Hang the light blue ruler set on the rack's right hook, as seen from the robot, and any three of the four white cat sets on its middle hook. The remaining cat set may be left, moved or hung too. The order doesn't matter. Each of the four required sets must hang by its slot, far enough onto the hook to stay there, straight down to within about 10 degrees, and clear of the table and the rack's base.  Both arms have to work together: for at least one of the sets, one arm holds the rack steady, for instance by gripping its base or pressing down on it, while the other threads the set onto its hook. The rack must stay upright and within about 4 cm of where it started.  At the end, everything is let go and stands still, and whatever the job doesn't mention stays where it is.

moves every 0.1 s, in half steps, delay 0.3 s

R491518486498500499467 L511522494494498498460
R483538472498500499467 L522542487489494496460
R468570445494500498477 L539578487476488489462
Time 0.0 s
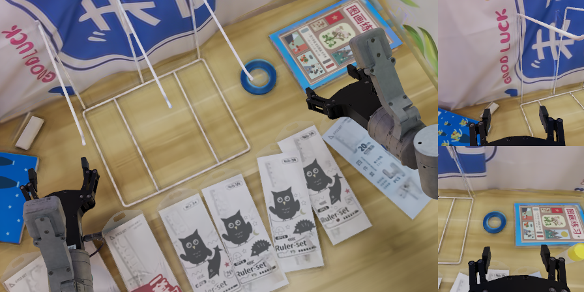C572 R543716348462562569586497551071e612702241 L439709309477525594597502524070e476701170

R461592429491502495493 L549600489465484484482
R455602418487500495500 L548610508460482482492
R471564448491500496500e501498477 L528560515476488489500e509516544
R473564449493500497500e501498481 L526556527479488488500e505518560
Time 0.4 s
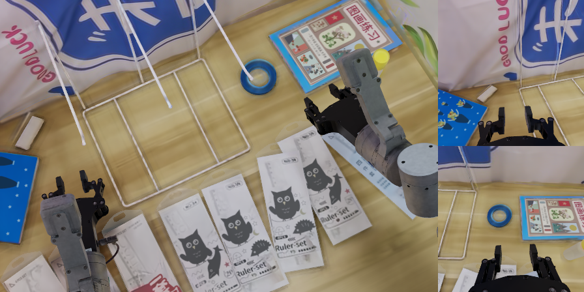C572 R537727340464564568587496550039e612702236 L444724306471542586595501532023e480702173

R484540470e499498487 L513544516483492493500e496510539
R480552458493500497500 L517544533486494492500
R489528479e494500489 L503528520491496496500e489508534
R478544463 L510538534490494494500
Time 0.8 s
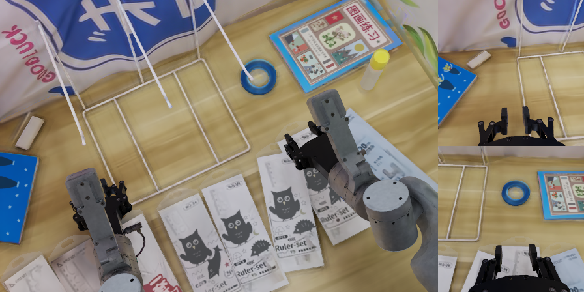C572 R532738331465567566587496550039e610702231 L448736308467558575592500540021e484705181

R481540467499500497500 L502540533488496498500
R481546460495500496500 L509534538491498495500
R490522481 L501514520e482502523
R497510492 L502504507e483500506
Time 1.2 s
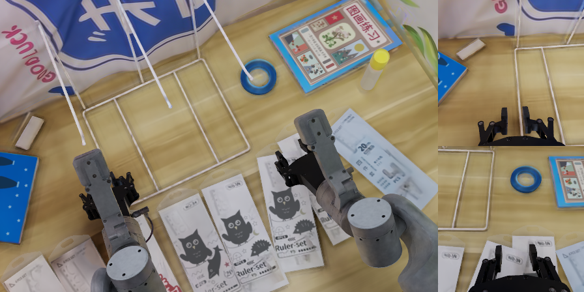C572 R528747324467569564587496549039e609702228 L450746314467566568590500544021e483707190

hold
hold
hold
hold
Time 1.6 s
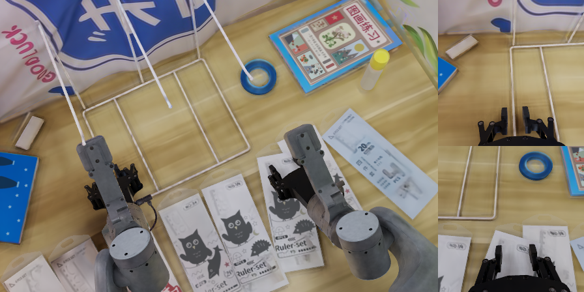C572 R527749322467570564587496549039e608702226 L450747316467567566589500545021e482707194

R491502507 L496506505
R482504514 L492512510501500503500
R469504524 L493514512
R465504529 L494514510e473500509
R462504530 L495516507e470498506
R462504530 L495518502
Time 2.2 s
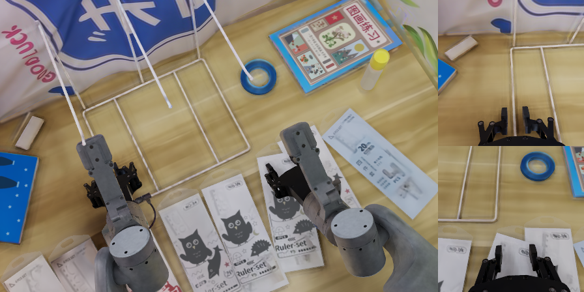C572 R525750324468570563587496549039e606703228 L449749318467567567589500545021e481707195

R476510518 L502516501
R490512509 L502514501
R497512501 L499510502e480498501
R497510501 L500506500e478498500
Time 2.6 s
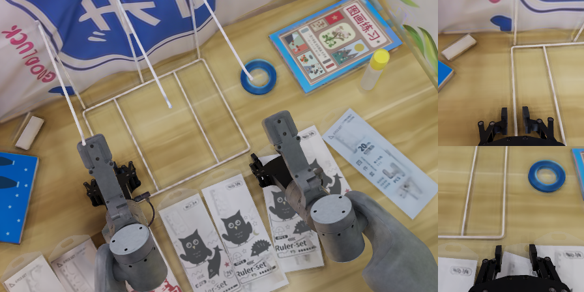C572 R518752329468570564587496549039e600705232 L449752319466567567589500545021e477707196

R497506501e510498513
R500506500e512498513
R502506501
R503506499
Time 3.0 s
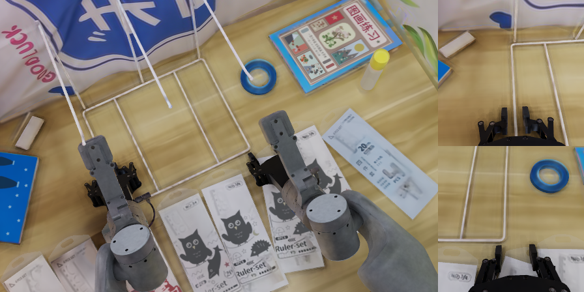C572 R518754329468570564587496549039e599705233 L449754319466567567589500545021e475707196

R503506499
R503506499
R503506499
R503506499
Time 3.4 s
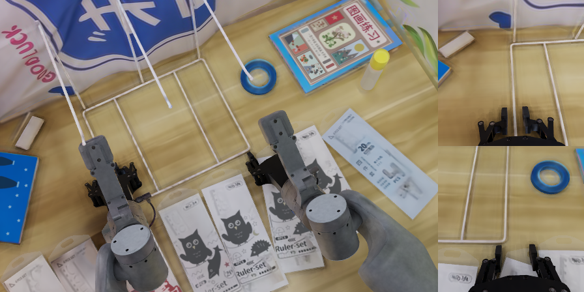C572 R518754330467569564587496549039e600705235 L449754319466567567589500545021e475707196

R503506499
R503504499
R503504497
R503506497
R503506497
R503504497
R503504497
R503504499498500499471 L500500500500500500479
R503504499498500499471 L500500500500500500479
R503504499500500500480 L500500500500500500489
R503502499500500500487
R503502499500500500487
R501502498500500500487
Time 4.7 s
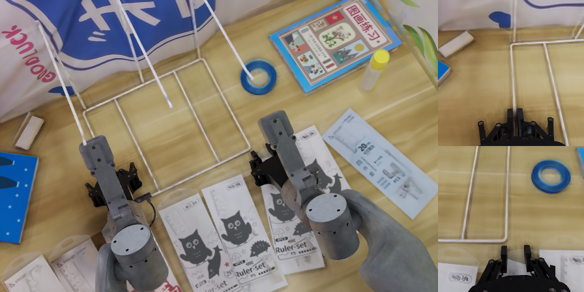C572 R518754330467570564587496549024e600705235 L449754319467567567589500545005e475707196

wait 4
R501482498506500500490
R501462498514500503490
R496428499527498508490
R496406499535498509490
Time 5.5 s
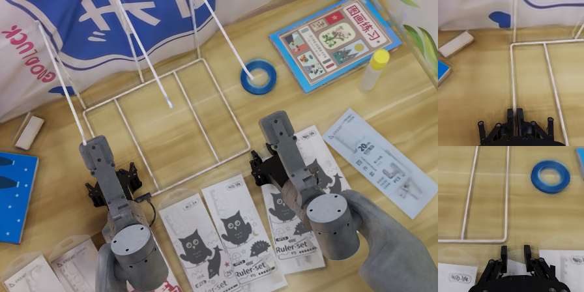C572 R518754329468569565587495549024e602705234 L449754319467567567589500545005e475707196

R492408488537496510490
R487414484537494510490
R476418480535490509490
R466414478532488510490
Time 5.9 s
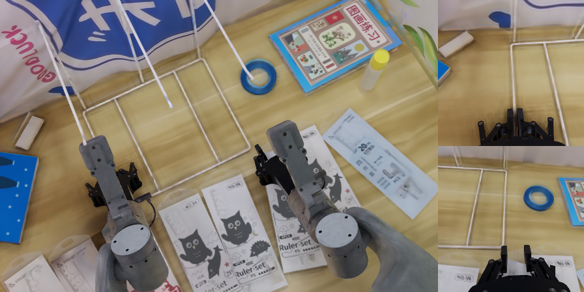C572 R518739329464552577587489548024e608703231 L449754319467567567589500545005e475707196

R453412477532484512490
R447410475532482512490
R441410475532480512490
R438408478533480515490
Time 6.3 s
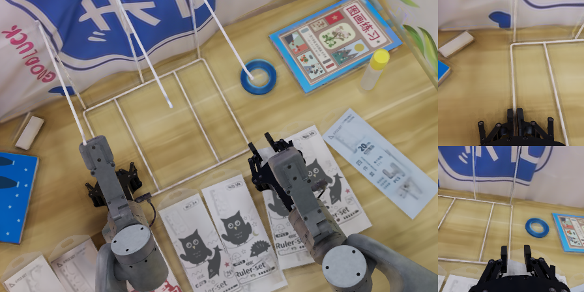C572 R513724325455531584584482551024e613701231 L449754319467567567589500545005e475707196

R436410477530480516490
R436416477530478518490
R435416479530478518490
R439420481530480518490
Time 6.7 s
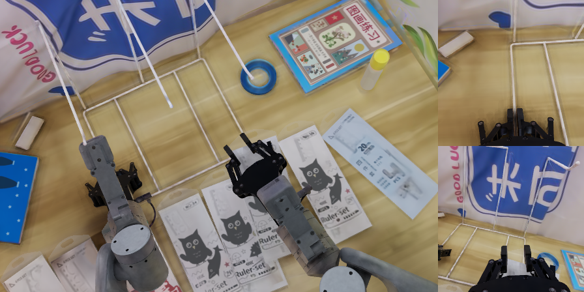C572 R501709319442509581578477558024e614701235 L449754319467567567590500545005e475707196

R441420481529482520490
R441424481529482520490
R447430486530484522490
R452434490529486524490
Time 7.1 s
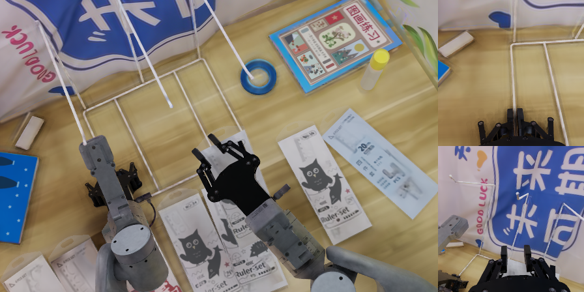C572 R490695315432487572572473564024e611702241 L449754319467567567590500545005e475707196

R465444495529490524490
R475450499531492525490
R485468501520496514490
R491480501507498505490
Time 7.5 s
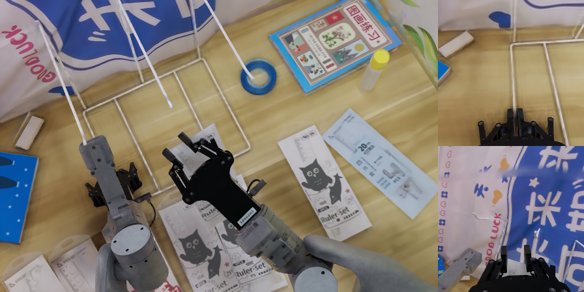C572 R481685312429464560570471565023e606704247 L449754319467567567590500545005e475707196

R497482497
R497484497
R497486497
R497486497
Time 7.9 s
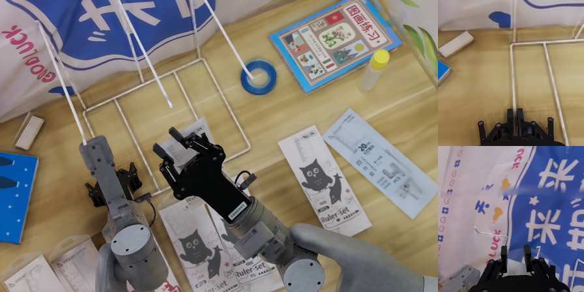C572 R480683312430456556571469564023e602704250 L449754319467567567590500545005e475707196

R498488499
R498492499
R500494500
hold
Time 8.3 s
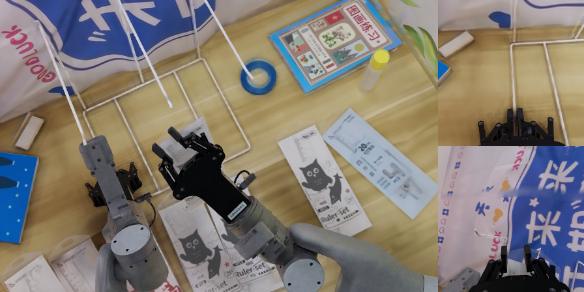C572 R480681312430455556571469564023e602704250 L449754319467567567590500545005e475707196

hold
hold
hold
R495496513
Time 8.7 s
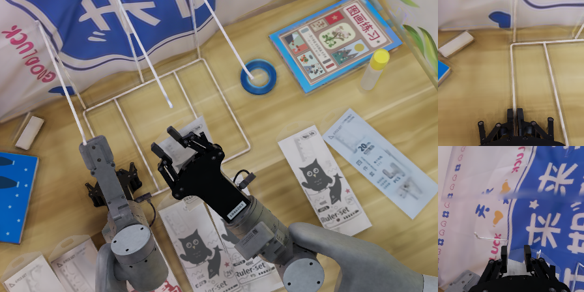C572 R480681312430454555571470564023e602704251 L449754319467567567590500545005e475707196

R490490526
R489494528
R492500521
R491508518503500503490
R490510520505500504490
R491516524513502510490
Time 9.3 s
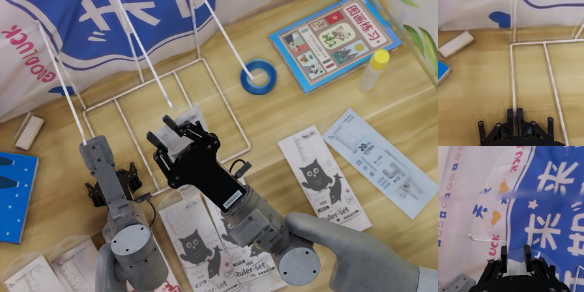C572 R478680316430455555571470564023e599704253 L449754319467567567590500545005e475707196

R491516524521502517490
R483518534521500517490
R479510537518500514490
R483504534517502511490
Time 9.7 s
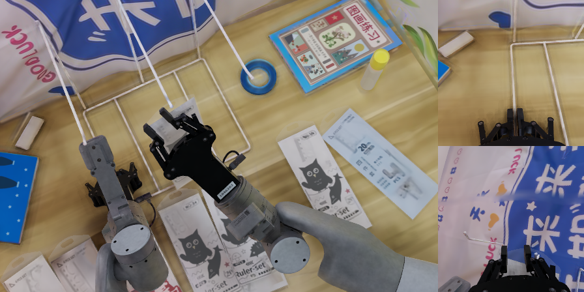C572 R477682319433446552573470562023e594704256 L449754319467567567590500545005e475707196

R488500521510502506490
R489500517505500504490
R492498514e485488528
R492500516504500501490e486488531
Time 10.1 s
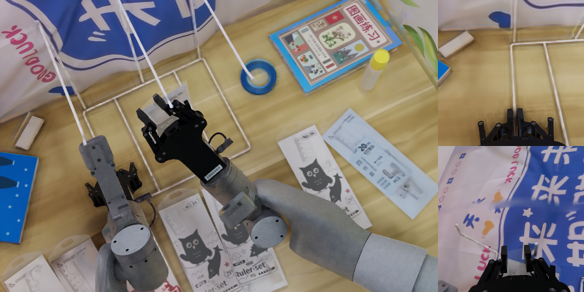C572 R474684325439434545575469558023e583703262 L449754319467567567590500545005e475707196

R490500513
R492502514504500501490
R491500512
R492500510
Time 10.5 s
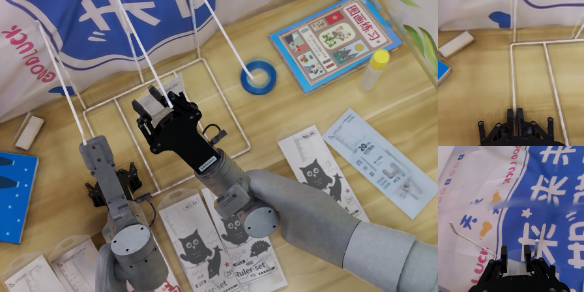C572 R472684329440432543576469557023e578701267 L449754319467567567590500545005e475707196

R496498505e495492518
Re498492516
hold
hold
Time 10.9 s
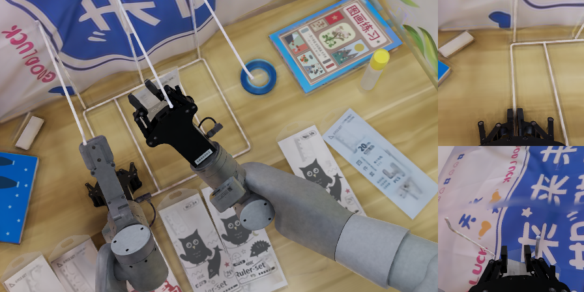C572 R471684330441431542576470557023e576700269 L449754319467567567590500545005e475707196

R501504503
hold
hold
hold
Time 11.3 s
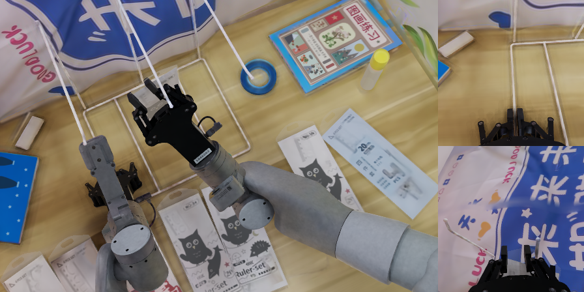C572 R471684330441431542576469557023e576700270 L449754319467567567590500545005e475707196

hold
R500500500502500501514
R500500500500500500510
R504506489500500500507
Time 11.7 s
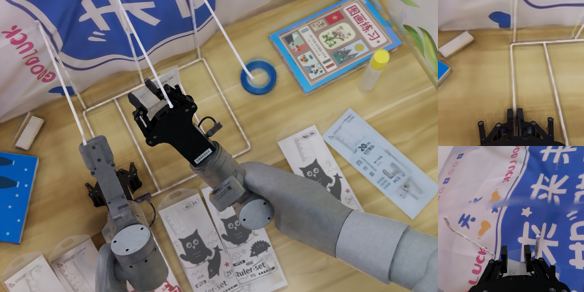C572 R471684330441431542576469557023e576700270 L449754319467567567590500545005e475707196

R513514477
R528538466491502495500
R538552457485502490500e570516474
R555570459469502481507e607514462
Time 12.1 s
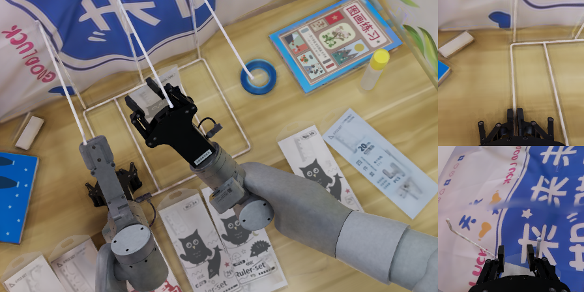C572 R472685329441430541576469557032e579700269 L449754319467567567590500545005e475707196

R564576469459502473507
R571576476454502469505
R572574485454504469500
R573568494454504469500
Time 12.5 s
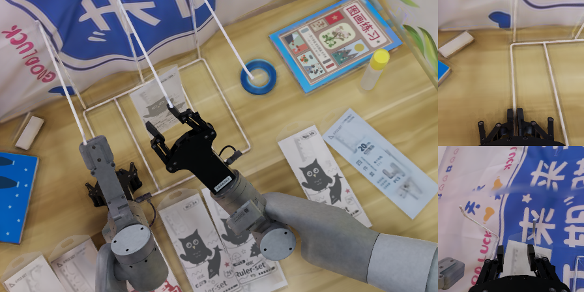C572 R479694323436444553575471560035e591702264 L449754319467567567590500545005e475707196

R572568498453504471500
R572566502455504472500
R572566507456504470500
R575564512456504470500
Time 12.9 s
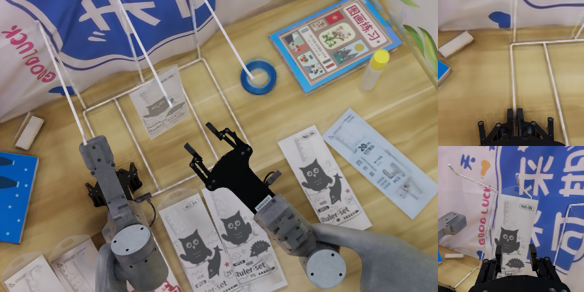C572 R492708322430479568571477567038e613699257 L449754319467567567590500545005e475707196

R578564515456504470500
R580568520458504471500
R583568524458504471500e542462503
R590572528458504471500e535464505
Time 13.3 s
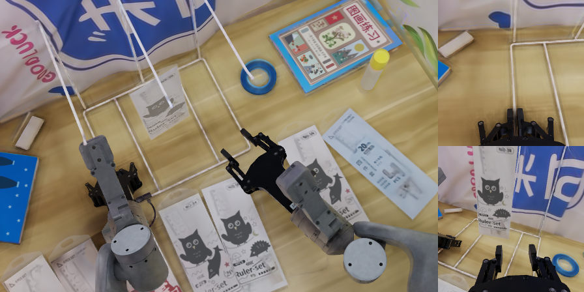C572 R508724324432523570569488571038e628690257 L449754319467567567590500545005e475707196

R595576531460504471500
R586568531468504477500
R575556533477504482500
R556542526485502488500
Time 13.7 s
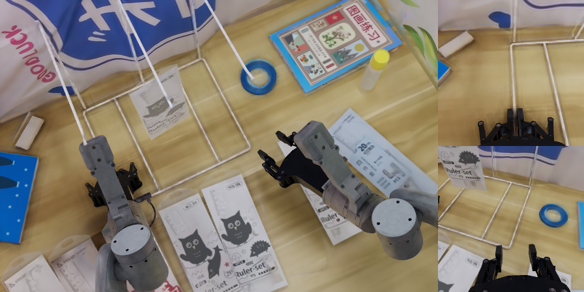C572 R523738327440553560569496573038e635684258 L449754319467567567590500545005e475707196

R545532522491502490500
R525516514496502494500
R510504508
R502500505
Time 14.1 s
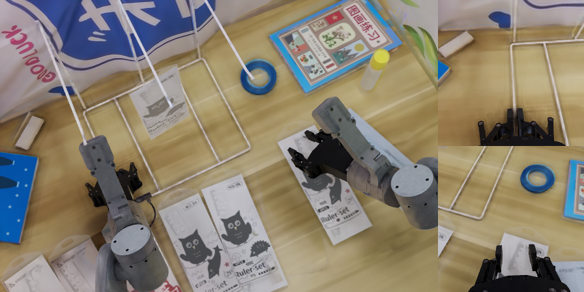C572 R536750332448569550569500572038e638679261 L449754319467567567590500545005e475707196

R503500503
R503500503
R503500503
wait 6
R487502506
R477504510
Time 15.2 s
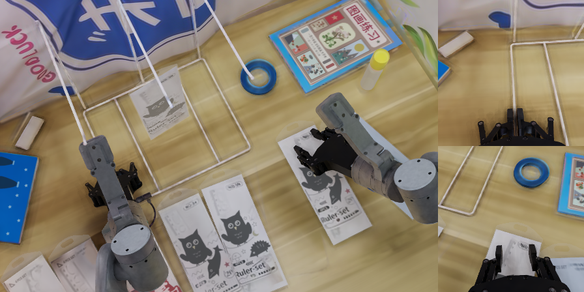C572 R538750333449570550570500571038e638679262 L449754319467567567590500545005e475707196

R460502515
R457502518
R452502518
R454504519
R468508511
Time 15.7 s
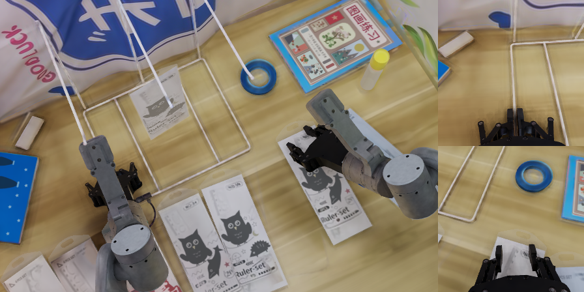C572 R533751335450570550570499571038e634682263 L449754319467567567590500545005e475707196

R485512505
R494514498
R494512498
R494508498
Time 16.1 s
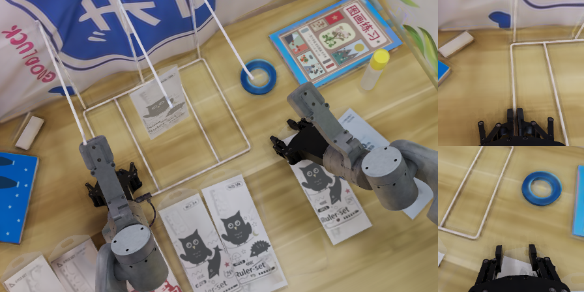C572 R527753338450570551570499571038e628687265 L449754319467567567590500545005e475707196

R494506498
R497504497
R498504495
R498504495
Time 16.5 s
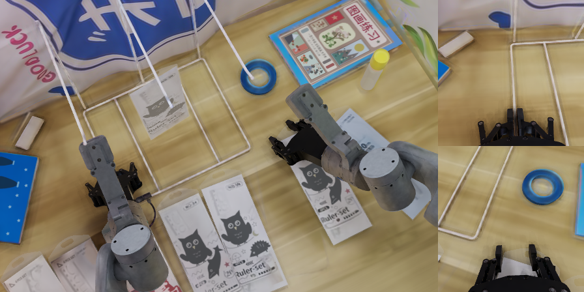C572 R527754339449570551570499571038e628687265 L449754319467567567590500545005e475707196

R498504495
R498504495
R500504496
R500504496
R500504496
R501504496
R501504496
R501504496
R501504496
R501504496
R501504496
R501504496
R501504496498500499472
R501504496498500499472
R501504496500500500480
R501502498500500500487
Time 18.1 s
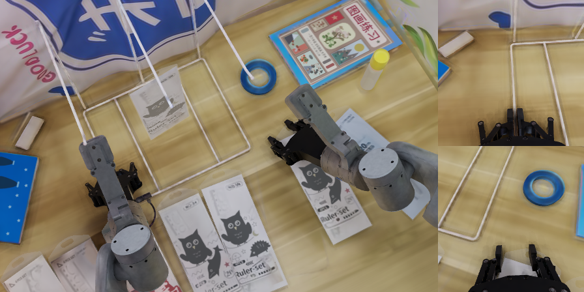C572 R527754338449569551570499571030e627687265 L449754319467567567590500545005e475707196

R501502498500500500487
R501502498498500499487
hold
hold
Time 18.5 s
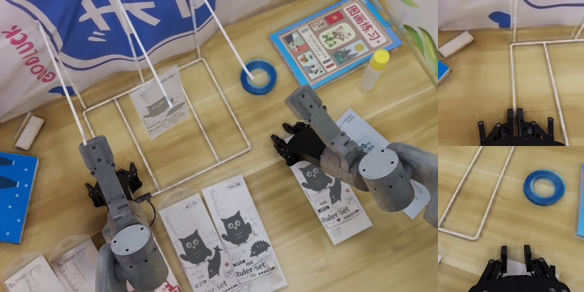C572 R526755338449569551570499571024e627687265 L449754319467567567590500545005e475707196

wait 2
R500480500507500505490
R500460500514500508490
R503424503529500513490
R505400504536502518490
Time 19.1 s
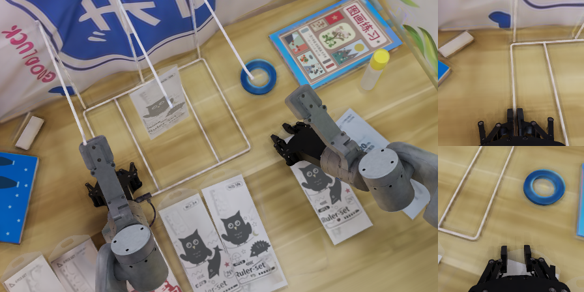C572 R526754338449569551570500571024e628687265 L449754319467567567590500545005e475707196

R497402492538500519490
R487408484536498518490
R467406474535496520490
R452402469535496520490
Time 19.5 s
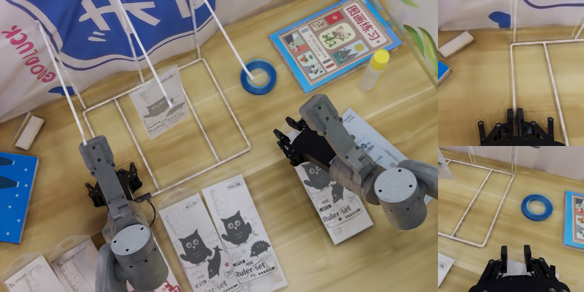C572 R526741337443553562570493571024e634684261 L449754319467567567590500545005e475707196

R436402465533494521490
R428402464533492521490
R424402464533492521490e463538484
R419402464530494522490e456542487
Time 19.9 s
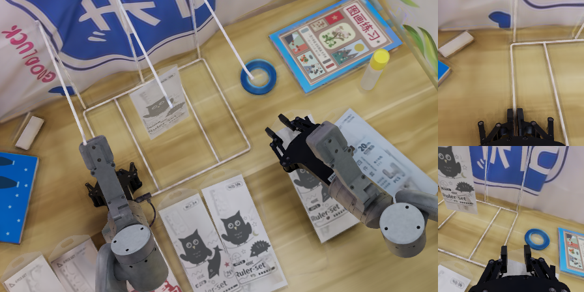C572 R518721330435527571569483570023e634684257 L449754319467567567590500545005e475707196

R418406462529494524490
R418404464531492525490
R420408469531492525490
R420408469533492526490
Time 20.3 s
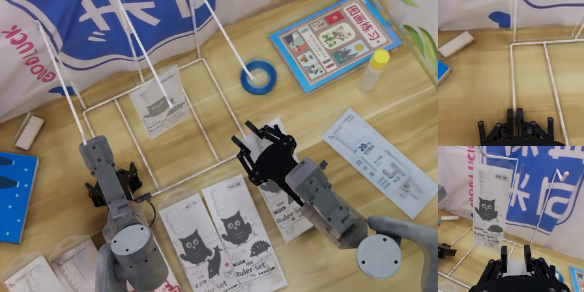C572 R505707323430507571568478570023e628690255 L449754319467567567590500545005e475707196

R428416474535494526490
R437422480534496528490
R454438491533496526490
R469446497533496526490
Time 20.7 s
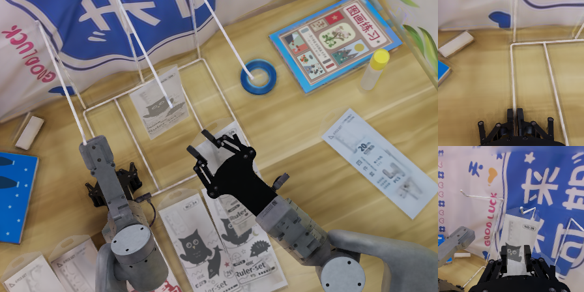C572 R489692315426481565567473569023e617697256 L449754319467567567590500545005e475707196

R488466504521500517490
R496480505508500507490e484506498
R501482503
R503486503
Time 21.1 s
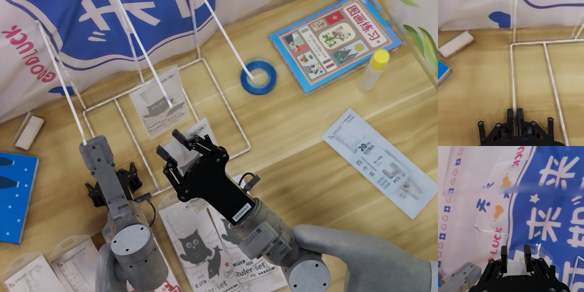C572 R480683312430456556570469564023e606701258 L449754319467567567590500545005e475707196

R503484503
R503486503
R503488503
R501492503
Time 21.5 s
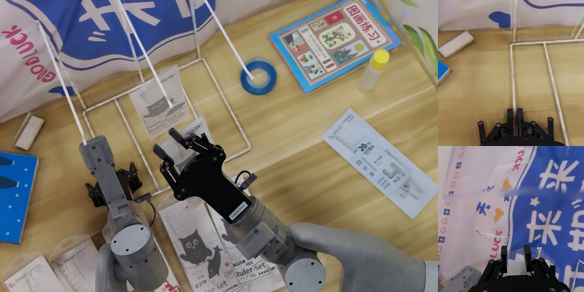C572 R480682312430455555570470564023e605702258 L449754319467567567590500545005e475707196

R501494503
hold
hold
hold
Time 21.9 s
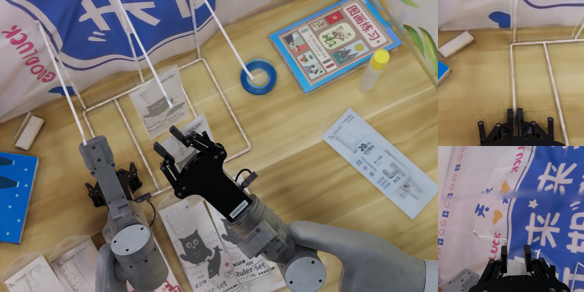C572 R480681312430454555571470564023e604702258 L449754319467567567590500545005e475707196

hold
R491494512
R482490523
R484496526
R488502519
R491510518502500501490
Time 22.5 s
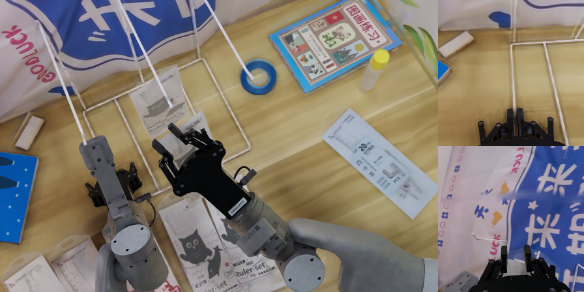C572 R479680314430454555571470564023e604702259 L449754319467567567590500545005e475707196

R490512520503500503490
R491518524511502511490
R489518524519500516490
R485520528522500515490
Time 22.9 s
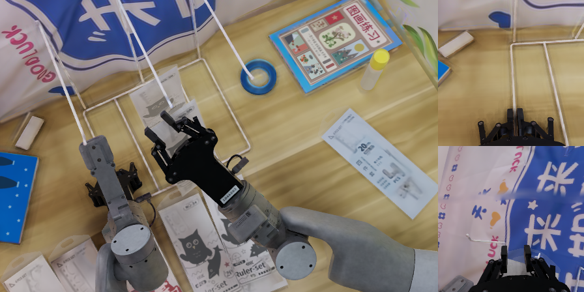C572 R477681318431452554571470564023e598702262 L449754319467567567590500545005e475707196

R483512528518500514490
R484506526515500512490
R490502515508502507490
R492502514505502504490
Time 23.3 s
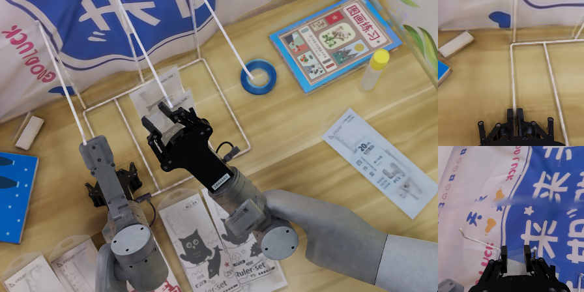C572 R476683322437438547574470560023e590702265 L449754319467567567590500545005e475707196

R493502512
R492502516504500501490
R492502514
R492502516504500501490
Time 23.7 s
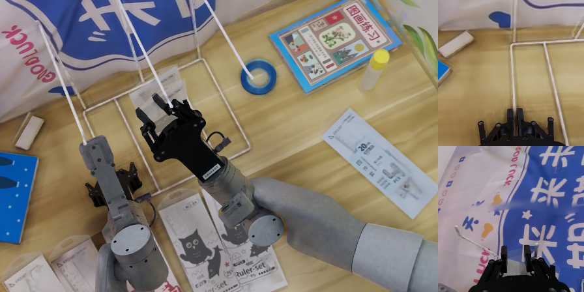C572 R474684325440432543576470558023e582701267 L449754319467567567590500545005e475707196

R494500510e488490521
R498500506e496492516
hold
R501504503
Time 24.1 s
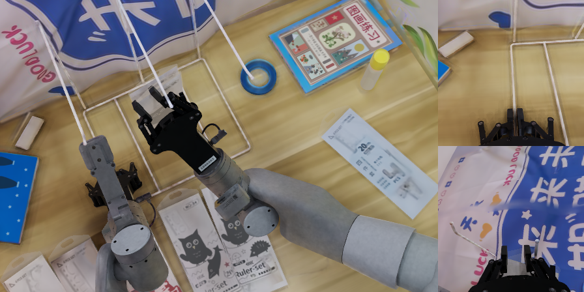C572 R472684328442430542577470557023e579700270 L449754319467567567590500545005e475707196

R499504502
R499504502
hold
hold
hold
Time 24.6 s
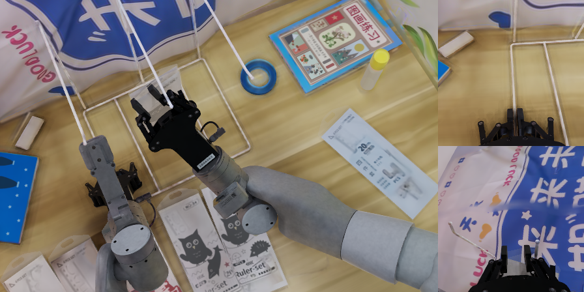C572 R472684328441430541576470557023e578700271 L449754319467567567590500545005e475707196

R500500500500500500514
R500498500500500500510
R507506488500500500507
R514514475
R533538464491500495500
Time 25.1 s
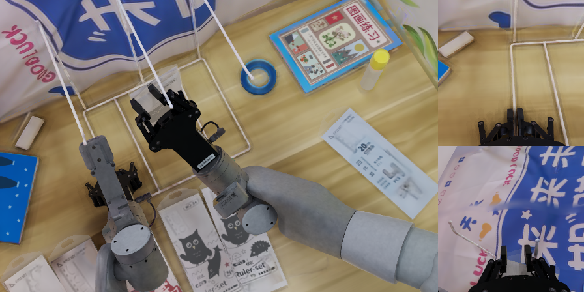C572 R472684328441431541576469557031e579700271 L449754319467567567590500545005e475707196

R546554458484498487500
R569572465472496474507e630502469
R583580474461494463507e658484474
R593580482458494458505
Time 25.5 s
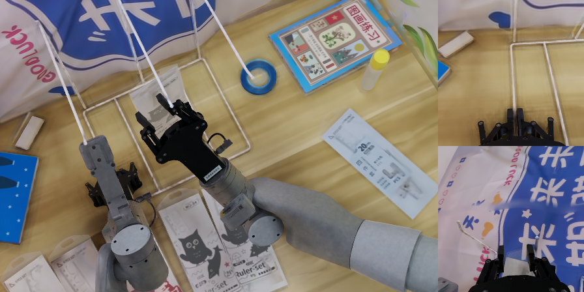C572 R477688322439434545575470559031e589700268 L449754319467567567590500545005e475707196

R594576489458494460500
R594572500458494460500
R595568509459494461500
R599568515460494459500
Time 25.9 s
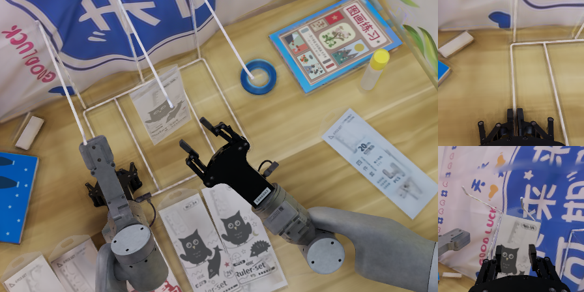C572 R493704320424468557565471570038e615695264 L449754319467567567590500545005e475707196

R600570519460494459500
R605568523459492461500
R607568529459494461500
R610568536464494460500
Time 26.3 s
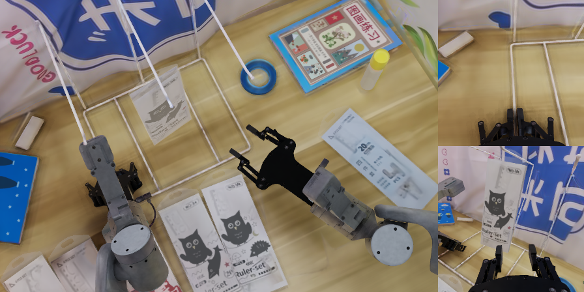C572 R512719324419509558555478581038e635679266 L449754319467567567590500545005e475707196

R609566540467494464500
R611566545468496466500
R610566547469496469500
R598556547478498474500e504486501
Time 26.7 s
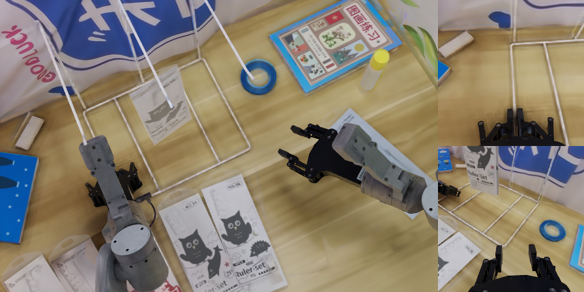C572 R533734329424546545546490588038e645663269 L449754319467567567590500545005e475707196

R584546543484500481500e500500500
R561540526487500489500
R545532517492500493500
R522514511
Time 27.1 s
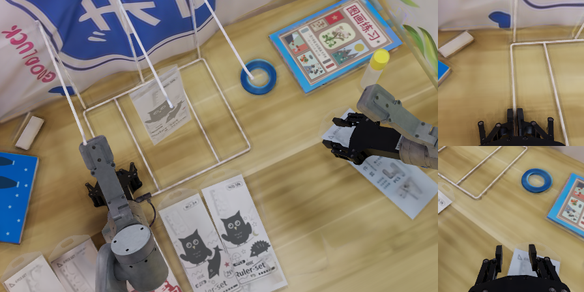C572 R550745336432565534543498590038e647657270 L449754319467567567590500545005e475707196

R507504503
hold
hold
R487502499
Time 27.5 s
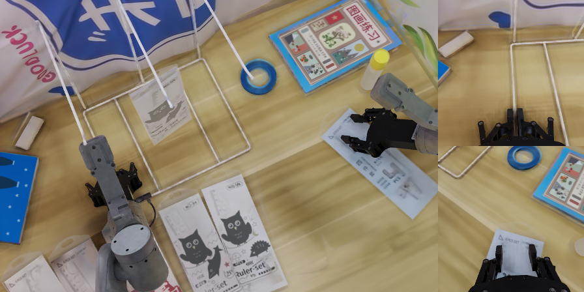C572 R558750339435570531544500590038e646658271 L449754319467567567590500545005e475707196

R474504501
R460504504
R455504506
R452504507
R453506505500498500500
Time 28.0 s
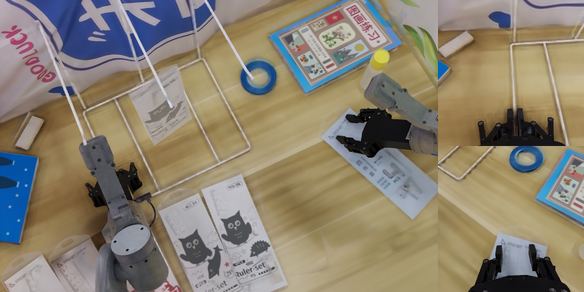C572 R554751339436570531543500590038e645660271 L449754319467567567590500545005e475707196

R471510504
R487512501
R498514499
R498512499
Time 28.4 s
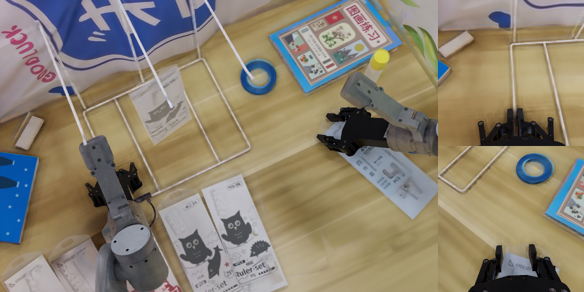C572 R546752340435570530543500590038e641666273 L449754319467567567590500545005e475707196

R500510500
R500508500
R501506498
R501506496
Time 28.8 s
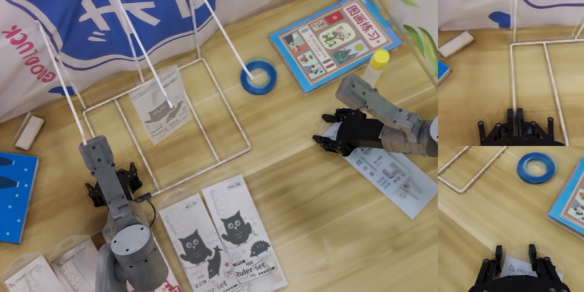C572 R546754341435570531543500590038e640667273 L449754319467567567590500545005e475707196

R501506496
R501506496
R501506496
R503504497
R503504497
R503504497
R503504497
R503504497
R503504497
R503504497
R503504497
R503504497499500497472
R503504497499500497472
R501504496500500500480
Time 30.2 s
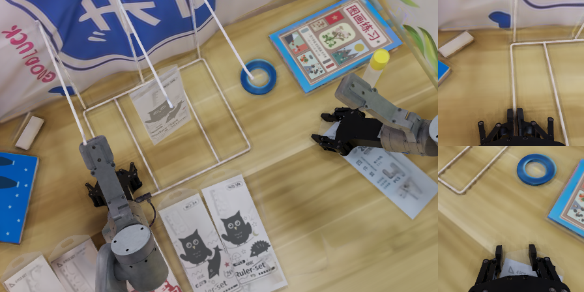C572 R545754341435570531543500590038e640668273 L449754319467567567590500545005e475707196

R500502496500500500487
R501502496500500500487
R501502498498500499487
hold
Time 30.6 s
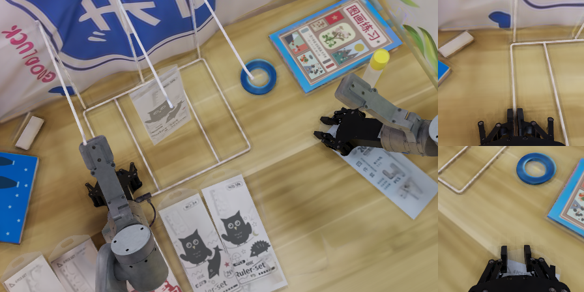C572 R545755341435570531543500590024e640668273 L449754319467567567590500545005e475707196

hold
hold
hold
R501482498505500504490
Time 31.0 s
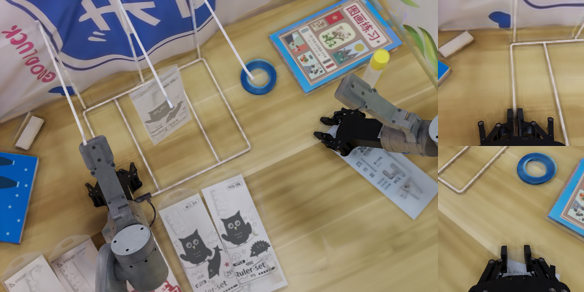C572 R545755341435570531543500590024e640667273 L449754319467567567590500545005e475707196

R499462497509500510490
R500428500518500520490
R500404504526500527490
R501408498526502527490
R497418492525504525490
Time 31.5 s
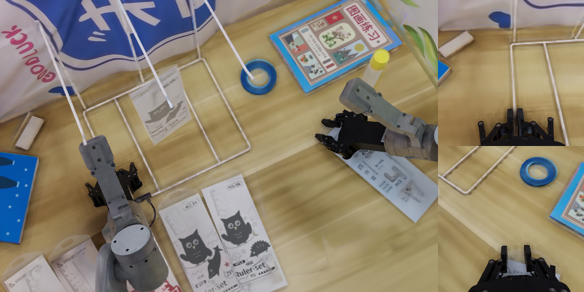C572 R545748339431563534542498591023e643664271 L449754319467567567590500545005e475707196

R482418486525506525490
R470414484527508525490
R455414478526510527490
R447414477524512526490
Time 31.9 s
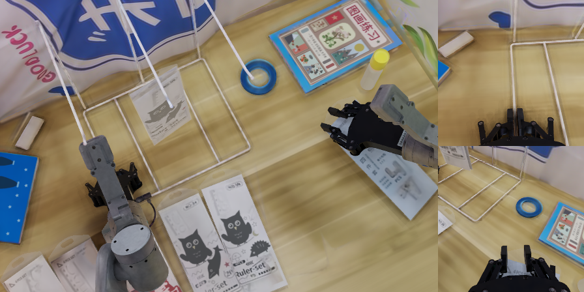C572 R544732338422543546546489588023e648657268 L449754319467567567590500545005e475707196

R438414476525512525490
R435414475525512525490
R431414473525514525490
R428416474525516525490e469584471
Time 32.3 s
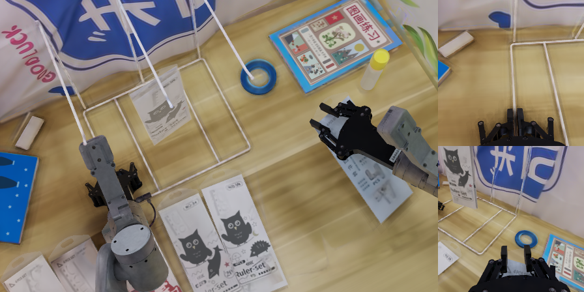C572 R535716334421521558555481581023e648659266 L449754319467567567590500545005e475707196

R430420477527516525490e457594468
R433422480526516527490
R436428482525514525490
R440428488527514523490
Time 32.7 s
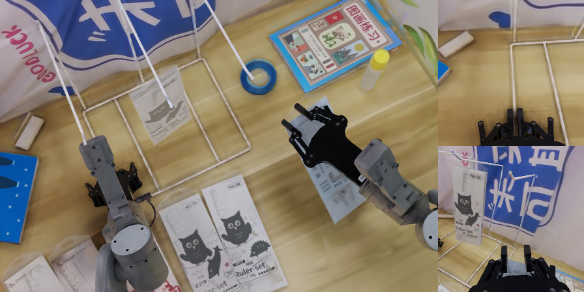C572 R524704329425501567564475573023e643670262 L449754319467567567590500545005e475707196

R450434491530512522490
R455440495530510522490
R468448500531508520490
R477454504531506520490
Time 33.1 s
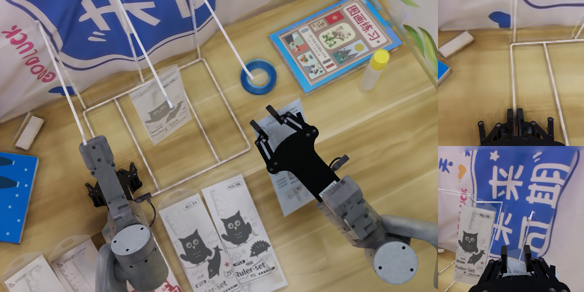C572 R510690324434475571575472560023e630687258 L449754319467567567590500545005e475707196

R490472509518504514490
R496484509506502507490
R502486507
R502486505
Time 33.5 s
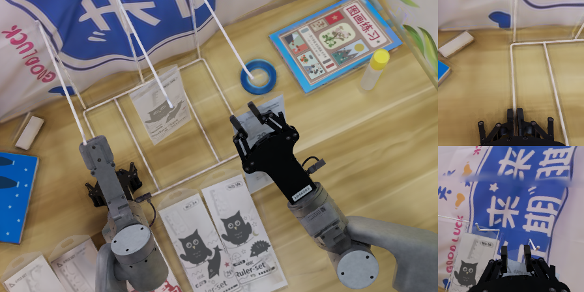C572 R506684323440457567580470552023e621694258 L449754319467567567590500545005e475707196

R502486505
R502486505
R503488503
R503492503
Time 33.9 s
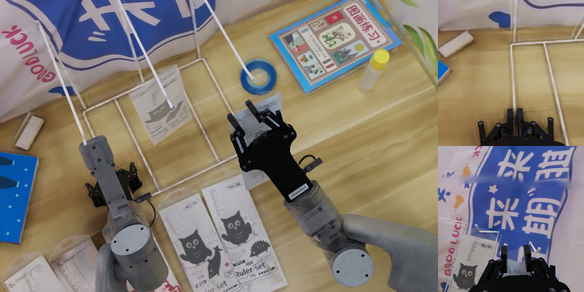C572 R505684323441456567580470551023e620695258 L449754319467567567590500545005e475707196

R502496501
hold
hold
hold
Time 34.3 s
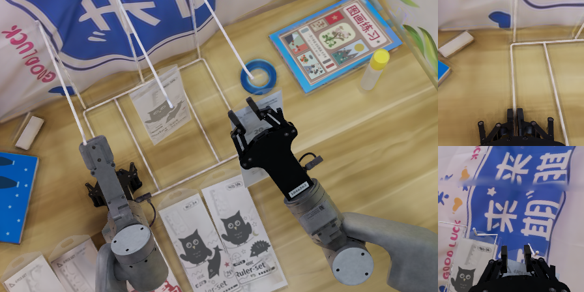C572 R505683324441455567581471551023e620695258 L449754319467567567590500545005e475707196

R494494515
R491490529
R490494531
R494502521
R491508518502500501490
R490512520506500502490
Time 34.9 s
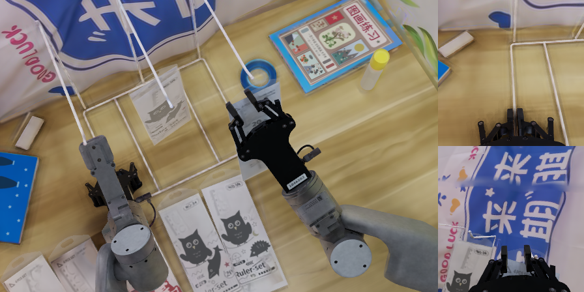C572 R504681328441454567581471551023e618696260 L449754319467567567590500545005e475707196

R487514523514500508490
R486516525521500512490
R486514518514500508490
R486508518514500508490
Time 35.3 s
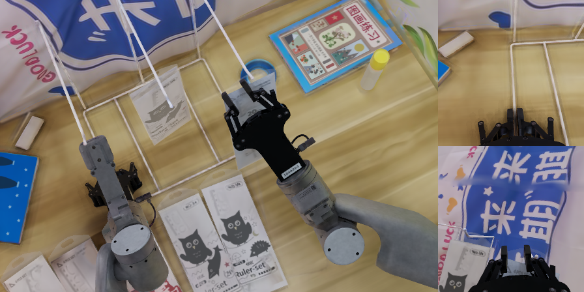C572 R503683331443449564582470549023e614697262 L449754319467567567590500545005e475707196

R490504515518500509490
R488506519518500509490
R491504512510500506490
R490502513505500504490
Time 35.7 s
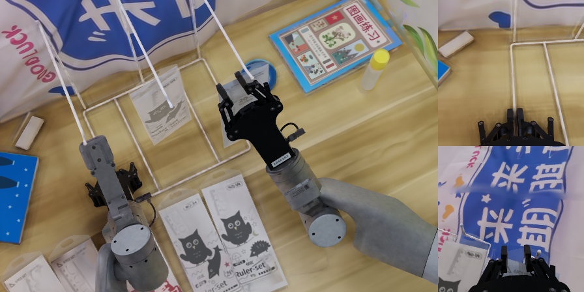C572 R501684334446439558583470546023e606699265 L449754319467567567590500545005e475707196

R493500512504500501490
R492500514506502502490
R492500514
R494500510
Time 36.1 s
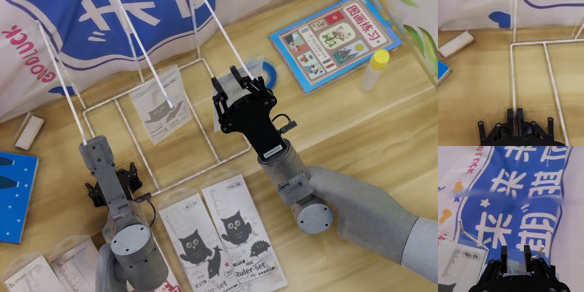C572 R500685337448433553585470544023e599700267 L449754319467567567590500545005e475707196

R498500506
hold
hold
hold
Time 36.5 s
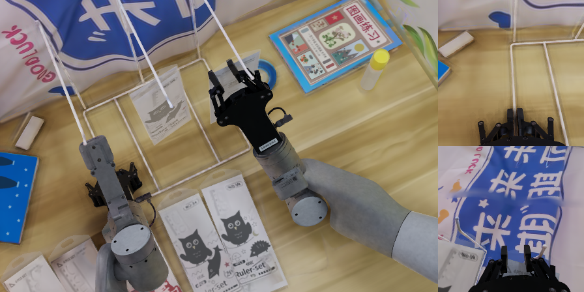C572 R499685339450431552585470543023e596700269 L449754319467567567590500545005e475707196

hold
R500500500500500500514
R500500500500500500510
R504508484500500500507
R509516471
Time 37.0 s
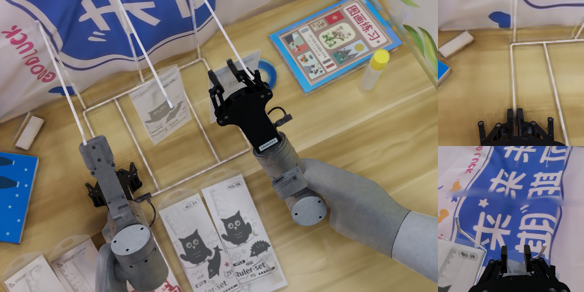C572 R499685339450431552585470543024e596700268 L449754319467567567590500545005e475707196

R511534449490500494500 L500500500500500500517
R513548432481500488500 L500500500500500500517e483498500
R510562420462498481507 L501486498500500500517e482498497
R507568421450498474507 L501472498499502502507
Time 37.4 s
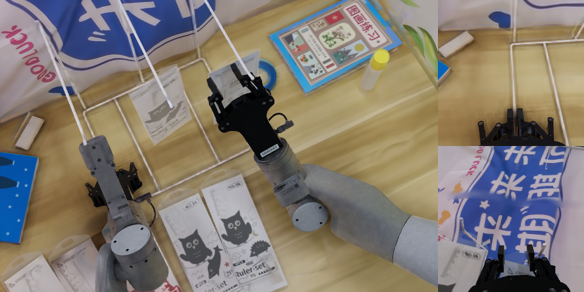C572 R499686336450431553585470543032e598700266 L449754319467567567590500545006e474707196

R502566423444498472505 L497456486504504501500
R499564431444498472500e557488430 L486450471508506501500
R492560439446498475500e539492438 L470428445516512504500
R491562445446500475500 L464406432521520508500
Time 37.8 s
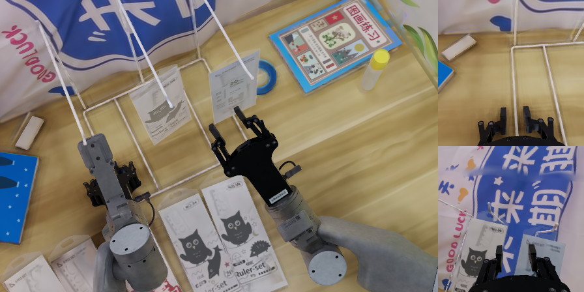C572 R500698323442456568581471551037e611700255 L449750318467566567590501544024e472706194

R485562451446500473500 L457398423522522509500
R482562452446498473500 L459398422524522509500
R475566458446500475500 L463410430519518507500
R473570464447500475500 L470426439513516505500
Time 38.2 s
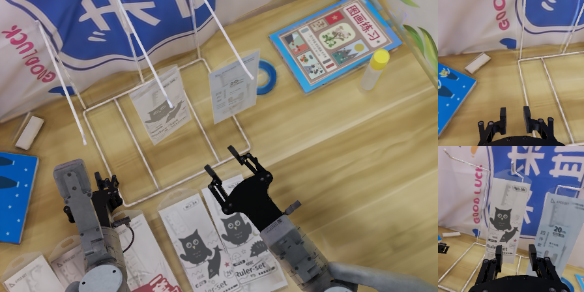C572 R498713311437503577575478562038e617699244 L442731307474554580595499532025e462699176

R464580467447500477500 L478444457509510504500
R460588471447500475500 L483460466505506504500
R459586484457502479500 L494480483
R460582493467502485500 L498494493
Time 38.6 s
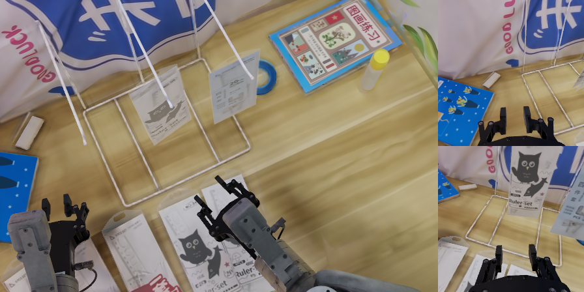C572 R493730303441545567571490569038e609702239 L436715295481543588598500521025e453687159

R468566498478500489500
R476550501486500492500
R489524502493500497500
R496508500
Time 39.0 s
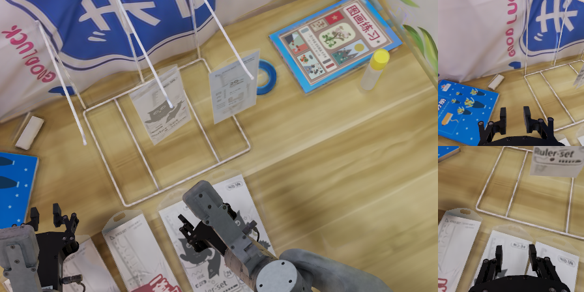C572 R486745300448566554571498570038e597706237 L434712293482543589598501520025e452684155

hold
hold
hold
hold
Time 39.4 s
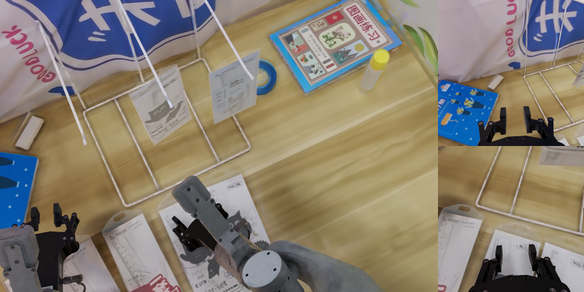C572 R484750300449570551571500570038e592707239 L435712293482542589598501520025e452684155

R490502505
R477504510
R464502516
R457502518
R455502517
R455504517502502501500e464498538
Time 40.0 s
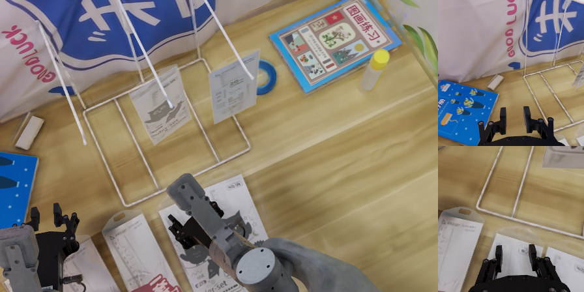C572 R481751302450570550571500570038e589707240 L435712293482542589598500520025e452684155

R472508511e482498536
R490510509
R501514503
R502514501
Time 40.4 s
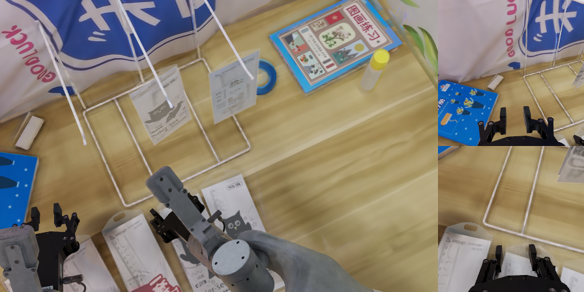C572 R473752304450570551572501570038e583707244 L435712293482542589598500520025e452684155

R500510500
R502506501e507498522
R503506499e508498523
R504506501
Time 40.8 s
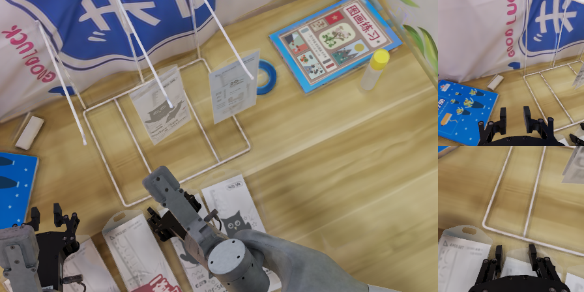C572 R473754305450570551572500570038e582707247 L435712293482542589598500520025e452684155

R504506501
R504506500
R504506500
R504504500
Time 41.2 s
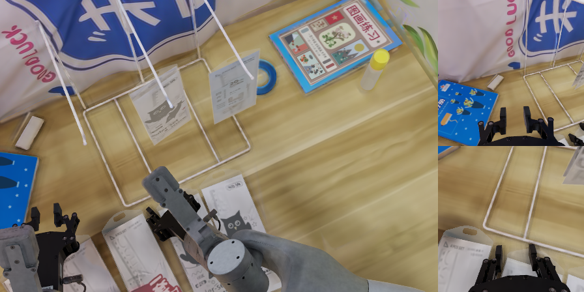C572 R472754305450569551572500570038e583706249 L435712293482542589598500520025e452684155

R504504500
R504504500
R503504499
R503504499
R503504499
R503504499
R503504499
R503504499
R503504499
R503504499499500497472
R503504499499500497472
R500502496498498499480
R498502495499498502487
R498502495499498502487
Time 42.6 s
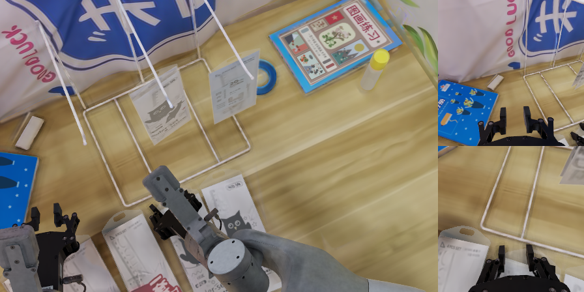C572 R473754306451570552572499569024e583706249 L435712293482542589598500520025e452684155

R498502495498500499487
R498502495
R498502495
R498502495
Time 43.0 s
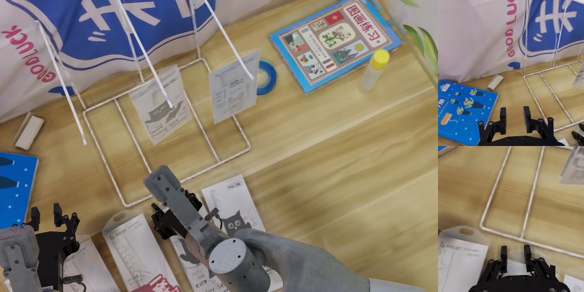C572 R473754306450569552572499570024e583706249 L435712293482542589598500520025e452684155

R498502495
R498502495
R498502495
R498502495
R498502495
R498502495
R498502495
R498502495
R498502495
R498502495
R499482497507500505490
R501462498514500508490
R501428498525500512490
R498404495532500517490
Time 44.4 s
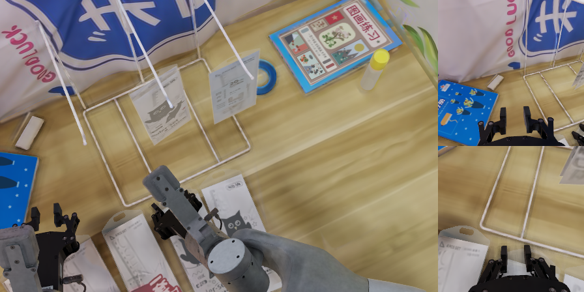C572 R473754306450569552572499570024e584706249 L435712293482542589598500520025e452684155

R497404490533498519490
R500412489533498519490e535496509
R504412495533500519490
R502406501533498519490
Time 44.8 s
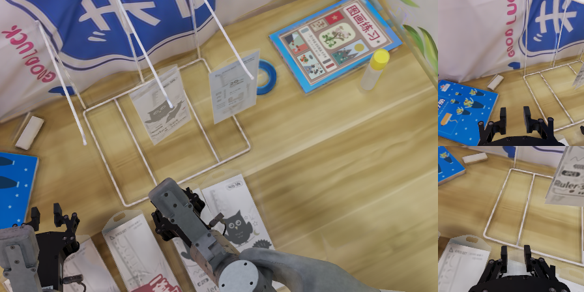C572 R474739305445552565572491569024e590706249 L435712293482542589598500520025e452684155

R503400508535498520490
R505398510536498518490
R504398512535498520490
R503398514535500520490
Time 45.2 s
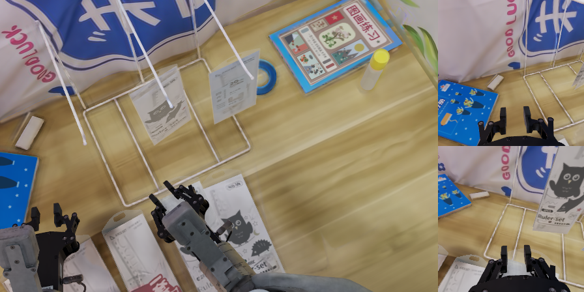C572 R475723305439528574573484566024e596705251 L435712293482542589598500520025e452684155

R503402514535500520490
R503404514535498520490
R504410517535498520490
R504416519533498519490
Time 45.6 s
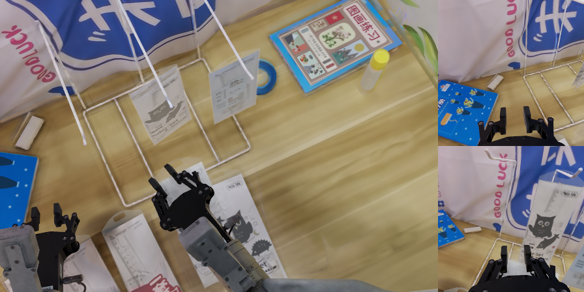C572 R477707307437505578575478562023e599704255 L435712293482542589598500520025e452684155

R501426515533498519490
R501432513535500520490
R498446512536500518490
R496454509536498518490
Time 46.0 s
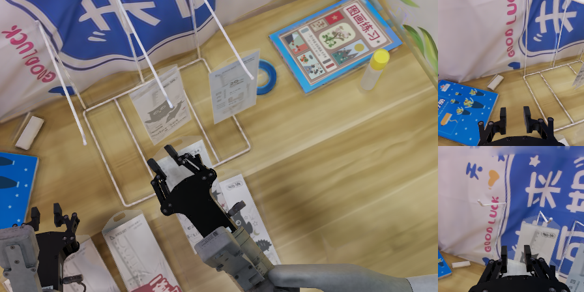C572 R478689311438476575578473556023e599702261 L435712293482542589598500520025e452684155

R494468504521498512490e483500506
R494482500507500505490e489504496
R498486495
R498490495
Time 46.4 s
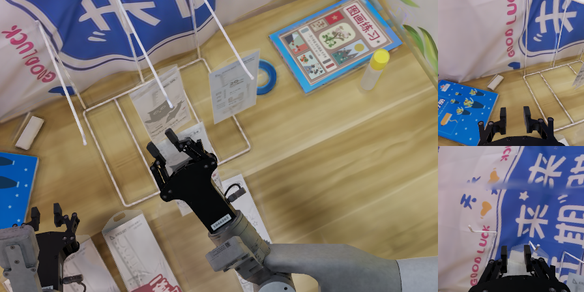C572 R478683313441455567581469550023e597701265 L435712293482542589598500520025e452684155

R499488497
R499488497
R499490497
R499492497
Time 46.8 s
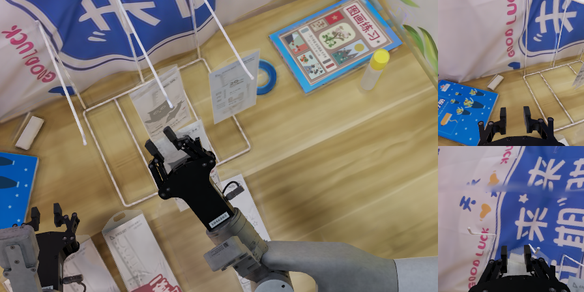C572 R478682313441455567581469550023e596702264 L435712293482542589598500520025e452684155

R498496499
R500498500
hold
hold
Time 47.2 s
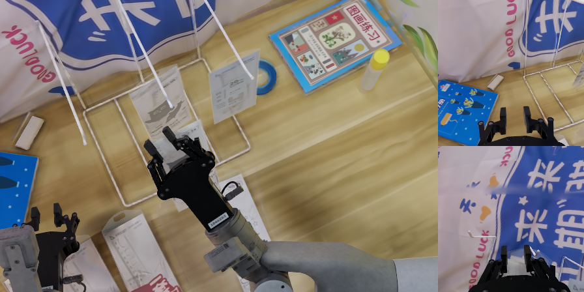C572 R478681313442454567581470550023e596702265 L435712293482542589598500520025e452684155

hold
R498494516
R495488530
R495492530
R494500521
R493508519502500501490
R490510520504500501490
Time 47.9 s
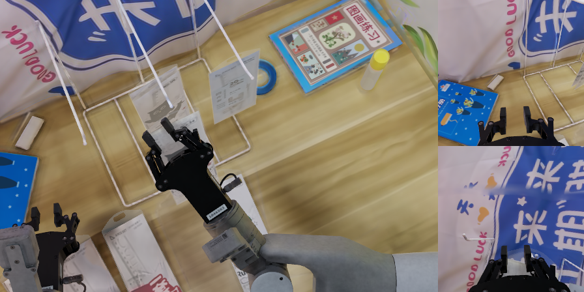C572 R477680316442454567581470550023e595701266 L435712293482542589598500520025e452684155

R489514524514500508490
R489516524521500512490
R489516517515500506490
R489508513517500507490
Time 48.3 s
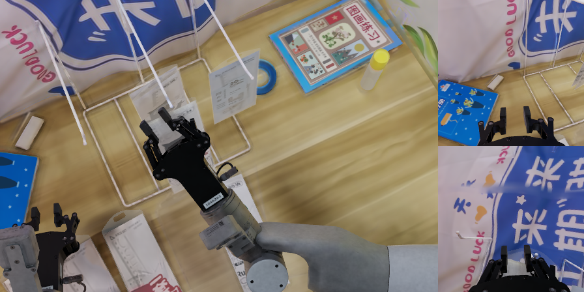C572 R476681320443449564582470549023e592701268 L435712293482542589598500520025e452684155

R491502512520500510490
R488504515518500509490
R490502509510500506490e468502494
R490502509506500502490e476504489
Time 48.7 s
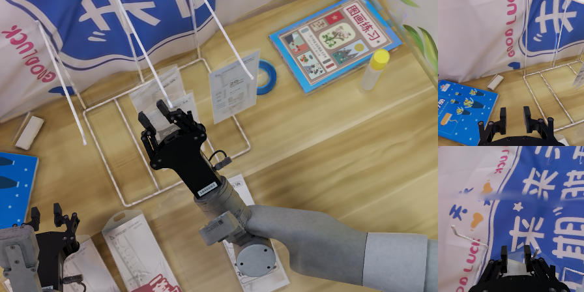C572 R475683323447439558584470545023e586700270 L435712293482542589598500520025e452684155

R493504512503500503490
R491504512
R492500510504500501490
R496498505
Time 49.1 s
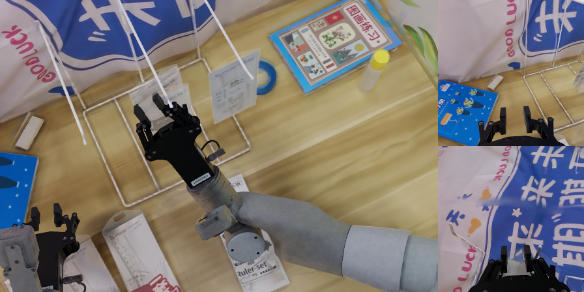C572 R473684326449432553585470543023e579700270 L435712293482542589598500520025e452684155

hold
hold
hold
hold
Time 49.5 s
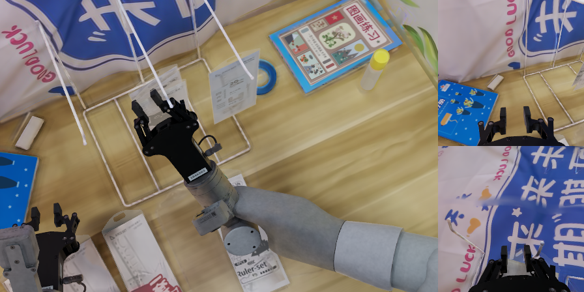C572 R473684327450431552585470542023e576699271 L435712293482542589598500520025e452684155

R500500500500500500514
R500500500500500500510
R504506489500500500507
R509514476
R517528455e517518462
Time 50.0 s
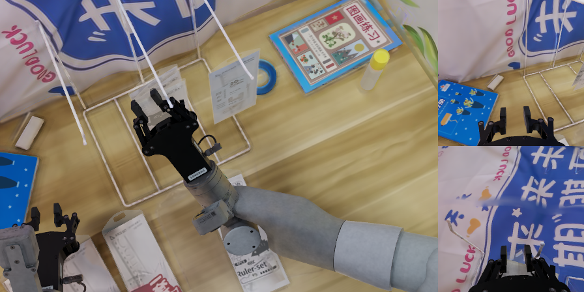C572 R472684327450431552585470542031e576700270 L435712293482542589598500520025e452684155

R522536444e521522450
R521536450
R519528458
R516524465
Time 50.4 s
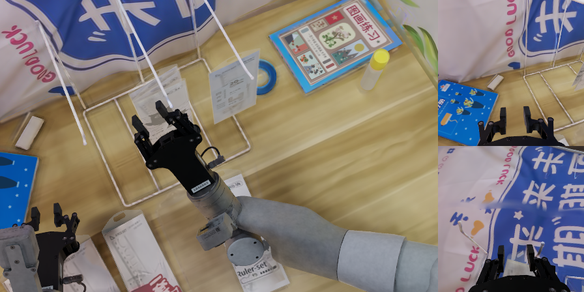C572 R475687319450430551585469542032e578701267 L435712293482542589598500520025e452684155

R513522471e509512465
R509518476e506510464
R509516482
R507510483
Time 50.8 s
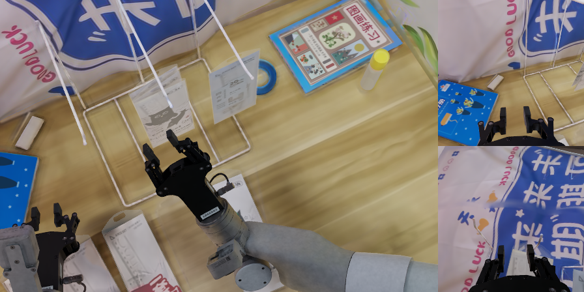C572 R477691313450430551585470542032e581704261 L435712293482542589598500520025e452684155

R508508486
R506510485
R508512486e502506473
R507510488e502506468
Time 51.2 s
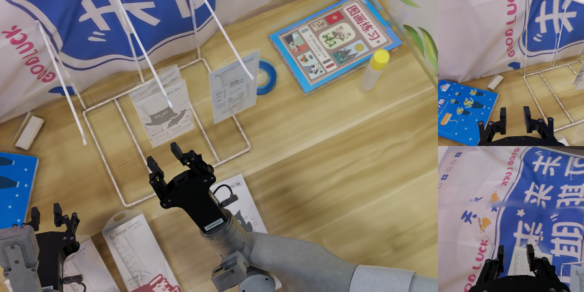C572 R479693309450430551586470542032e582705257 L435712293482542589598500520025e452684155

R506510496
R501504498
hold
hold
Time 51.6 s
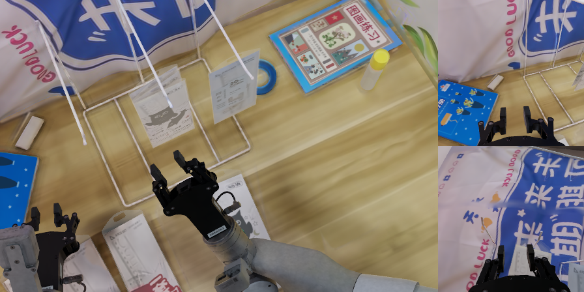C572 R480694307450430551585470542032e582706253 L435712293482542589598500520025e452684155

hold
hold
hold
hold
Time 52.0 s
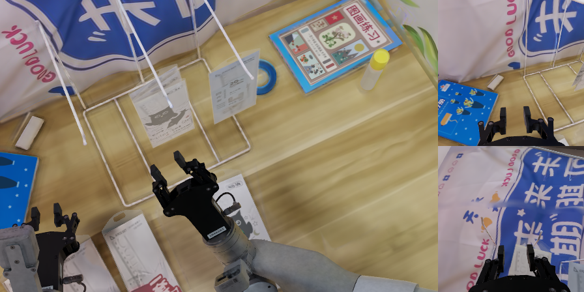C572 R480694307450430552586470542032e582706253 L435712293482542589598500520025e452684155

hold
hold
hold
hold
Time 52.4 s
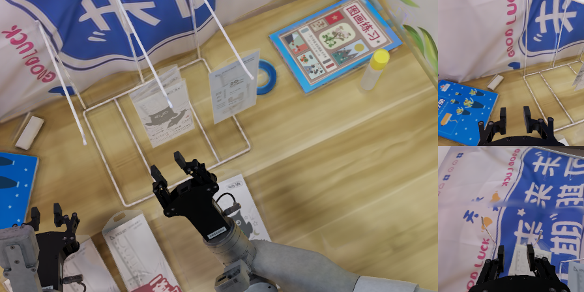C572 R480694307450430552585470542032e582706253 L435712293482542589598500520025e452684155

hold
hold
hold
hold
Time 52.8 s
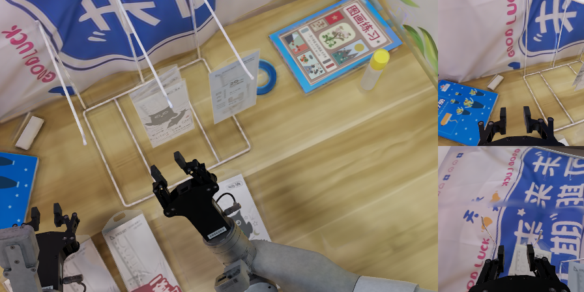C572 R480694307450431552585470542032e582706253 L435712293482542589598500520025e452684155

done
